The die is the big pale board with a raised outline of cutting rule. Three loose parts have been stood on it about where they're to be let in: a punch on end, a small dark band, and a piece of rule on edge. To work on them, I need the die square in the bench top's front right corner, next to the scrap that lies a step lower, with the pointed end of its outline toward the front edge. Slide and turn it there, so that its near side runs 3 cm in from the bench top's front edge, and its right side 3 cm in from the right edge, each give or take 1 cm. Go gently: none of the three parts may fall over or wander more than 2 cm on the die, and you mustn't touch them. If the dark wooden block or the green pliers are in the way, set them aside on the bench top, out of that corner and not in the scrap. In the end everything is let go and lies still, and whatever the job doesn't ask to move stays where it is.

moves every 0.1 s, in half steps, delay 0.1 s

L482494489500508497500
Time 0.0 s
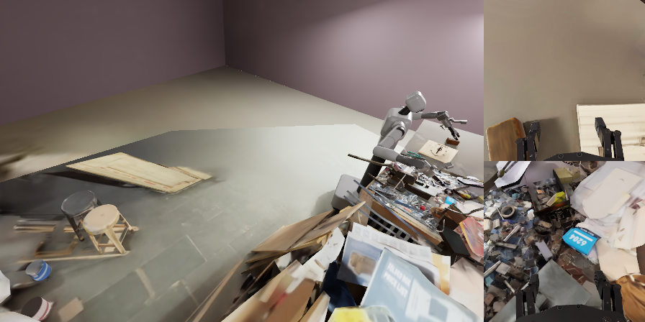C540 R886805548581558496494501400072e795782620 L999810703553561441426500433073e960796797

L465488477502516493500
L450486469505524490500
L442486463507528489500e503452531
L452486468505522490500e505454527
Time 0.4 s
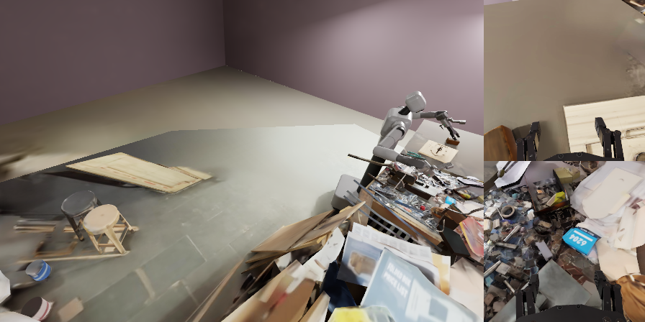C540 R886805548581558496494501400072e795782620 L999807697547559434417505445073e960792800

L453486469508522491500
L444486458508526491500
L451486463508524491500
L451488463511522491500
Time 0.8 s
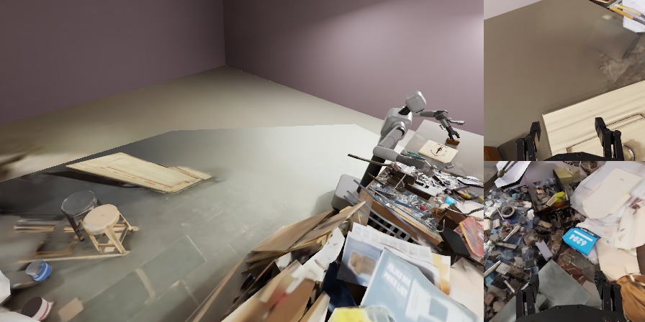C540 R886805548581558496494501400072e795782620 L999805690540560430409514460073e962786801

L447488459512524490500
L454488461509522492500e521474488
L455492462515522493500e526468481
L449492459519526489500
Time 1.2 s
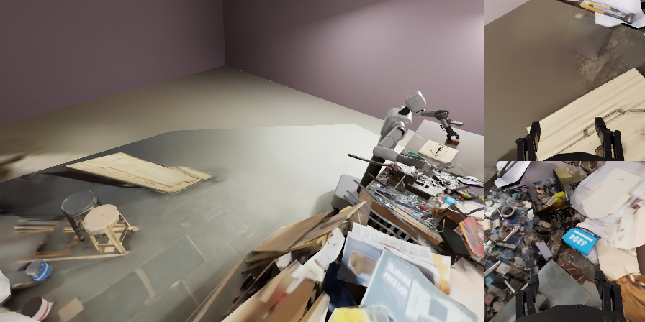C540 R886805548581558496494501400072e795782620 L999804683533564430406521474073e965783799

L460490465512520492500
L463494469513520494500
L457500465521524490500
L449502459523530491500
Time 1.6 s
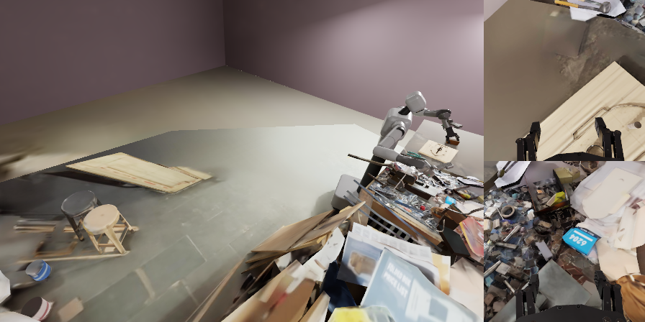C540 R886805548581558496494501400072e795782620 L999803677527570434405529492073e970778793

L453502463523530491500e530446459
L459504470522530489500e524442464
L461504475521532488500
L460508481519532489500
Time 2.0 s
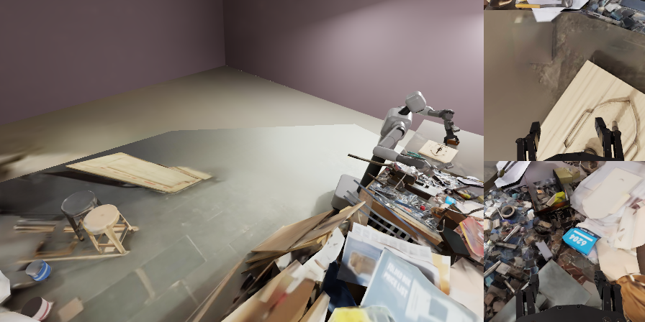C540 R886805548581558496494501400072e795782620 L998805670517580442409535522073e976769784

L462510483518532487500
L461510485517532489500
L460510490516534491500
L462510493515534490500
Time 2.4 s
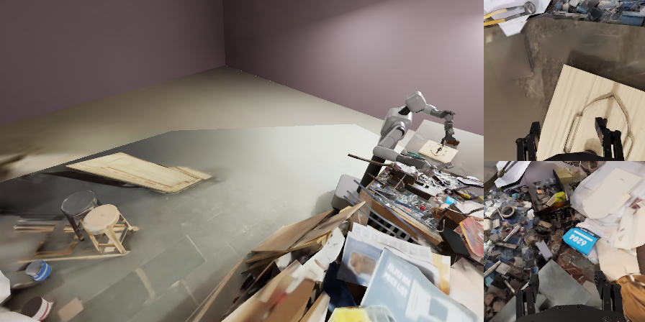C540 R886805548581558496494501400072e795782620 L990807667511585449418537544073e978763779

L462510493515534490500
L459510495514536491500
L461510497512536490500e501466483
L462512498511536491500e501464483
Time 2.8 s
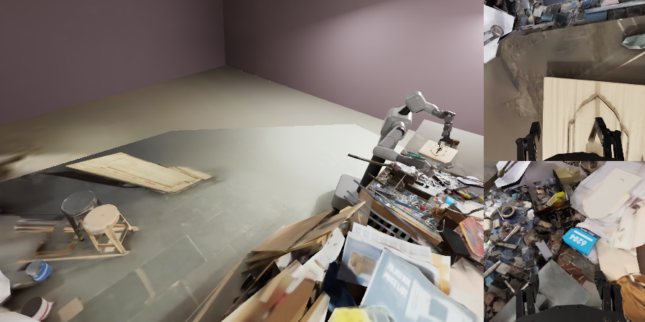C540 R886805548581558496494501400072e795782620 L981810666504590456438536569073e980757774

L460510500512538492500
L460512502514536491500
L463512500511536491500
L460512502512536492500
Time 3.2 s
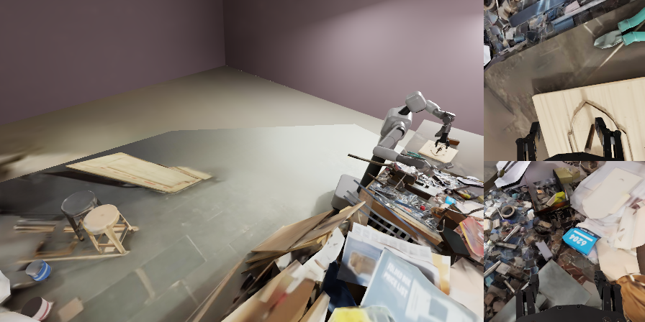C540 R886805548581558496494501400072e795782620 L973812666498593463461533586073e980751769

L460512502512536492500e496458474
L462512501511538491500e494452474
L467510504511536491500
L463512505512536492500
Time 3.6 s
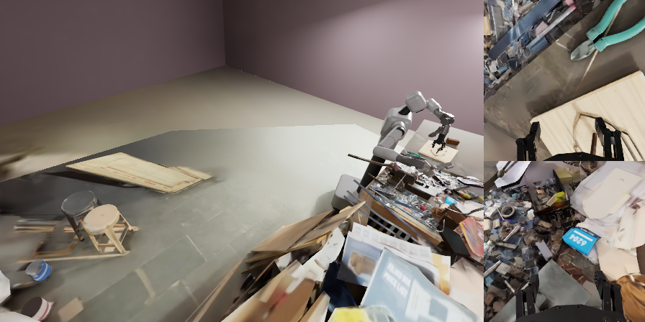C540 R886805548581558496494501400072e795782620 L966814666495596471484528595073e979746765

L461514504511536491500
L463514505511536491500e488456468
L461514507512538492500e485448463
L467512507511538491500
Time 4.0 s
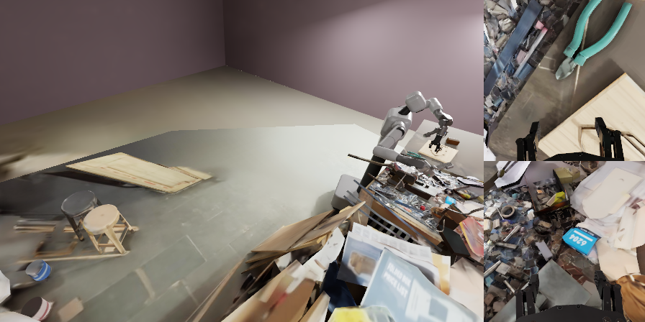C540 R886805548581558496494501400072e795782620 L958817667493598480511521597073e978741758

L464516507511536491500
L463518505511536491500e482462457
L460518508512538492500e477454454
L468518509511536491500
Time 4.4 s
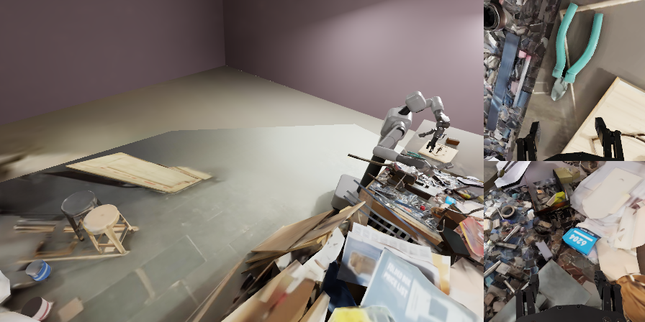C540 R886805548581558496494501400072e795782620 L949821669495599491541511590073e975734750

L470518507509532492500
L475514505506522495500e477468467
L483516504506516498500e474462469
L493514504506512495500
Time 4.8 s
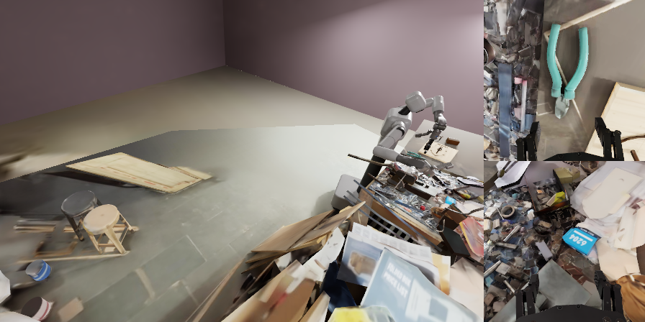C540 R886805548581558496494501400072e795782620 L943824670497600496557505582073e972729743

L493514504505510496500
L491512502503510497500
L490512503503508497500e482478481
L490514503503508497500e478474480
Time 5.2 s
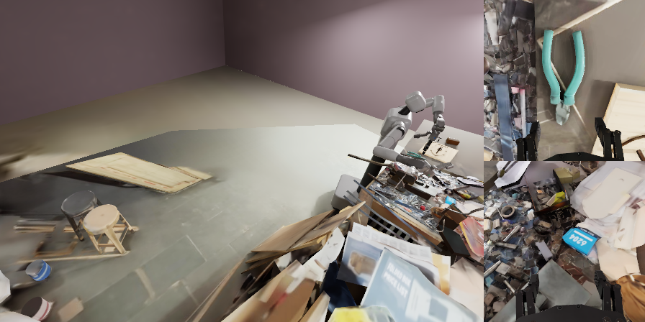C540 R886805548581558496494501400072e795782620 L942826670498600498562502579073e970727740

L495512504505510496500
L495508504503508497500
hold
hold
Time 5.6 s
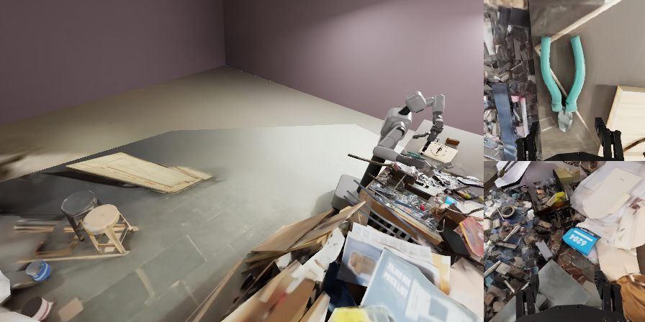C540 R886805548581558496494501400072e795782620 L941828670500600500566500575073e967725737

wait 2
L500508500
L500512500
L500516500
L500510500
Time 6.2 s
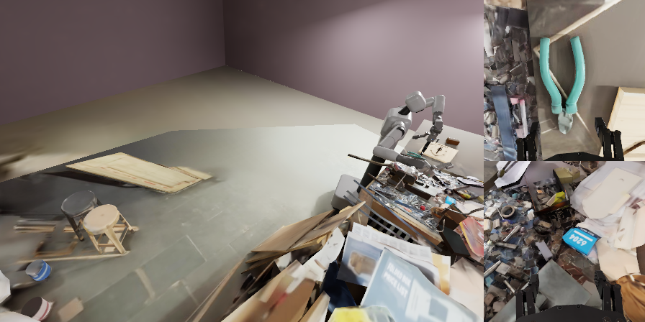C540 R886805548581558496494501400072e795782620 L941830670500600500566500575073e967725736

L500510500e493494495
L500512497e495494494
L502514499498500501500
L502508499
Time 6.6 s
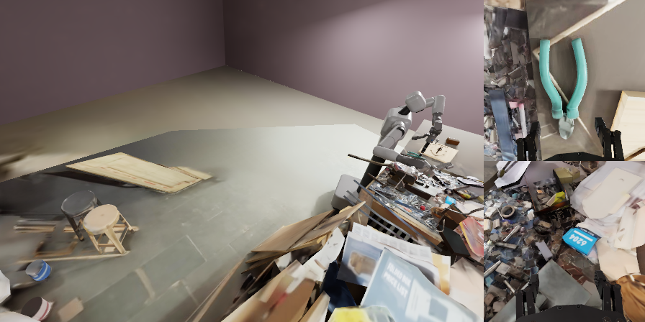C540 R886805548581558496494501400072e795782620 L940832670500600500567500575073e967725735

L501510502
L502512499
L501516502
L500516500
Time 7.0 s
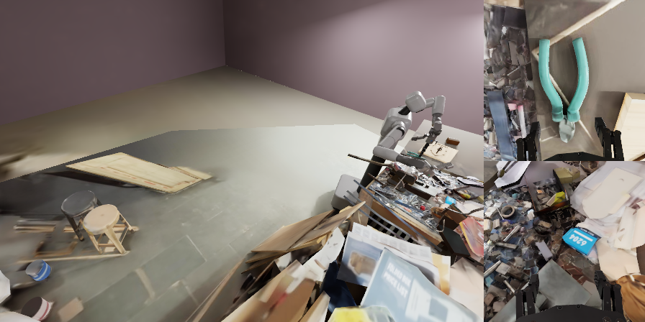C540 R886805548581558496494501400072e795782620 L940834670499600499566501575073e967726735

L500516500
L500516500
L502514499
L502514499
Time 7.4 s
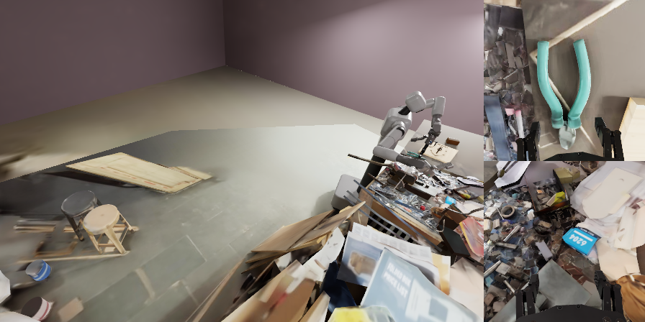C540 R886805548581558496494501400072e795782620 L940837670499600499566501575073e968728733

L502516499
L500516500
L500516500
L502516499e510522497
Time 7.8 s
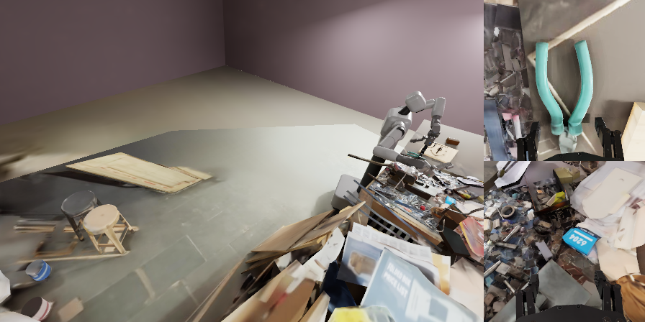C540 R886805548581558496494501400072e795782620 L940841670499600499566501575073e968729732

L502516499e512524498
L500500500500500500500
hold
hold
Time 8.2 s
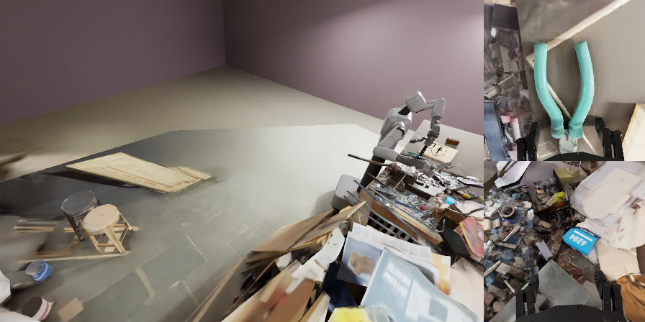C540 R886805548581558496494501400072e795782620 L940841670500600500567500574073e969731732

L500498500
L500496500
L500496500
L500494500
L500490500
L502492499
L502496499
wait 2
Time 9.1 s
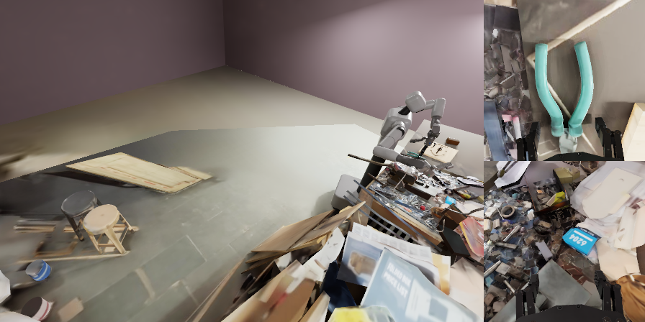C540 R886805548581558496494501400072e795782620 L940840670500600500567500574073e969731733

hold
L500498500500500500460
L500498500500500500460
L500500500500500500460
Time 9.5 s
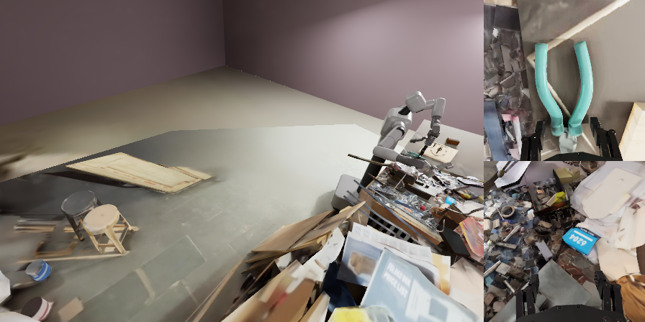C540 R886805548581558496494501400072e795782620 L940840670500600500567501574041e969731733

L500500500500500500460
L500500500500500500460
L500500500500500500460
hold
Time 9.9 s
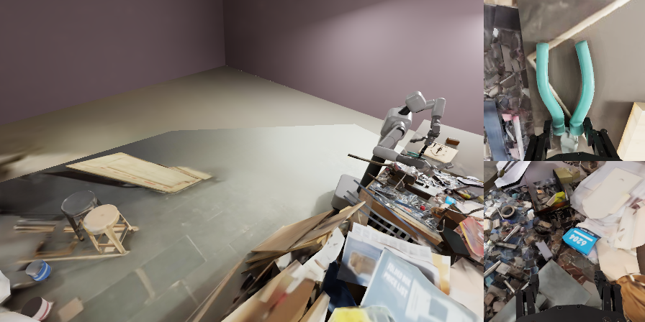C540 R886805548581558496494501400072e795782620 L940840670500600500567501574041e969730733

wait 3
L500480500
L500460500
L504450499501502504490
L508450501502504509490
L518460509504508517490
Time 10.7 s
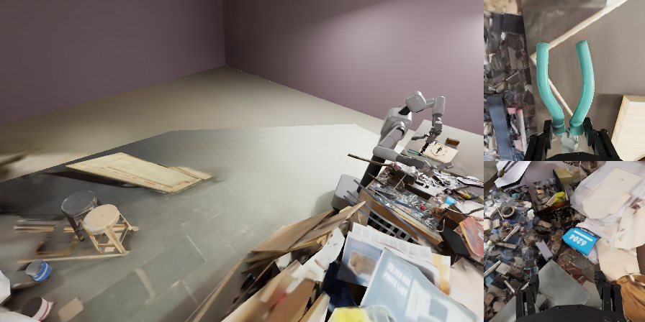C540 R886805548581558496494501400072e795782620 L940833671497600502568501573041e969728736

L520468520507514523490
L519478541507516520490e509494542
L515484561506520519490e506490550
L511488553503516513490
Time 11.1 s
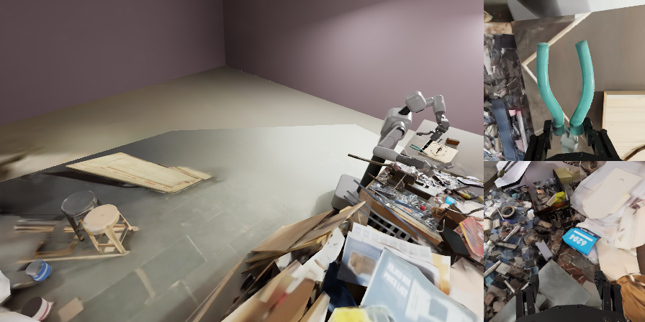C540 R886805548581558496494501400072e795782620 L943827678482598508575508565041e971728744

L513490552500512506490
L512490563500514503490
L513490571498514501490
L509494548498508501490
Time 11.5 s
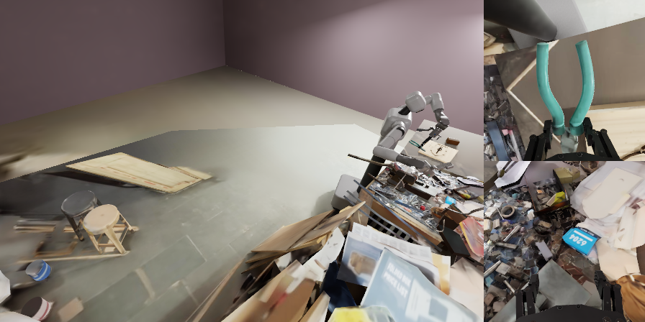C540 R886805548581558496494501400072e795782620 L946824690479597510582512556041e972727756

L516494544
L528494555497500497490e492496565
L534494565e489500580
L519496544
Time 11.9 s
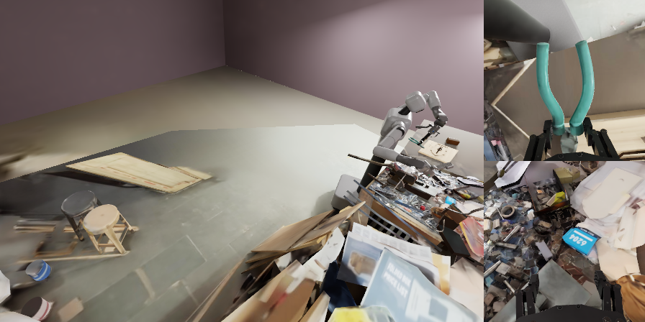C540 R886805548581558496494501400072e795782620 L951823703480598509583512554041e972728770

L528498539497496497490
L540498547499492496490
L547500555499488496490
L531500537497492497490
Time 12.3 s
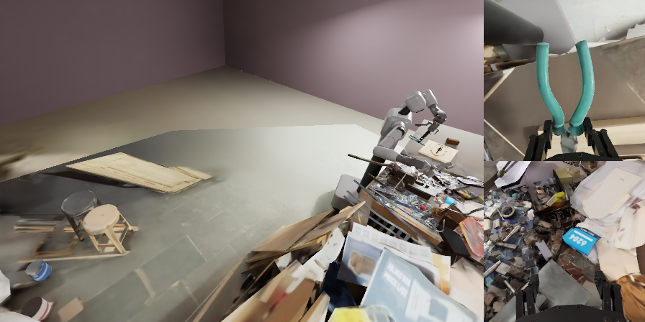C540 R886805548581558496494501400072e795782620 L957823711482598508581510557041e970730780

L533500533499490498490
L546500539500486497490
L559502545500484494490
L540500529499488496490
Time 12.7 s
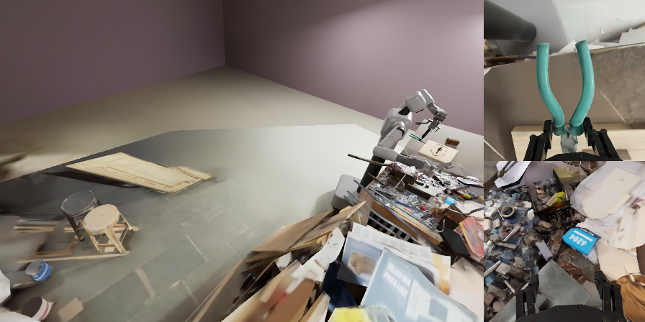C540 R886805548581558496494501400072e795782620 L966823719484598506577509563041e967733790

L542502528499486496490
L553502534499482496490
L562504539499480496490
L543502526500486497490
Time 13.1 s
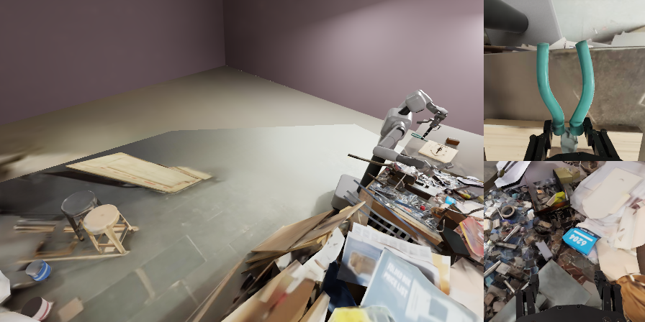C540 R886805548581558496494501400072e795782620 L976823726486599504570507571041e965737797

L543502526500484497490
L554502530500480497490e492524522
L565506537499478496490
L542504522499486498490
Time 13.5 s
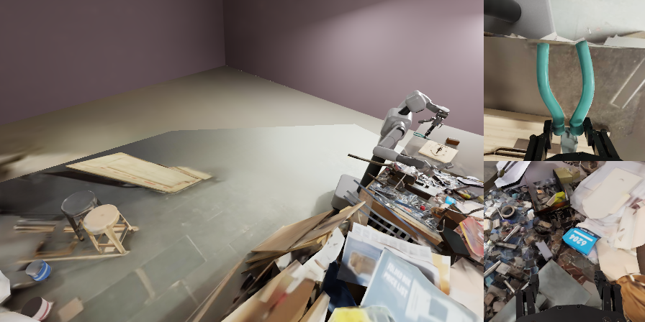C540 R886805548581558496494501400072e795782620 L986824732489599503560505580041e963740802

L542504522500484497490
L554506527500478497490
L567510535502474496490
L545508525500484497490
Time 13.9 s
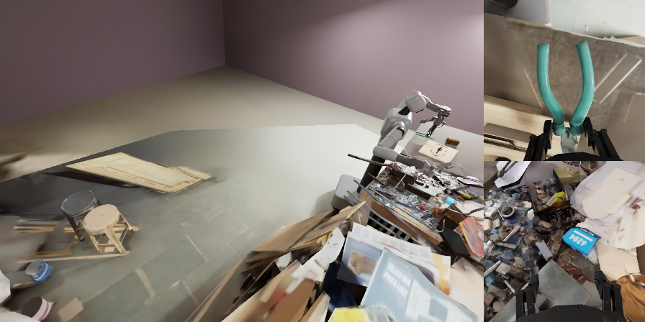C540 R886805548581558496494501400072e795782620 L998825738491600501548503588041e962743804

L543508523500484497490
L556508526500478497490
L567508533502474496490
L544506521500484497490e506514498
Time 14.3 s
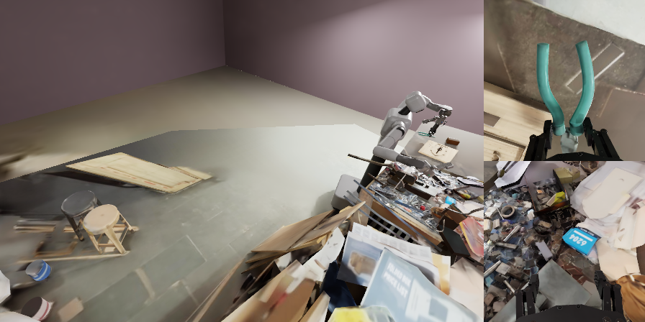C540 R886805548581558496494501400072e795782620 L999826743493600500537503593041e963745804

L545508519500484497490e507516496
L556512523500478497490
L567514530502474496490
L544508518500484497490
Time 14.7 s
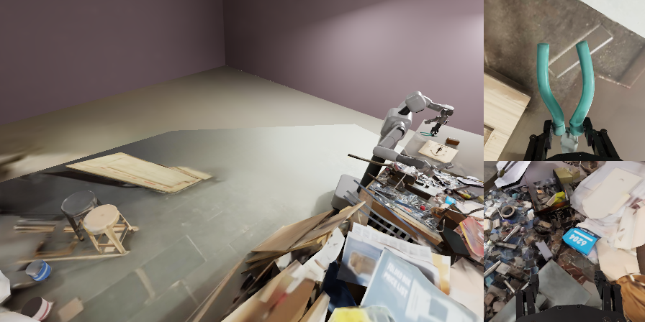C540 R886805548581558496494501400072e795782620 L999828748495600500524501597041e965746802

L545510519500484497490
L558514522500478497490
L562516526502476496490
L544512518502484496490
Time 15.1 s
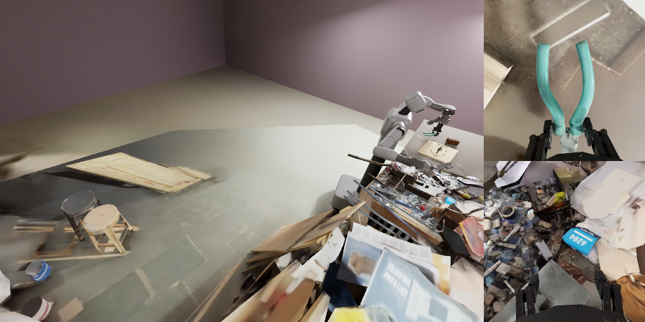C540 R886805548581558496494501400072e795782620 L999831753497600499508501600041e967747799

L533516514500488497490
L529520510500488497490e511516488
L526520509502490499490
L521516506500492500490
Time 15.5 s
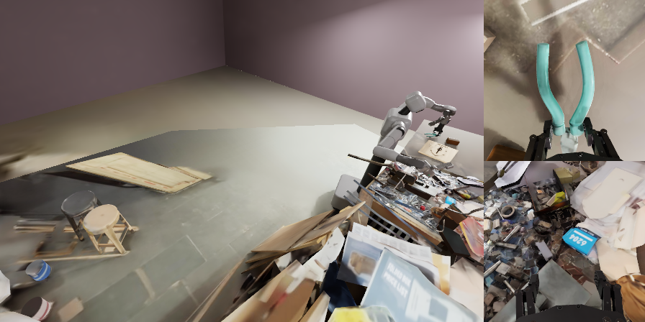C540 R886805548581558496494501400072e795782620 L999835756499600499499501600041e969748796

L517512504
L514510504502496499490
L513510502502496499490
L513510502500496500490
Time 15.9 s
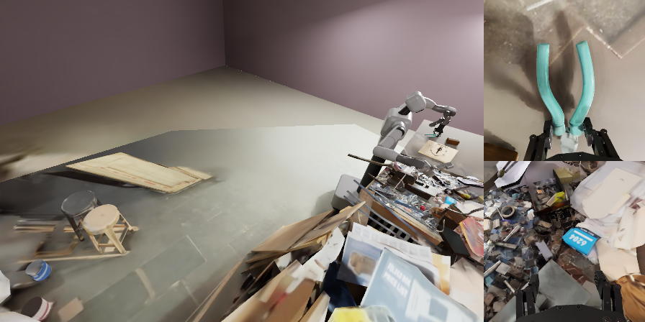C540 R886805548581558496494501400072e795782620 L999837757499600500496500600041e971749794

L513508502499496498490
L511508501500496497490
L507504499
hold
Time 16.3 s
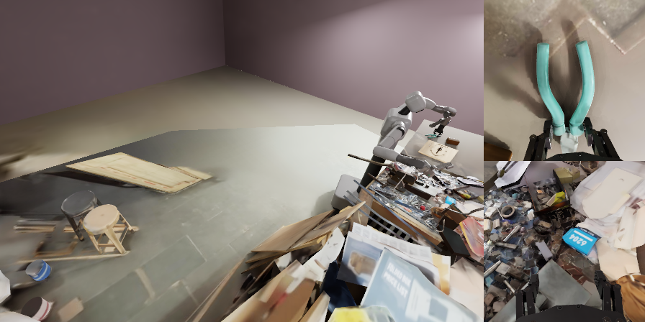C540 R886805548581558496494501400072e795782620 L999838758500600500494500600041e971750793

hold
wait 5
L500500500500500500532
L500500500500500500532
L500500500500500500528
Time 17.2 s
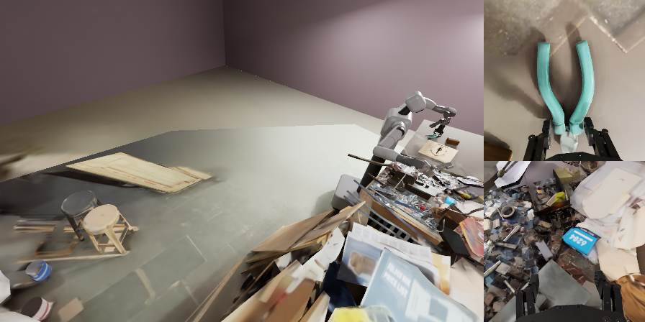C540 R886805548581558496494501400072e795782620 L999838757500600500493500600064e972750793

L500500500500500500509
L500496500
L500494500
L498482501
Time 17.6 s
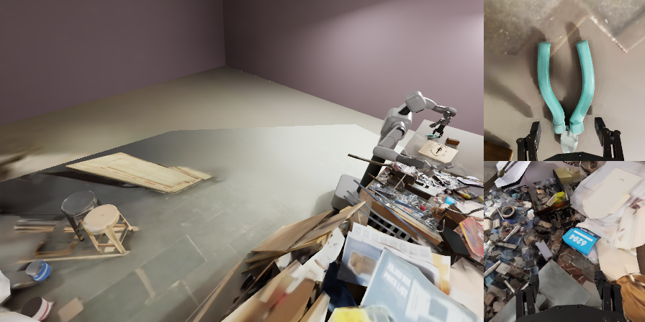C540 R886805548581558496494501400072e795782620 L999838757500600500493500600072e971750793

L498472501
L498462501
L500456503
L500458503
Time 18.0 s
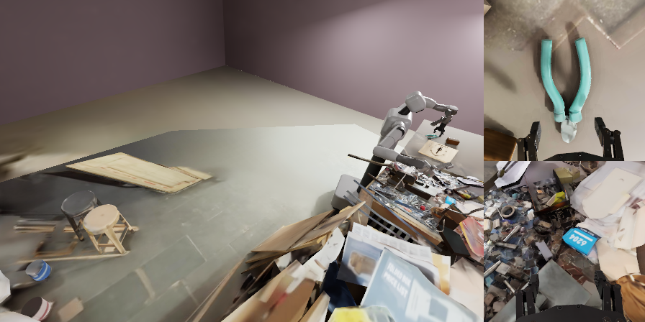C540 R886805548581558496494501400072e795782620 L999831757500600500493500600072e971748793

L500462503
L500480503
L500494500
hold
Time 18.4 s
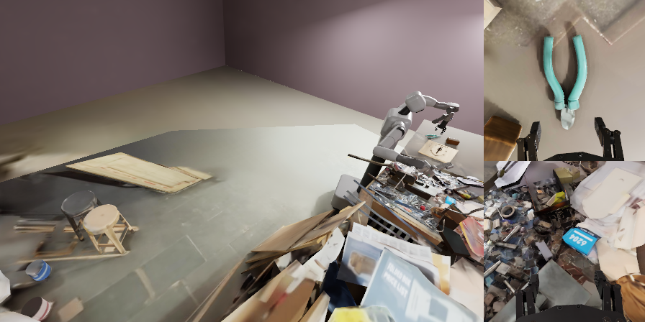C540 R886805548581558496494501400072e795782620 L999826757501600499493501600072e970746794

hold
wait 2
R520486499501498492460 L499500496498498501460
R540472498499498483460 L498500491498496501460
R553462494496498477460 L498500486498494501460
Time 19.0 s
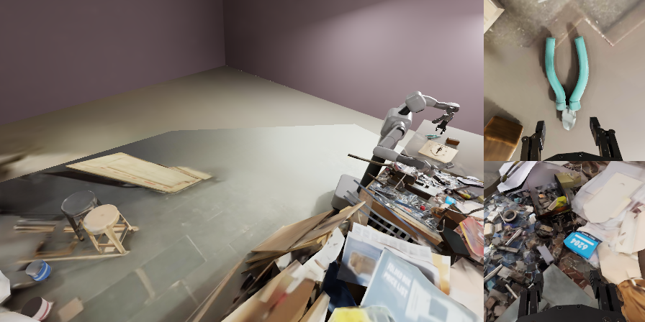C540 R889803548584555496495501400051e796782619 L999826756500600499492501600050e970746794

R560458496496496474460e510492484 L497500484497494500460
R558460498498494476471e510486481 L497502484497494500472
R555468500498492479487 L496502483496494501489
R559464502496492477500 L497500481496494501500
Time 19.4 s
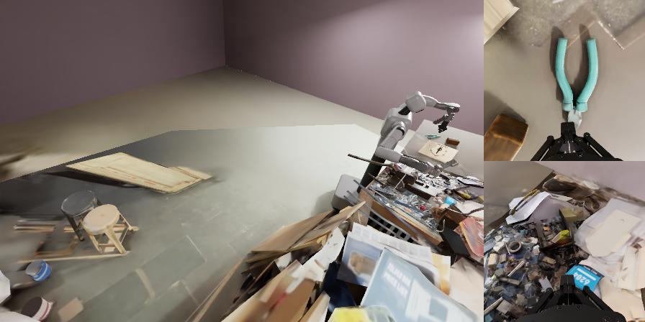C540 R902794548593536499499500400000e799782616 L999826753500600496487504599000e971746793

R555466503495494478500 L497500481497496500500
R556466510492490478500 L496500480497494500500
R560466515491488477500 L496500477494494500500
R552472511492490481500 L496500480497496500500
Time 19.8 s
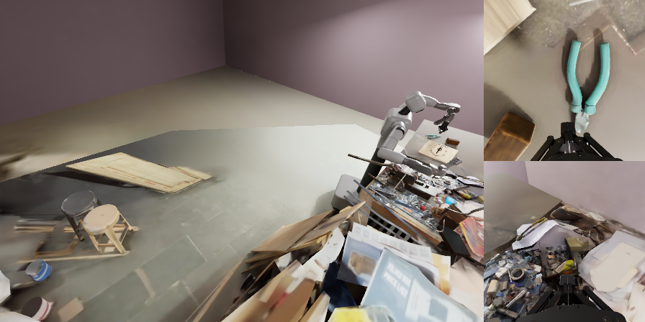C540 R912787550597522503505495400000e802782613 L999826750500600494483506598000e971745792

R550478518489486483500 L496500480497494500500
R556476526483482480500 L495500475496492501500
R541484520488488486500 L497500481
R533492524488488492500 L496500480497496500500
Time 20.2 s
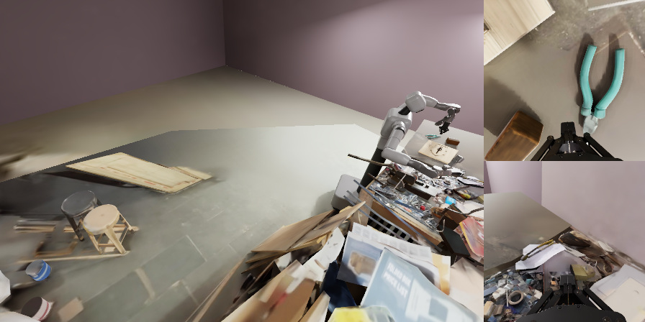C540 R923782554599509512514485402000e807779608 L999826746500600492479508597000e971745792

R540488535481482490500 L495500475496492498500
R539494543477478491500 L494500471494492500500
R533500548476476494500 L494498471496492501500
R528504552475476495500e527500485 L494500471496490501500
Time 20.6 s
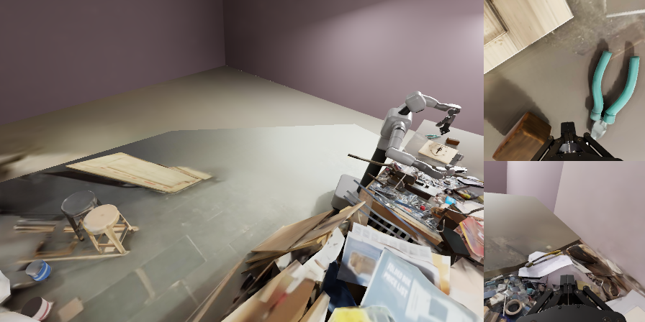C540 R930781562597505525525471408000e811776604 L999826741501599489473511596000e971745792

R525504555472476495500 L494500471496492501500
R521510558472476500500 L494500474496492501500
R519512560472476500500 L494500474496490501500
R516514562472474500500 L494500474498490501500
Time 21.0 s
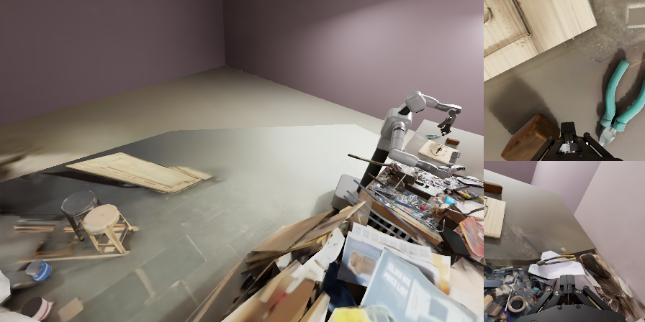C540 R935784575590513541542451424000e817778601 L999825735501599486465514593000e972745790

R513518562473474502500 L495500475498492501500
R513518562471476503500 L495500478498492501500
R512520563471476503500 L494502481498490501500
R510522565473474505500 L495500478498492501500
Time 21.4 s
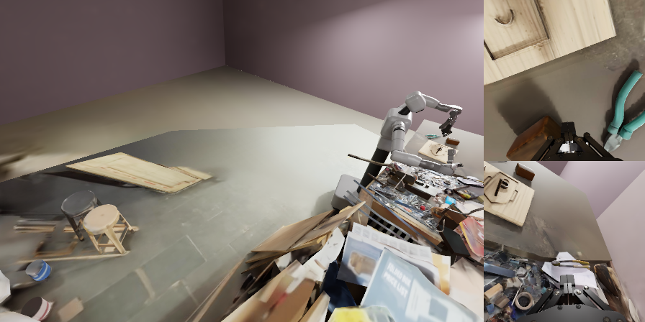C540 R937789587581526552556438444000e821779600 L999825731502599485459514590000e972744789

R510522565474474506500e518490490 L496500480497492503500
R510520565473474505500e518486487 L497500481497490503500
R508524562470474507500 L499500483498490501500
R510524562471474506500 L499500483498490501500
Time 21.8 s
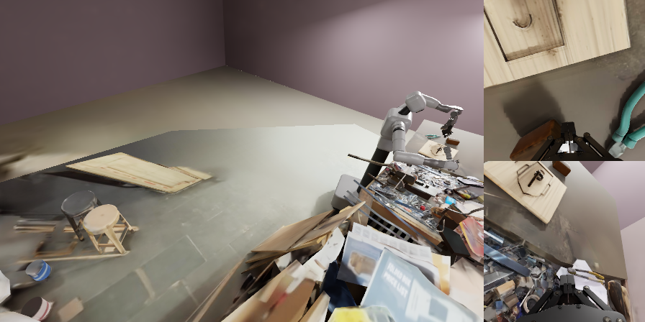C540 R939795599571539559566433466000e824779598 L999825728501599484453515587000e973744788

R513522565474474506500 L497500484498490501500
R513522565474474506500e535496489 L497500484498492501500
R516520565474472506500e538492486 L499500483498492501500
R516522562474472506500 L500500484498490501500
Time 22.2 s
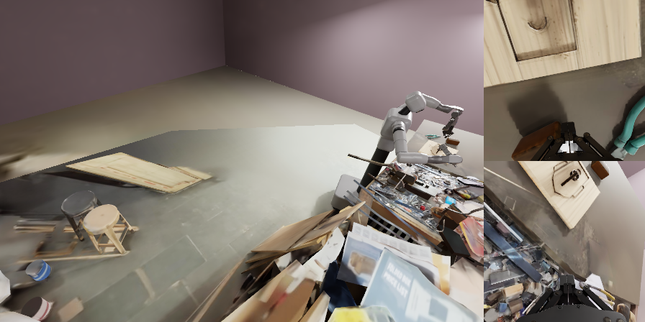C540 R941801611556555561574433492000e831780597 L999825725501599483447515584000e973743786

R517520564474472506500 L500500484498490501500
R519522565474472506500 L500500484498490501500
R519520565475470505500 L500500484498490501500
R519522563474470506500 L501500486498490501500
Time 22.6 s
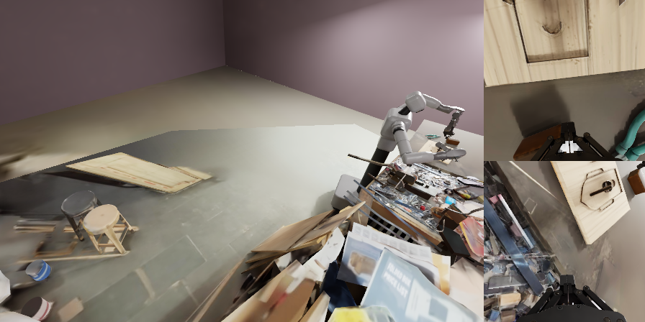C540 R944806624541569559576438519000e841780595 L999825722502598482441515579000e974743785

R519522560472472508500 L501500486500490500500
R520522561475470508500 L501502486500490500500
R520522561475470508500 L500502484498490501500
R522524560474470506500 L498504486498490501500
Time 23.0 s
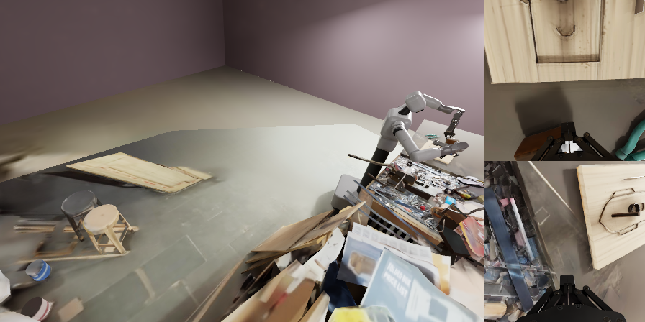C540 R948812636525581553573448545000e854773593 L999825719502598482435515575000e974743783

R523524559474470506500 L501502486498490501500
R523526559475470508500 L498504486498492501500
R525526557475470508500 L501504486497490500500
R525526557474470506500 L500506487498490501500
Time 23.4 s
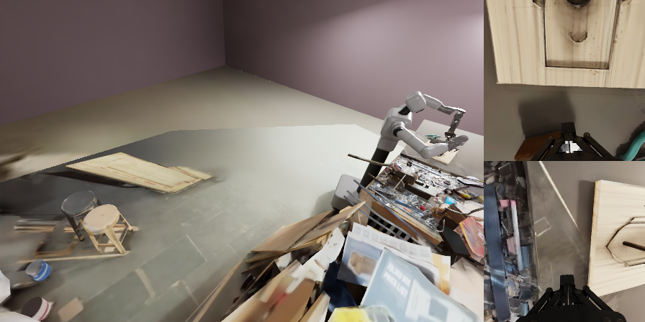C540 R952818649511590541563462567000e871765595 L999825717503598481430516569000e975743781

R525528557474470506500 L498508486498492501500
R524530553477472507500 L500512487498492501500
R521526543481476506500 L499512490498492501500
R517522533485480504500e557466543 L501510492500492500500
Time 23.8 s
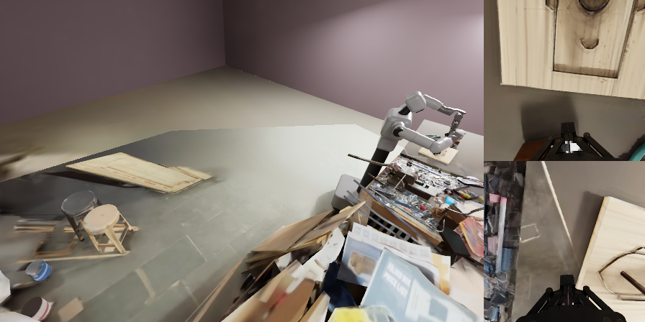C540 R957824661498597526548478585000e890757604 L999827714504598480425516564000e976744780

R515522524488486505500e544468536 L500510494
R511520517491490502500 L499512496
R509516514493492501500 L499512496
R505514512494494502500e519472523 L499510496
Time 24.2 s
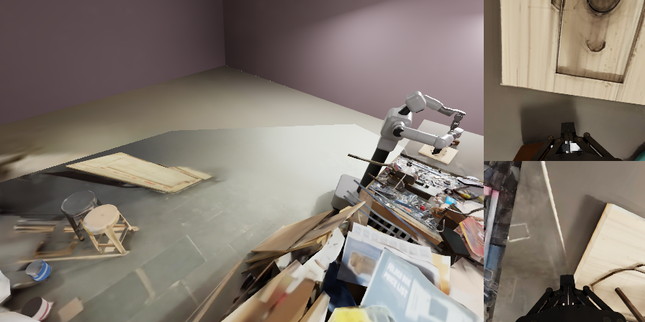C540 R960828665495598519541484590000e897753610 L999829714504598481424516563000e976744780

R503514510496494501500e517464523 L500506497498498501500
R507508502494496500500 L500506500
R505508503496496501500 L500506500
R504508507 L500506500
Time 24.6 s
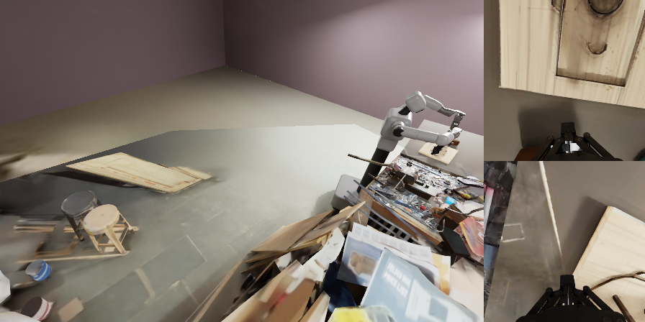C540 R960830667493598516538487592000e900749614 L999830713504598480423516562000e976745779

R502510506496496501500e514464525 L500506500
R501510504e512454527 L500504500
R503502495
R503498495
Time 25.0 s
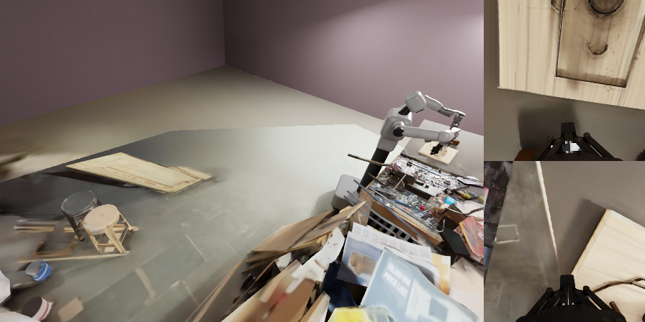C540 R961832668492599515536489593000e902744617 L999831713504598480423516562000e976745779

hold
hold
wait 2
R499504498 L500504497500498500500
R499508498 L499508496
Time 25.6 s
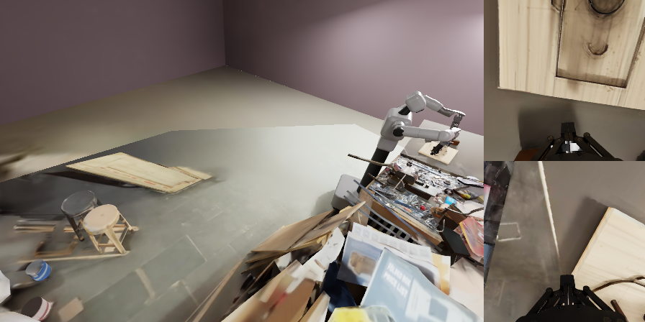C540 R961832668493599514536489593000e903743618 L999831713504598480423516562000e976745779

R497510497501498502500 L498508494502498499500
R496512498e503480513 L498508494
R499514498e504474515 L496510495
R499510493 L499512498
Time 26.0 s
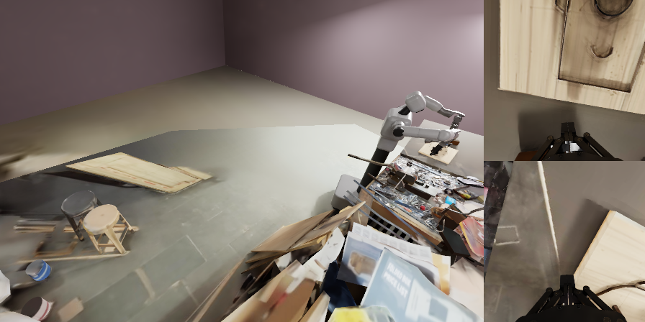C540 R961834668492598516535488593000e903743619 L999832712505598480422516560000e977745779

R499510496 L499512498
R500510500 L500512500
R500514500 L498514501
R500514500 L498512501
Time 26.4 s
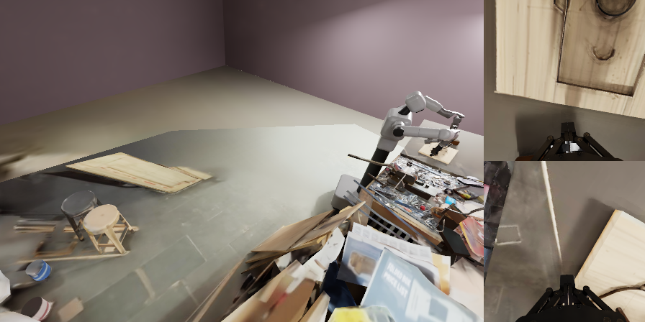C540 R961836668492599515535489593000e903741620 L999835712505598480422516560000e977746778

R500512500e504498505 L498512501
R500512500e505498506 L500514500
R499510498 L498512501
R500512500 L498512501
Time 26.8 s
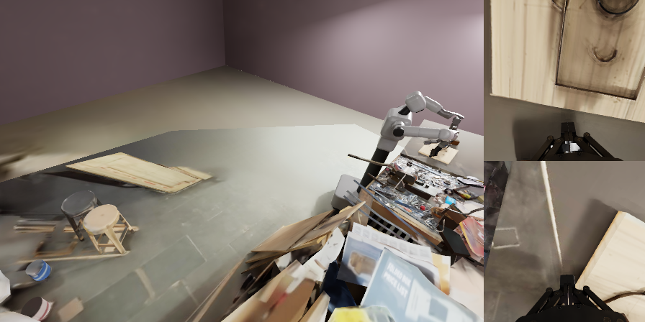C540 R961838668492599515535489593000e904742620 L999837712505598480422516560000e977747778

R500514500 L500514500
R500514500 L498514501
R500512500 L498512501
R500514500 L500512500
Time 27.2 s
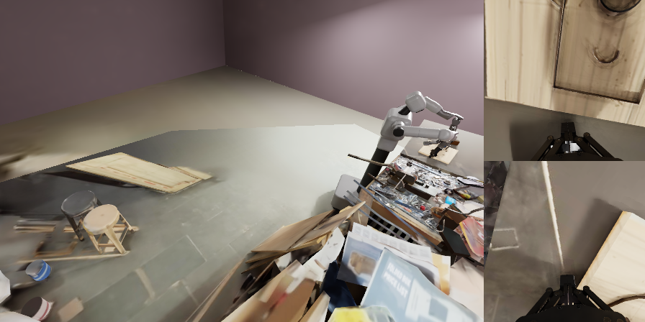C540 R961840667492599515535489593000e904743620 L999839712505598480422516560000e977748777

R500512500 L500512500
R498512501 L500512500
R500514500 L498514501
R500500500 L500500500
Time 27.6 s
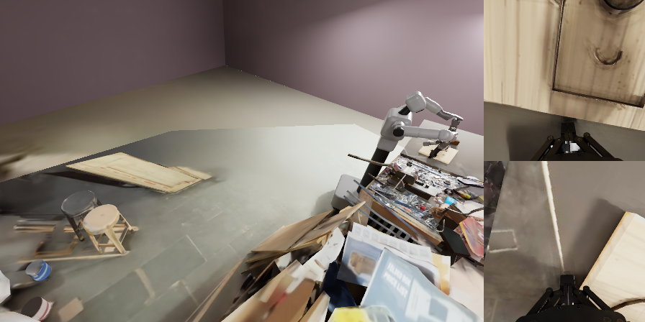C540 R961841668492599515535489593000e905744621 L999841712505598480422516560000e978749777

R500500500 L500500500
hold
hold
R498496501 L499494498
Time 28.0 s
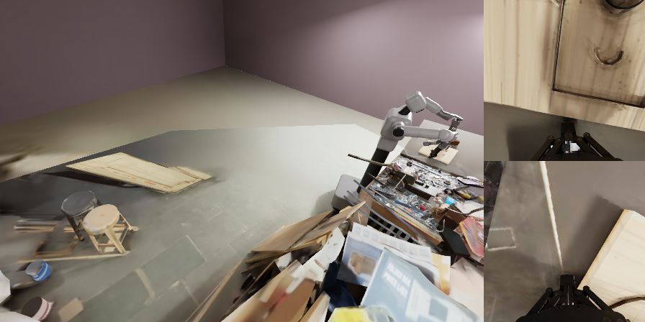C540 R961841668492599515535489593000e905743621 L999841712505598480422516560000e978749777

R501488502 L496488495
R507486505 L492486494
R511488509 L489488491
R512494511 L488494489
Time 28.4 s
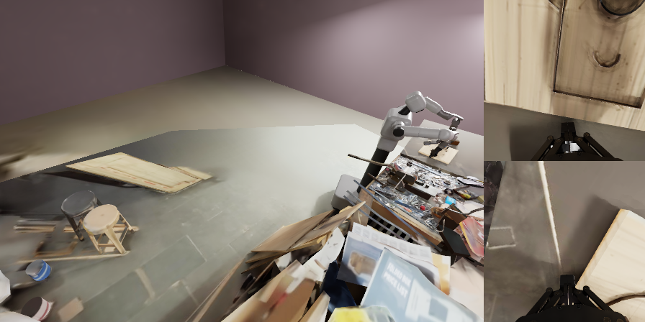C540 R962839669491599515536489593000e905743622 L999839711505598481422516561000e978748777

R511498509 L488496489
R505498506 L492498491
R505498506 L494496490
R508498509 L491496489
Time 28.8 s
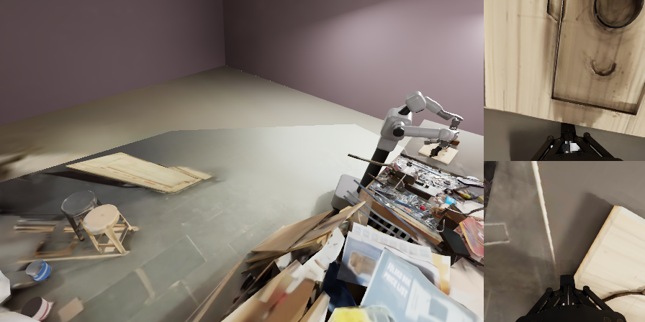C540 R963839669491599514535490593000e906743623 L999839710505598481422515560000e977748777

R510496512 L490496488e500506506
R512494514 L486496483e501506504
R513494515 L480498480
R513492518 L478498480
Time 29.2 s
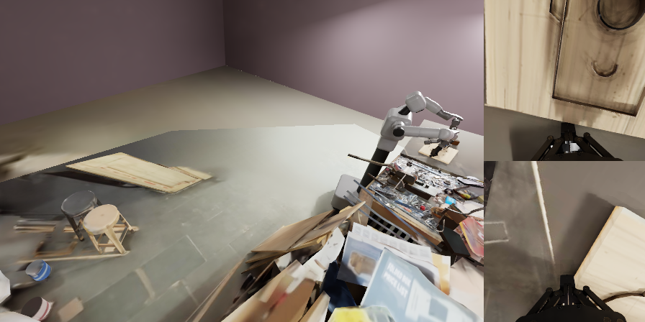C540 R963839669490599513535491593000e907743624 L999839710507598482421516559000e977748778

R511492517505502496500 L479498481495504504500
R511494517505502496500 L479498481495504504500
R511494517505502496500 L478498480497504505500
R511492517505502496500 L479498481498504504500
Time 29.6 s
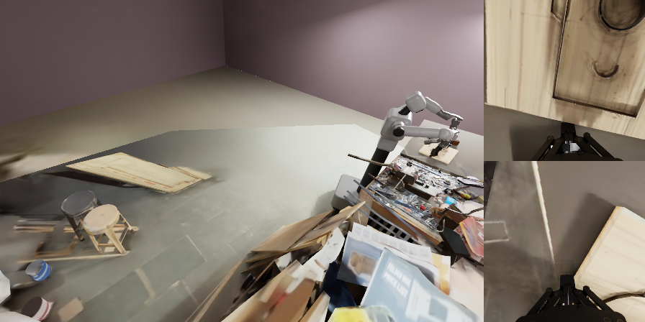C540 R963839669490599512535492593000e908743625 L999839710508598482421517559000e977748778

R511492517505502496500 L479498481498506504500
R511494517505502496500 L478498480497506505500
R511494517505502496500 L478498480497506505500
R511492517505502496500 L479498481498506504500
R509492516505502496500 L478498480498506504500
R507494518506504495500 L479498478497508505500
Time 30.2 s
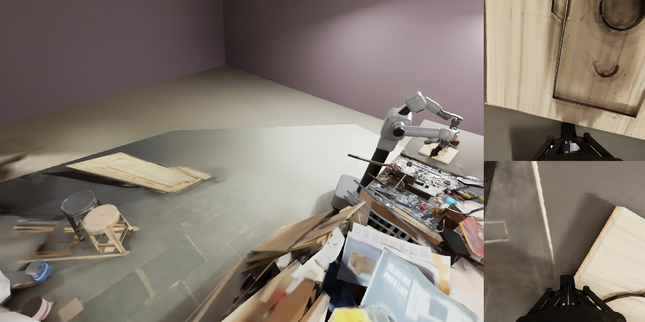C540 R963839669490599512535492593000e907743624 L999839710508598482421517558000e977748778

R500492518506506495500 L479498476497512505500
R494492521506508498500 L481498471498514504500
R489492525506508498500 L480500467498516504500
R491492523505512496500 L480500464497518503500
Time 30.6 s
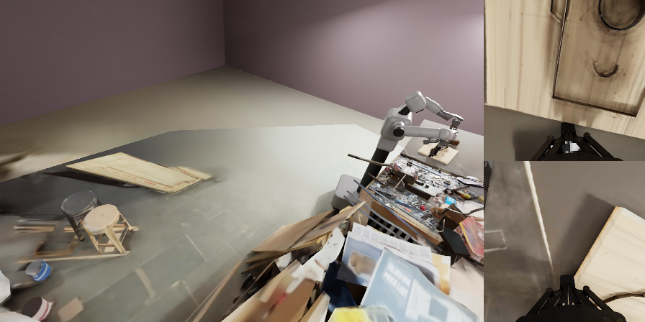C540 R962839671491599514539491592000e906743623 L999839708506598481424517562000e978748776

R488492529506514498500 L478500461498520504500
R486490530507514496500 L478500458498522504500
R483490533506518495500 L476500453498526504500
R483490535506520495500 L473500450500528503500
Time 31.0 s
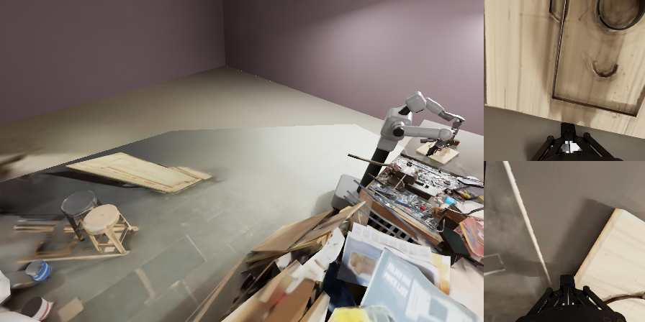C540 R956840675493599516549490586000e904741621 L999839703504598481433517572000e979749772

R484488540506520495500 L470500449500530503500
R485488539506520495500 L469502448498530504500
R488488539505520493500 L466502448498530504500
R490490537503520495500e494506490 L465502446500530503500
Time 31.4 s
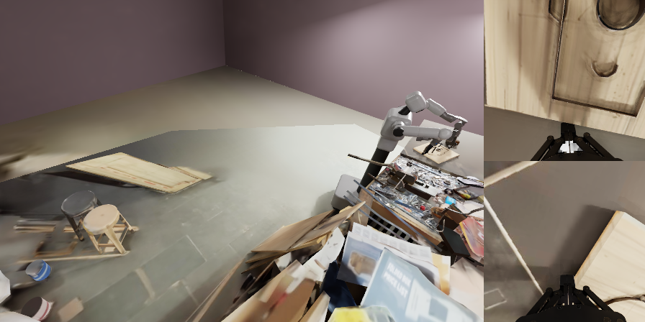C540 R951840681495598518560488579000e902740619 L999839696501598481446517582000e980749766

R494488539503520495500e495510491 L462502446500530503500
R495490538505522493500 L459502448498530504500
R498490535505520493500 L457504450500530506500
R501490536505520493500 L456504451501530504500e499494456
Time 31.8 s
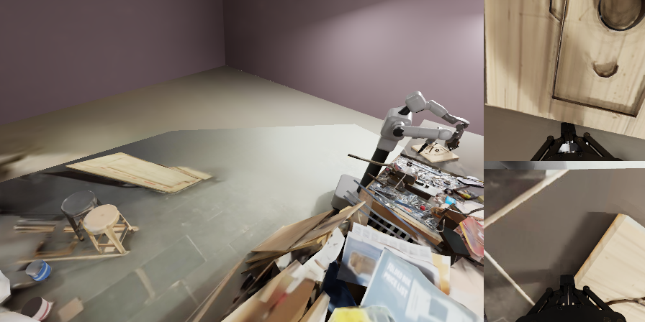C540 R945839688498598519570488570000e902741618 L999839687498598481462517591000e980749760

R506490535502520493500 L455504449501532504500e498492457
R507490536502520493500 L451504452501532504500
R510490533504520492500 L451504455500530503500
R513492531502520490500 L450504456500530503500
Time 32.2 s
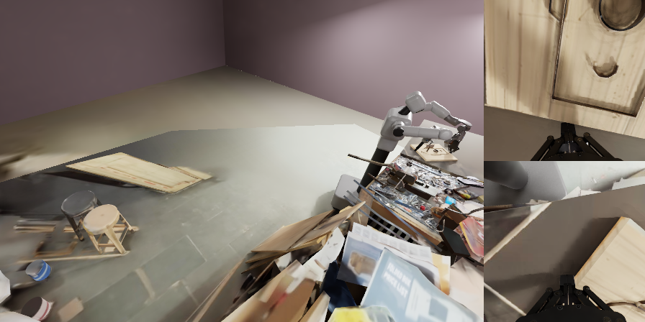C540 R941839695500598520579488560000e903742619 L999839679495598482480516597000e980749752

R515492530501520492500e508520504 L447504456500530506500
R516490531501518492500e511524504 L445506457500530506500
R519492529502518493500 L445508460501530504500
R520492527502520493500 L444506461501528504500
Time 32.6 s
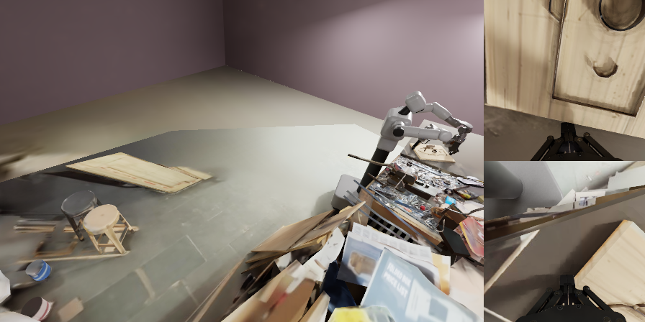C540 R939839702502598520587488548000e905745621 L999839670491598483500517599000e979749746

R523492525501520492500 L444506461501528504500
R524492522501518492500 L445506466501530504500e492494465
R525494521501518492500 L443506467501528504500e490492467
R527494519501518492500 L446506473503528503500
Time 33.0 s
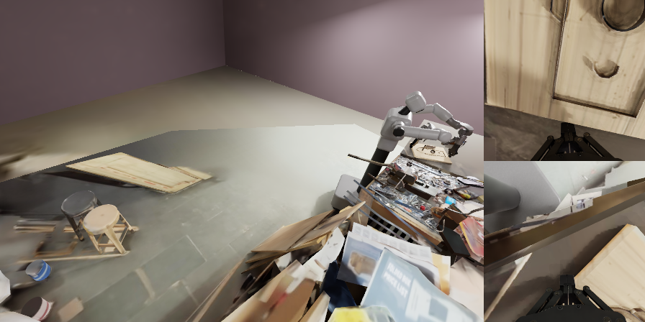C540 R938839708504598521592488538000e908749623 L999839663488598485517517597000e978749740

R527494516501518492500e509528508 L444506474501528502500
R527494514499518493500e508528506 L445506476501526502500
R526496506499512493500 L457506486503518503500
R527496504499510493500 L460506490503516503500
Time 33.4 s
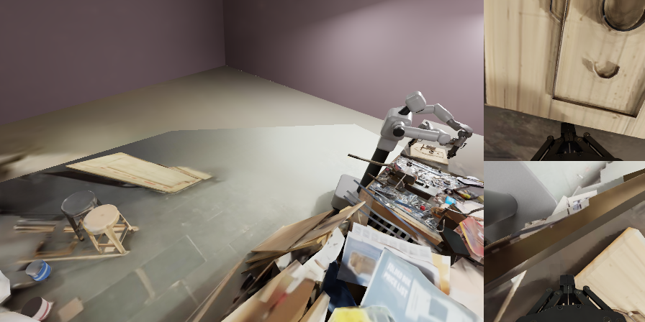C540 R938839712506598520594488531000e910753625 L999840658487598487531517594000e976748736

R528496502499512493500 L463506490503516503500
R527496501500510494500 L461506491501514504500
R527496498500510494500 L465506493501512504500
R529496497499510493500 L471506496503512503500
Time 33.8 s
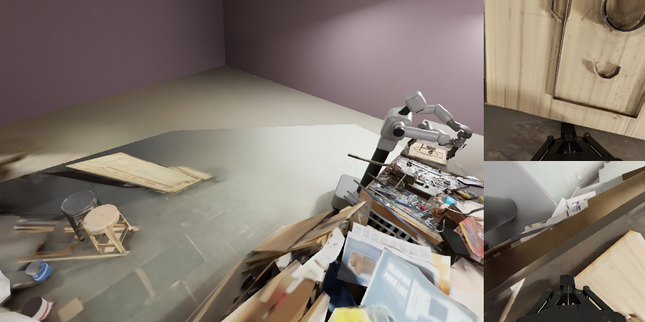C540 R938839714507598521595488527000e911754626 L997840656486598488536517592000e976748734

R527496498499510493500 L469506495503512503500
R527496495499508493500 L475506498503510503500
R526496494499508493500 L477506501503510503500
R526496494498508494500 L476506499503510503500
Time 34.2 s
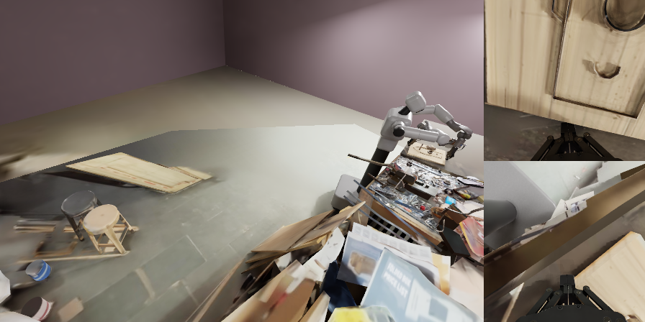C540 R939839716508597521596487524000e911755627 L994839655485598489541516590000e975748733

R526496494498508494500 L476506499503508503500
R528496492499508493500 L477506501503508503500
R526496491499508493500 L480506501501508502500
R525496489498506494500e500486500 L480506501501506502500
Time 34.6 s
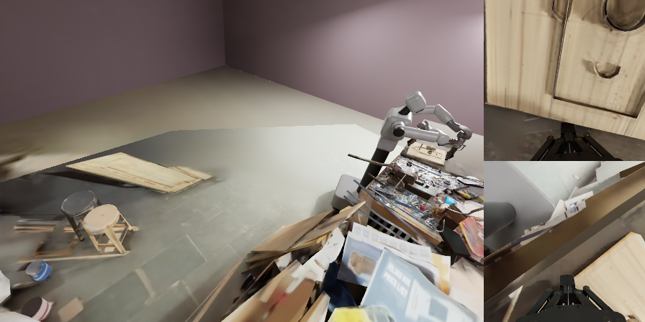C540 R939839716508597521597487523000e912756628 L993840654485598489543516589000e975748732

R525498489498506494500e500484500 L481506503501504504500
R525498486498504494500 L485506504
R525498486498504494500 L485506504
R525498486498506494500 L485506504
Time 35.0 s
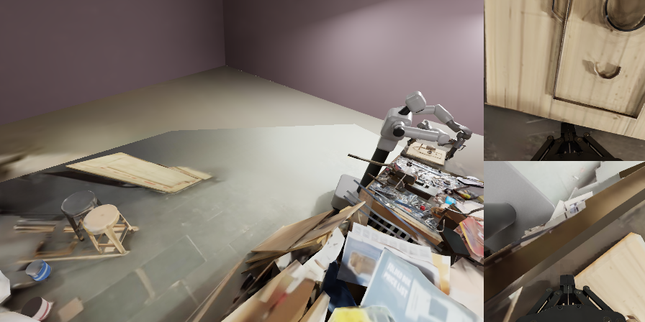C540 R939839717508597521597487522000e912755628 L992840654485598489544517588000e975748732

R524498488498506494500 L485506504
R524498488498506494500 L485506504
R525498486498506494500 L485506504
R524498488498506494500 L485506504503504503500
R524498488498506494500 L484506503503506503500
R526498491498508494500 L481506503503508503500
R526498494498510494500 L477506501503508503500
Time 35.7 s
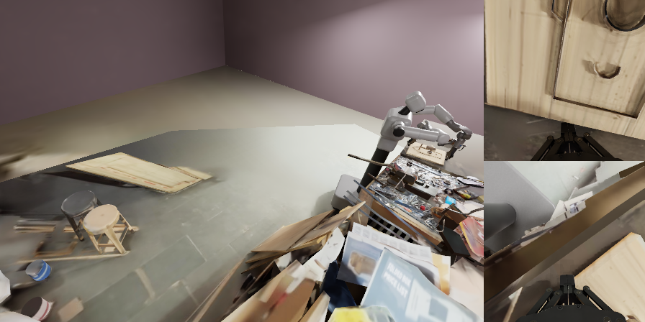C540 R939839717508598521597488521000e912755628 L992840654485598489545517588000e975748732

R527498495499512493500 L474506501503510503500
R527496495499512493500 L474506501503510503500
R525496492498508494500e501488504 L476506502503508503500
R525498492498508494500e501482504 L480506504503508503500
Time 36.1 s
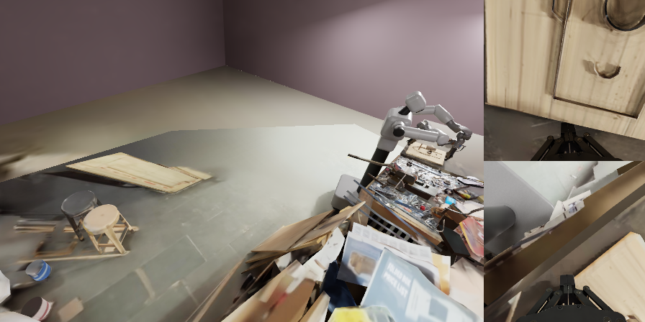C540 R940839718509597521598487517000e912756629 L991840653484598490547517586000e974748731

R525498489496506493500 L483506504501506502500
R524498488496504493500 L485506504
R522498486498504494500 L485506504
R524498485498504494500 L487504506
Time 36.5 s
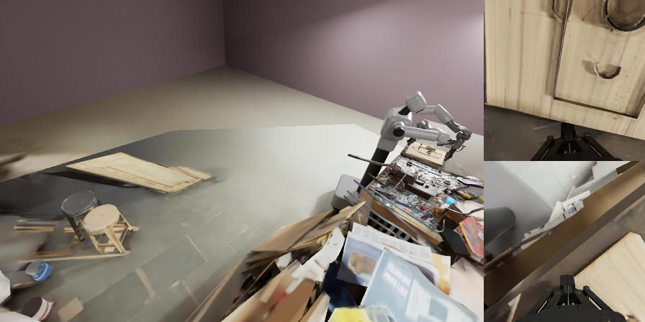C540 R940839718509597521598487516000e913754630 L990840653484598490549517586000e974748731

R524498485498504494500 L487504506
R524498485498504494500 L488506505
R524498485498506494500 L488506505
R524498485498506494500 L490504506
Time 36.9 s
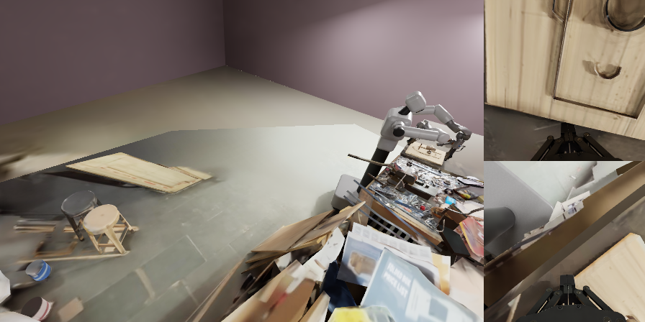C540 R940839719509597521598487517000e913754630 L989840653484598490549517586000e974748731

R519498489498506494500 L491504505
R516498491498506494500 L494506502
R510498494498504494500 L497506500
R506498498496504495500 L500504500
R501498502e504488507 L505502496
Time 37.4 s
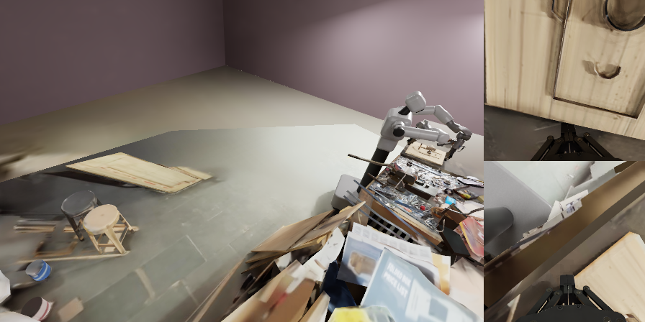C540 R940838719511597520598486515000e913755630 L989840652483598490550517585000e974749730

R498498507e502486509 L508502494
R492490509 L511492491
R488482510 L512482490
R488474505510500502500 L512472490
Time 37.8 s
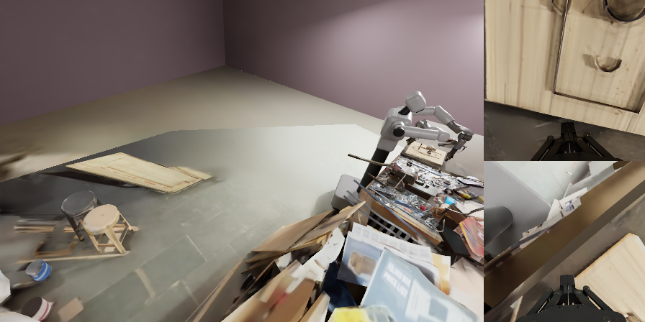C540 R939837720512598518598485514000e913753631 L991839651483598491550516585000e973750728

R489472493519500504500 L509466489
R489468483526502506500e459492433 L511456488
R484464482531504508500e449494428 L512448487
R488462476529506507500 L515444487
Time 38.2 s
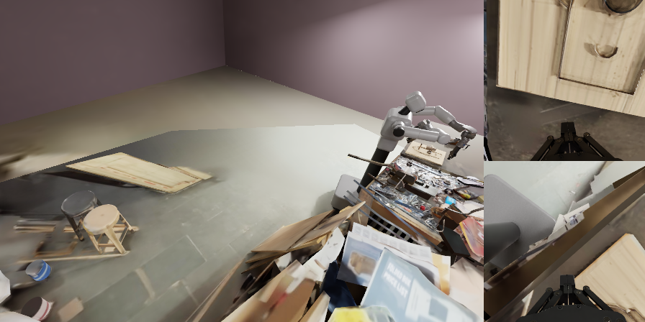C540 R936831719508594533598487512000e908753622 L993832649482598492550516585000e972748726

R486462478531504508500 L515446487
R486468483528502508500 L514452488
R490474485522504508500 L511460488e482484479
R492484491512502505500 L506476492e486488483
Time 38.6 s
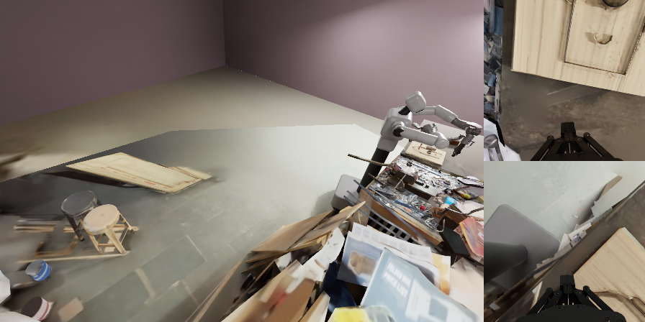C540 R933824715504585553599491507000e897755610 L995822647481598491550518585000e970745723

R497494497 L508492501
L504498502
hold
hold
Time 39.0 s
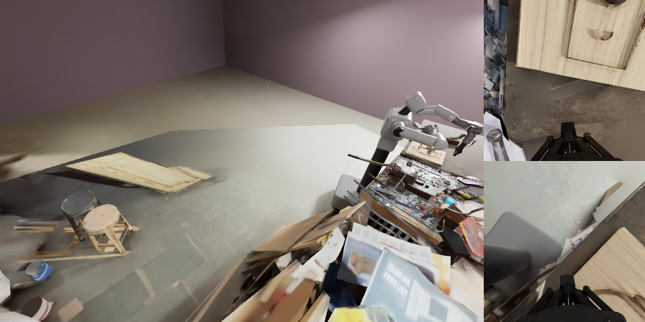C540 R933823715503584554599492506000e895756608 L996821646483598491550517585000e969744722

hold
hold
hold
hold
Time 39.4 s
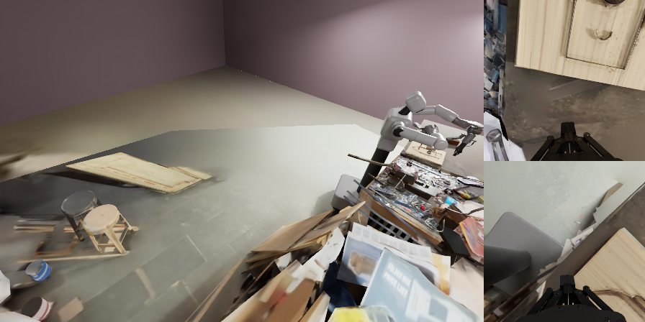C540 R933823715503584554599492507000e895756608 L996821647483598491550516585000e969744722

hold
hold
hold
hold
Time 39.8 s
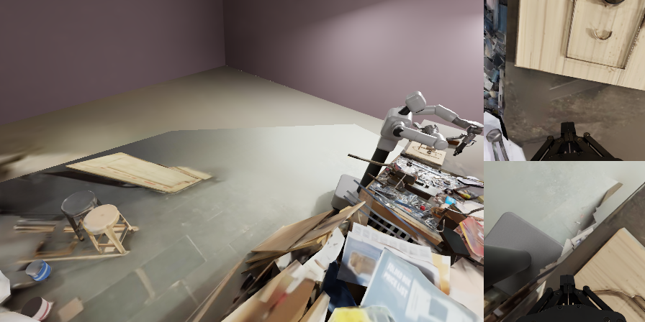C540 R933823715503584554599492507000e895756608 L996821647483598491550516585000e969744722

hold
hold
hold
hold
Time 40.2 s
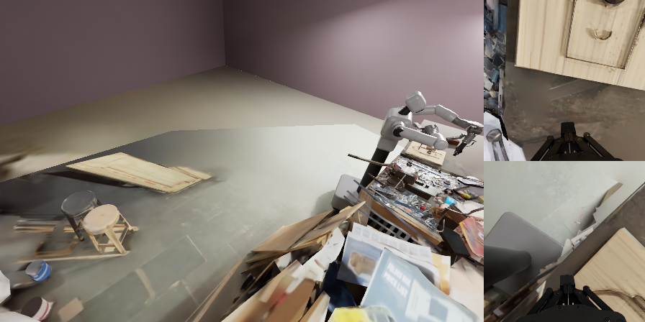C540 R933823715503584554599492507000e895756608 L996821647483598491550516585000e969744722

done
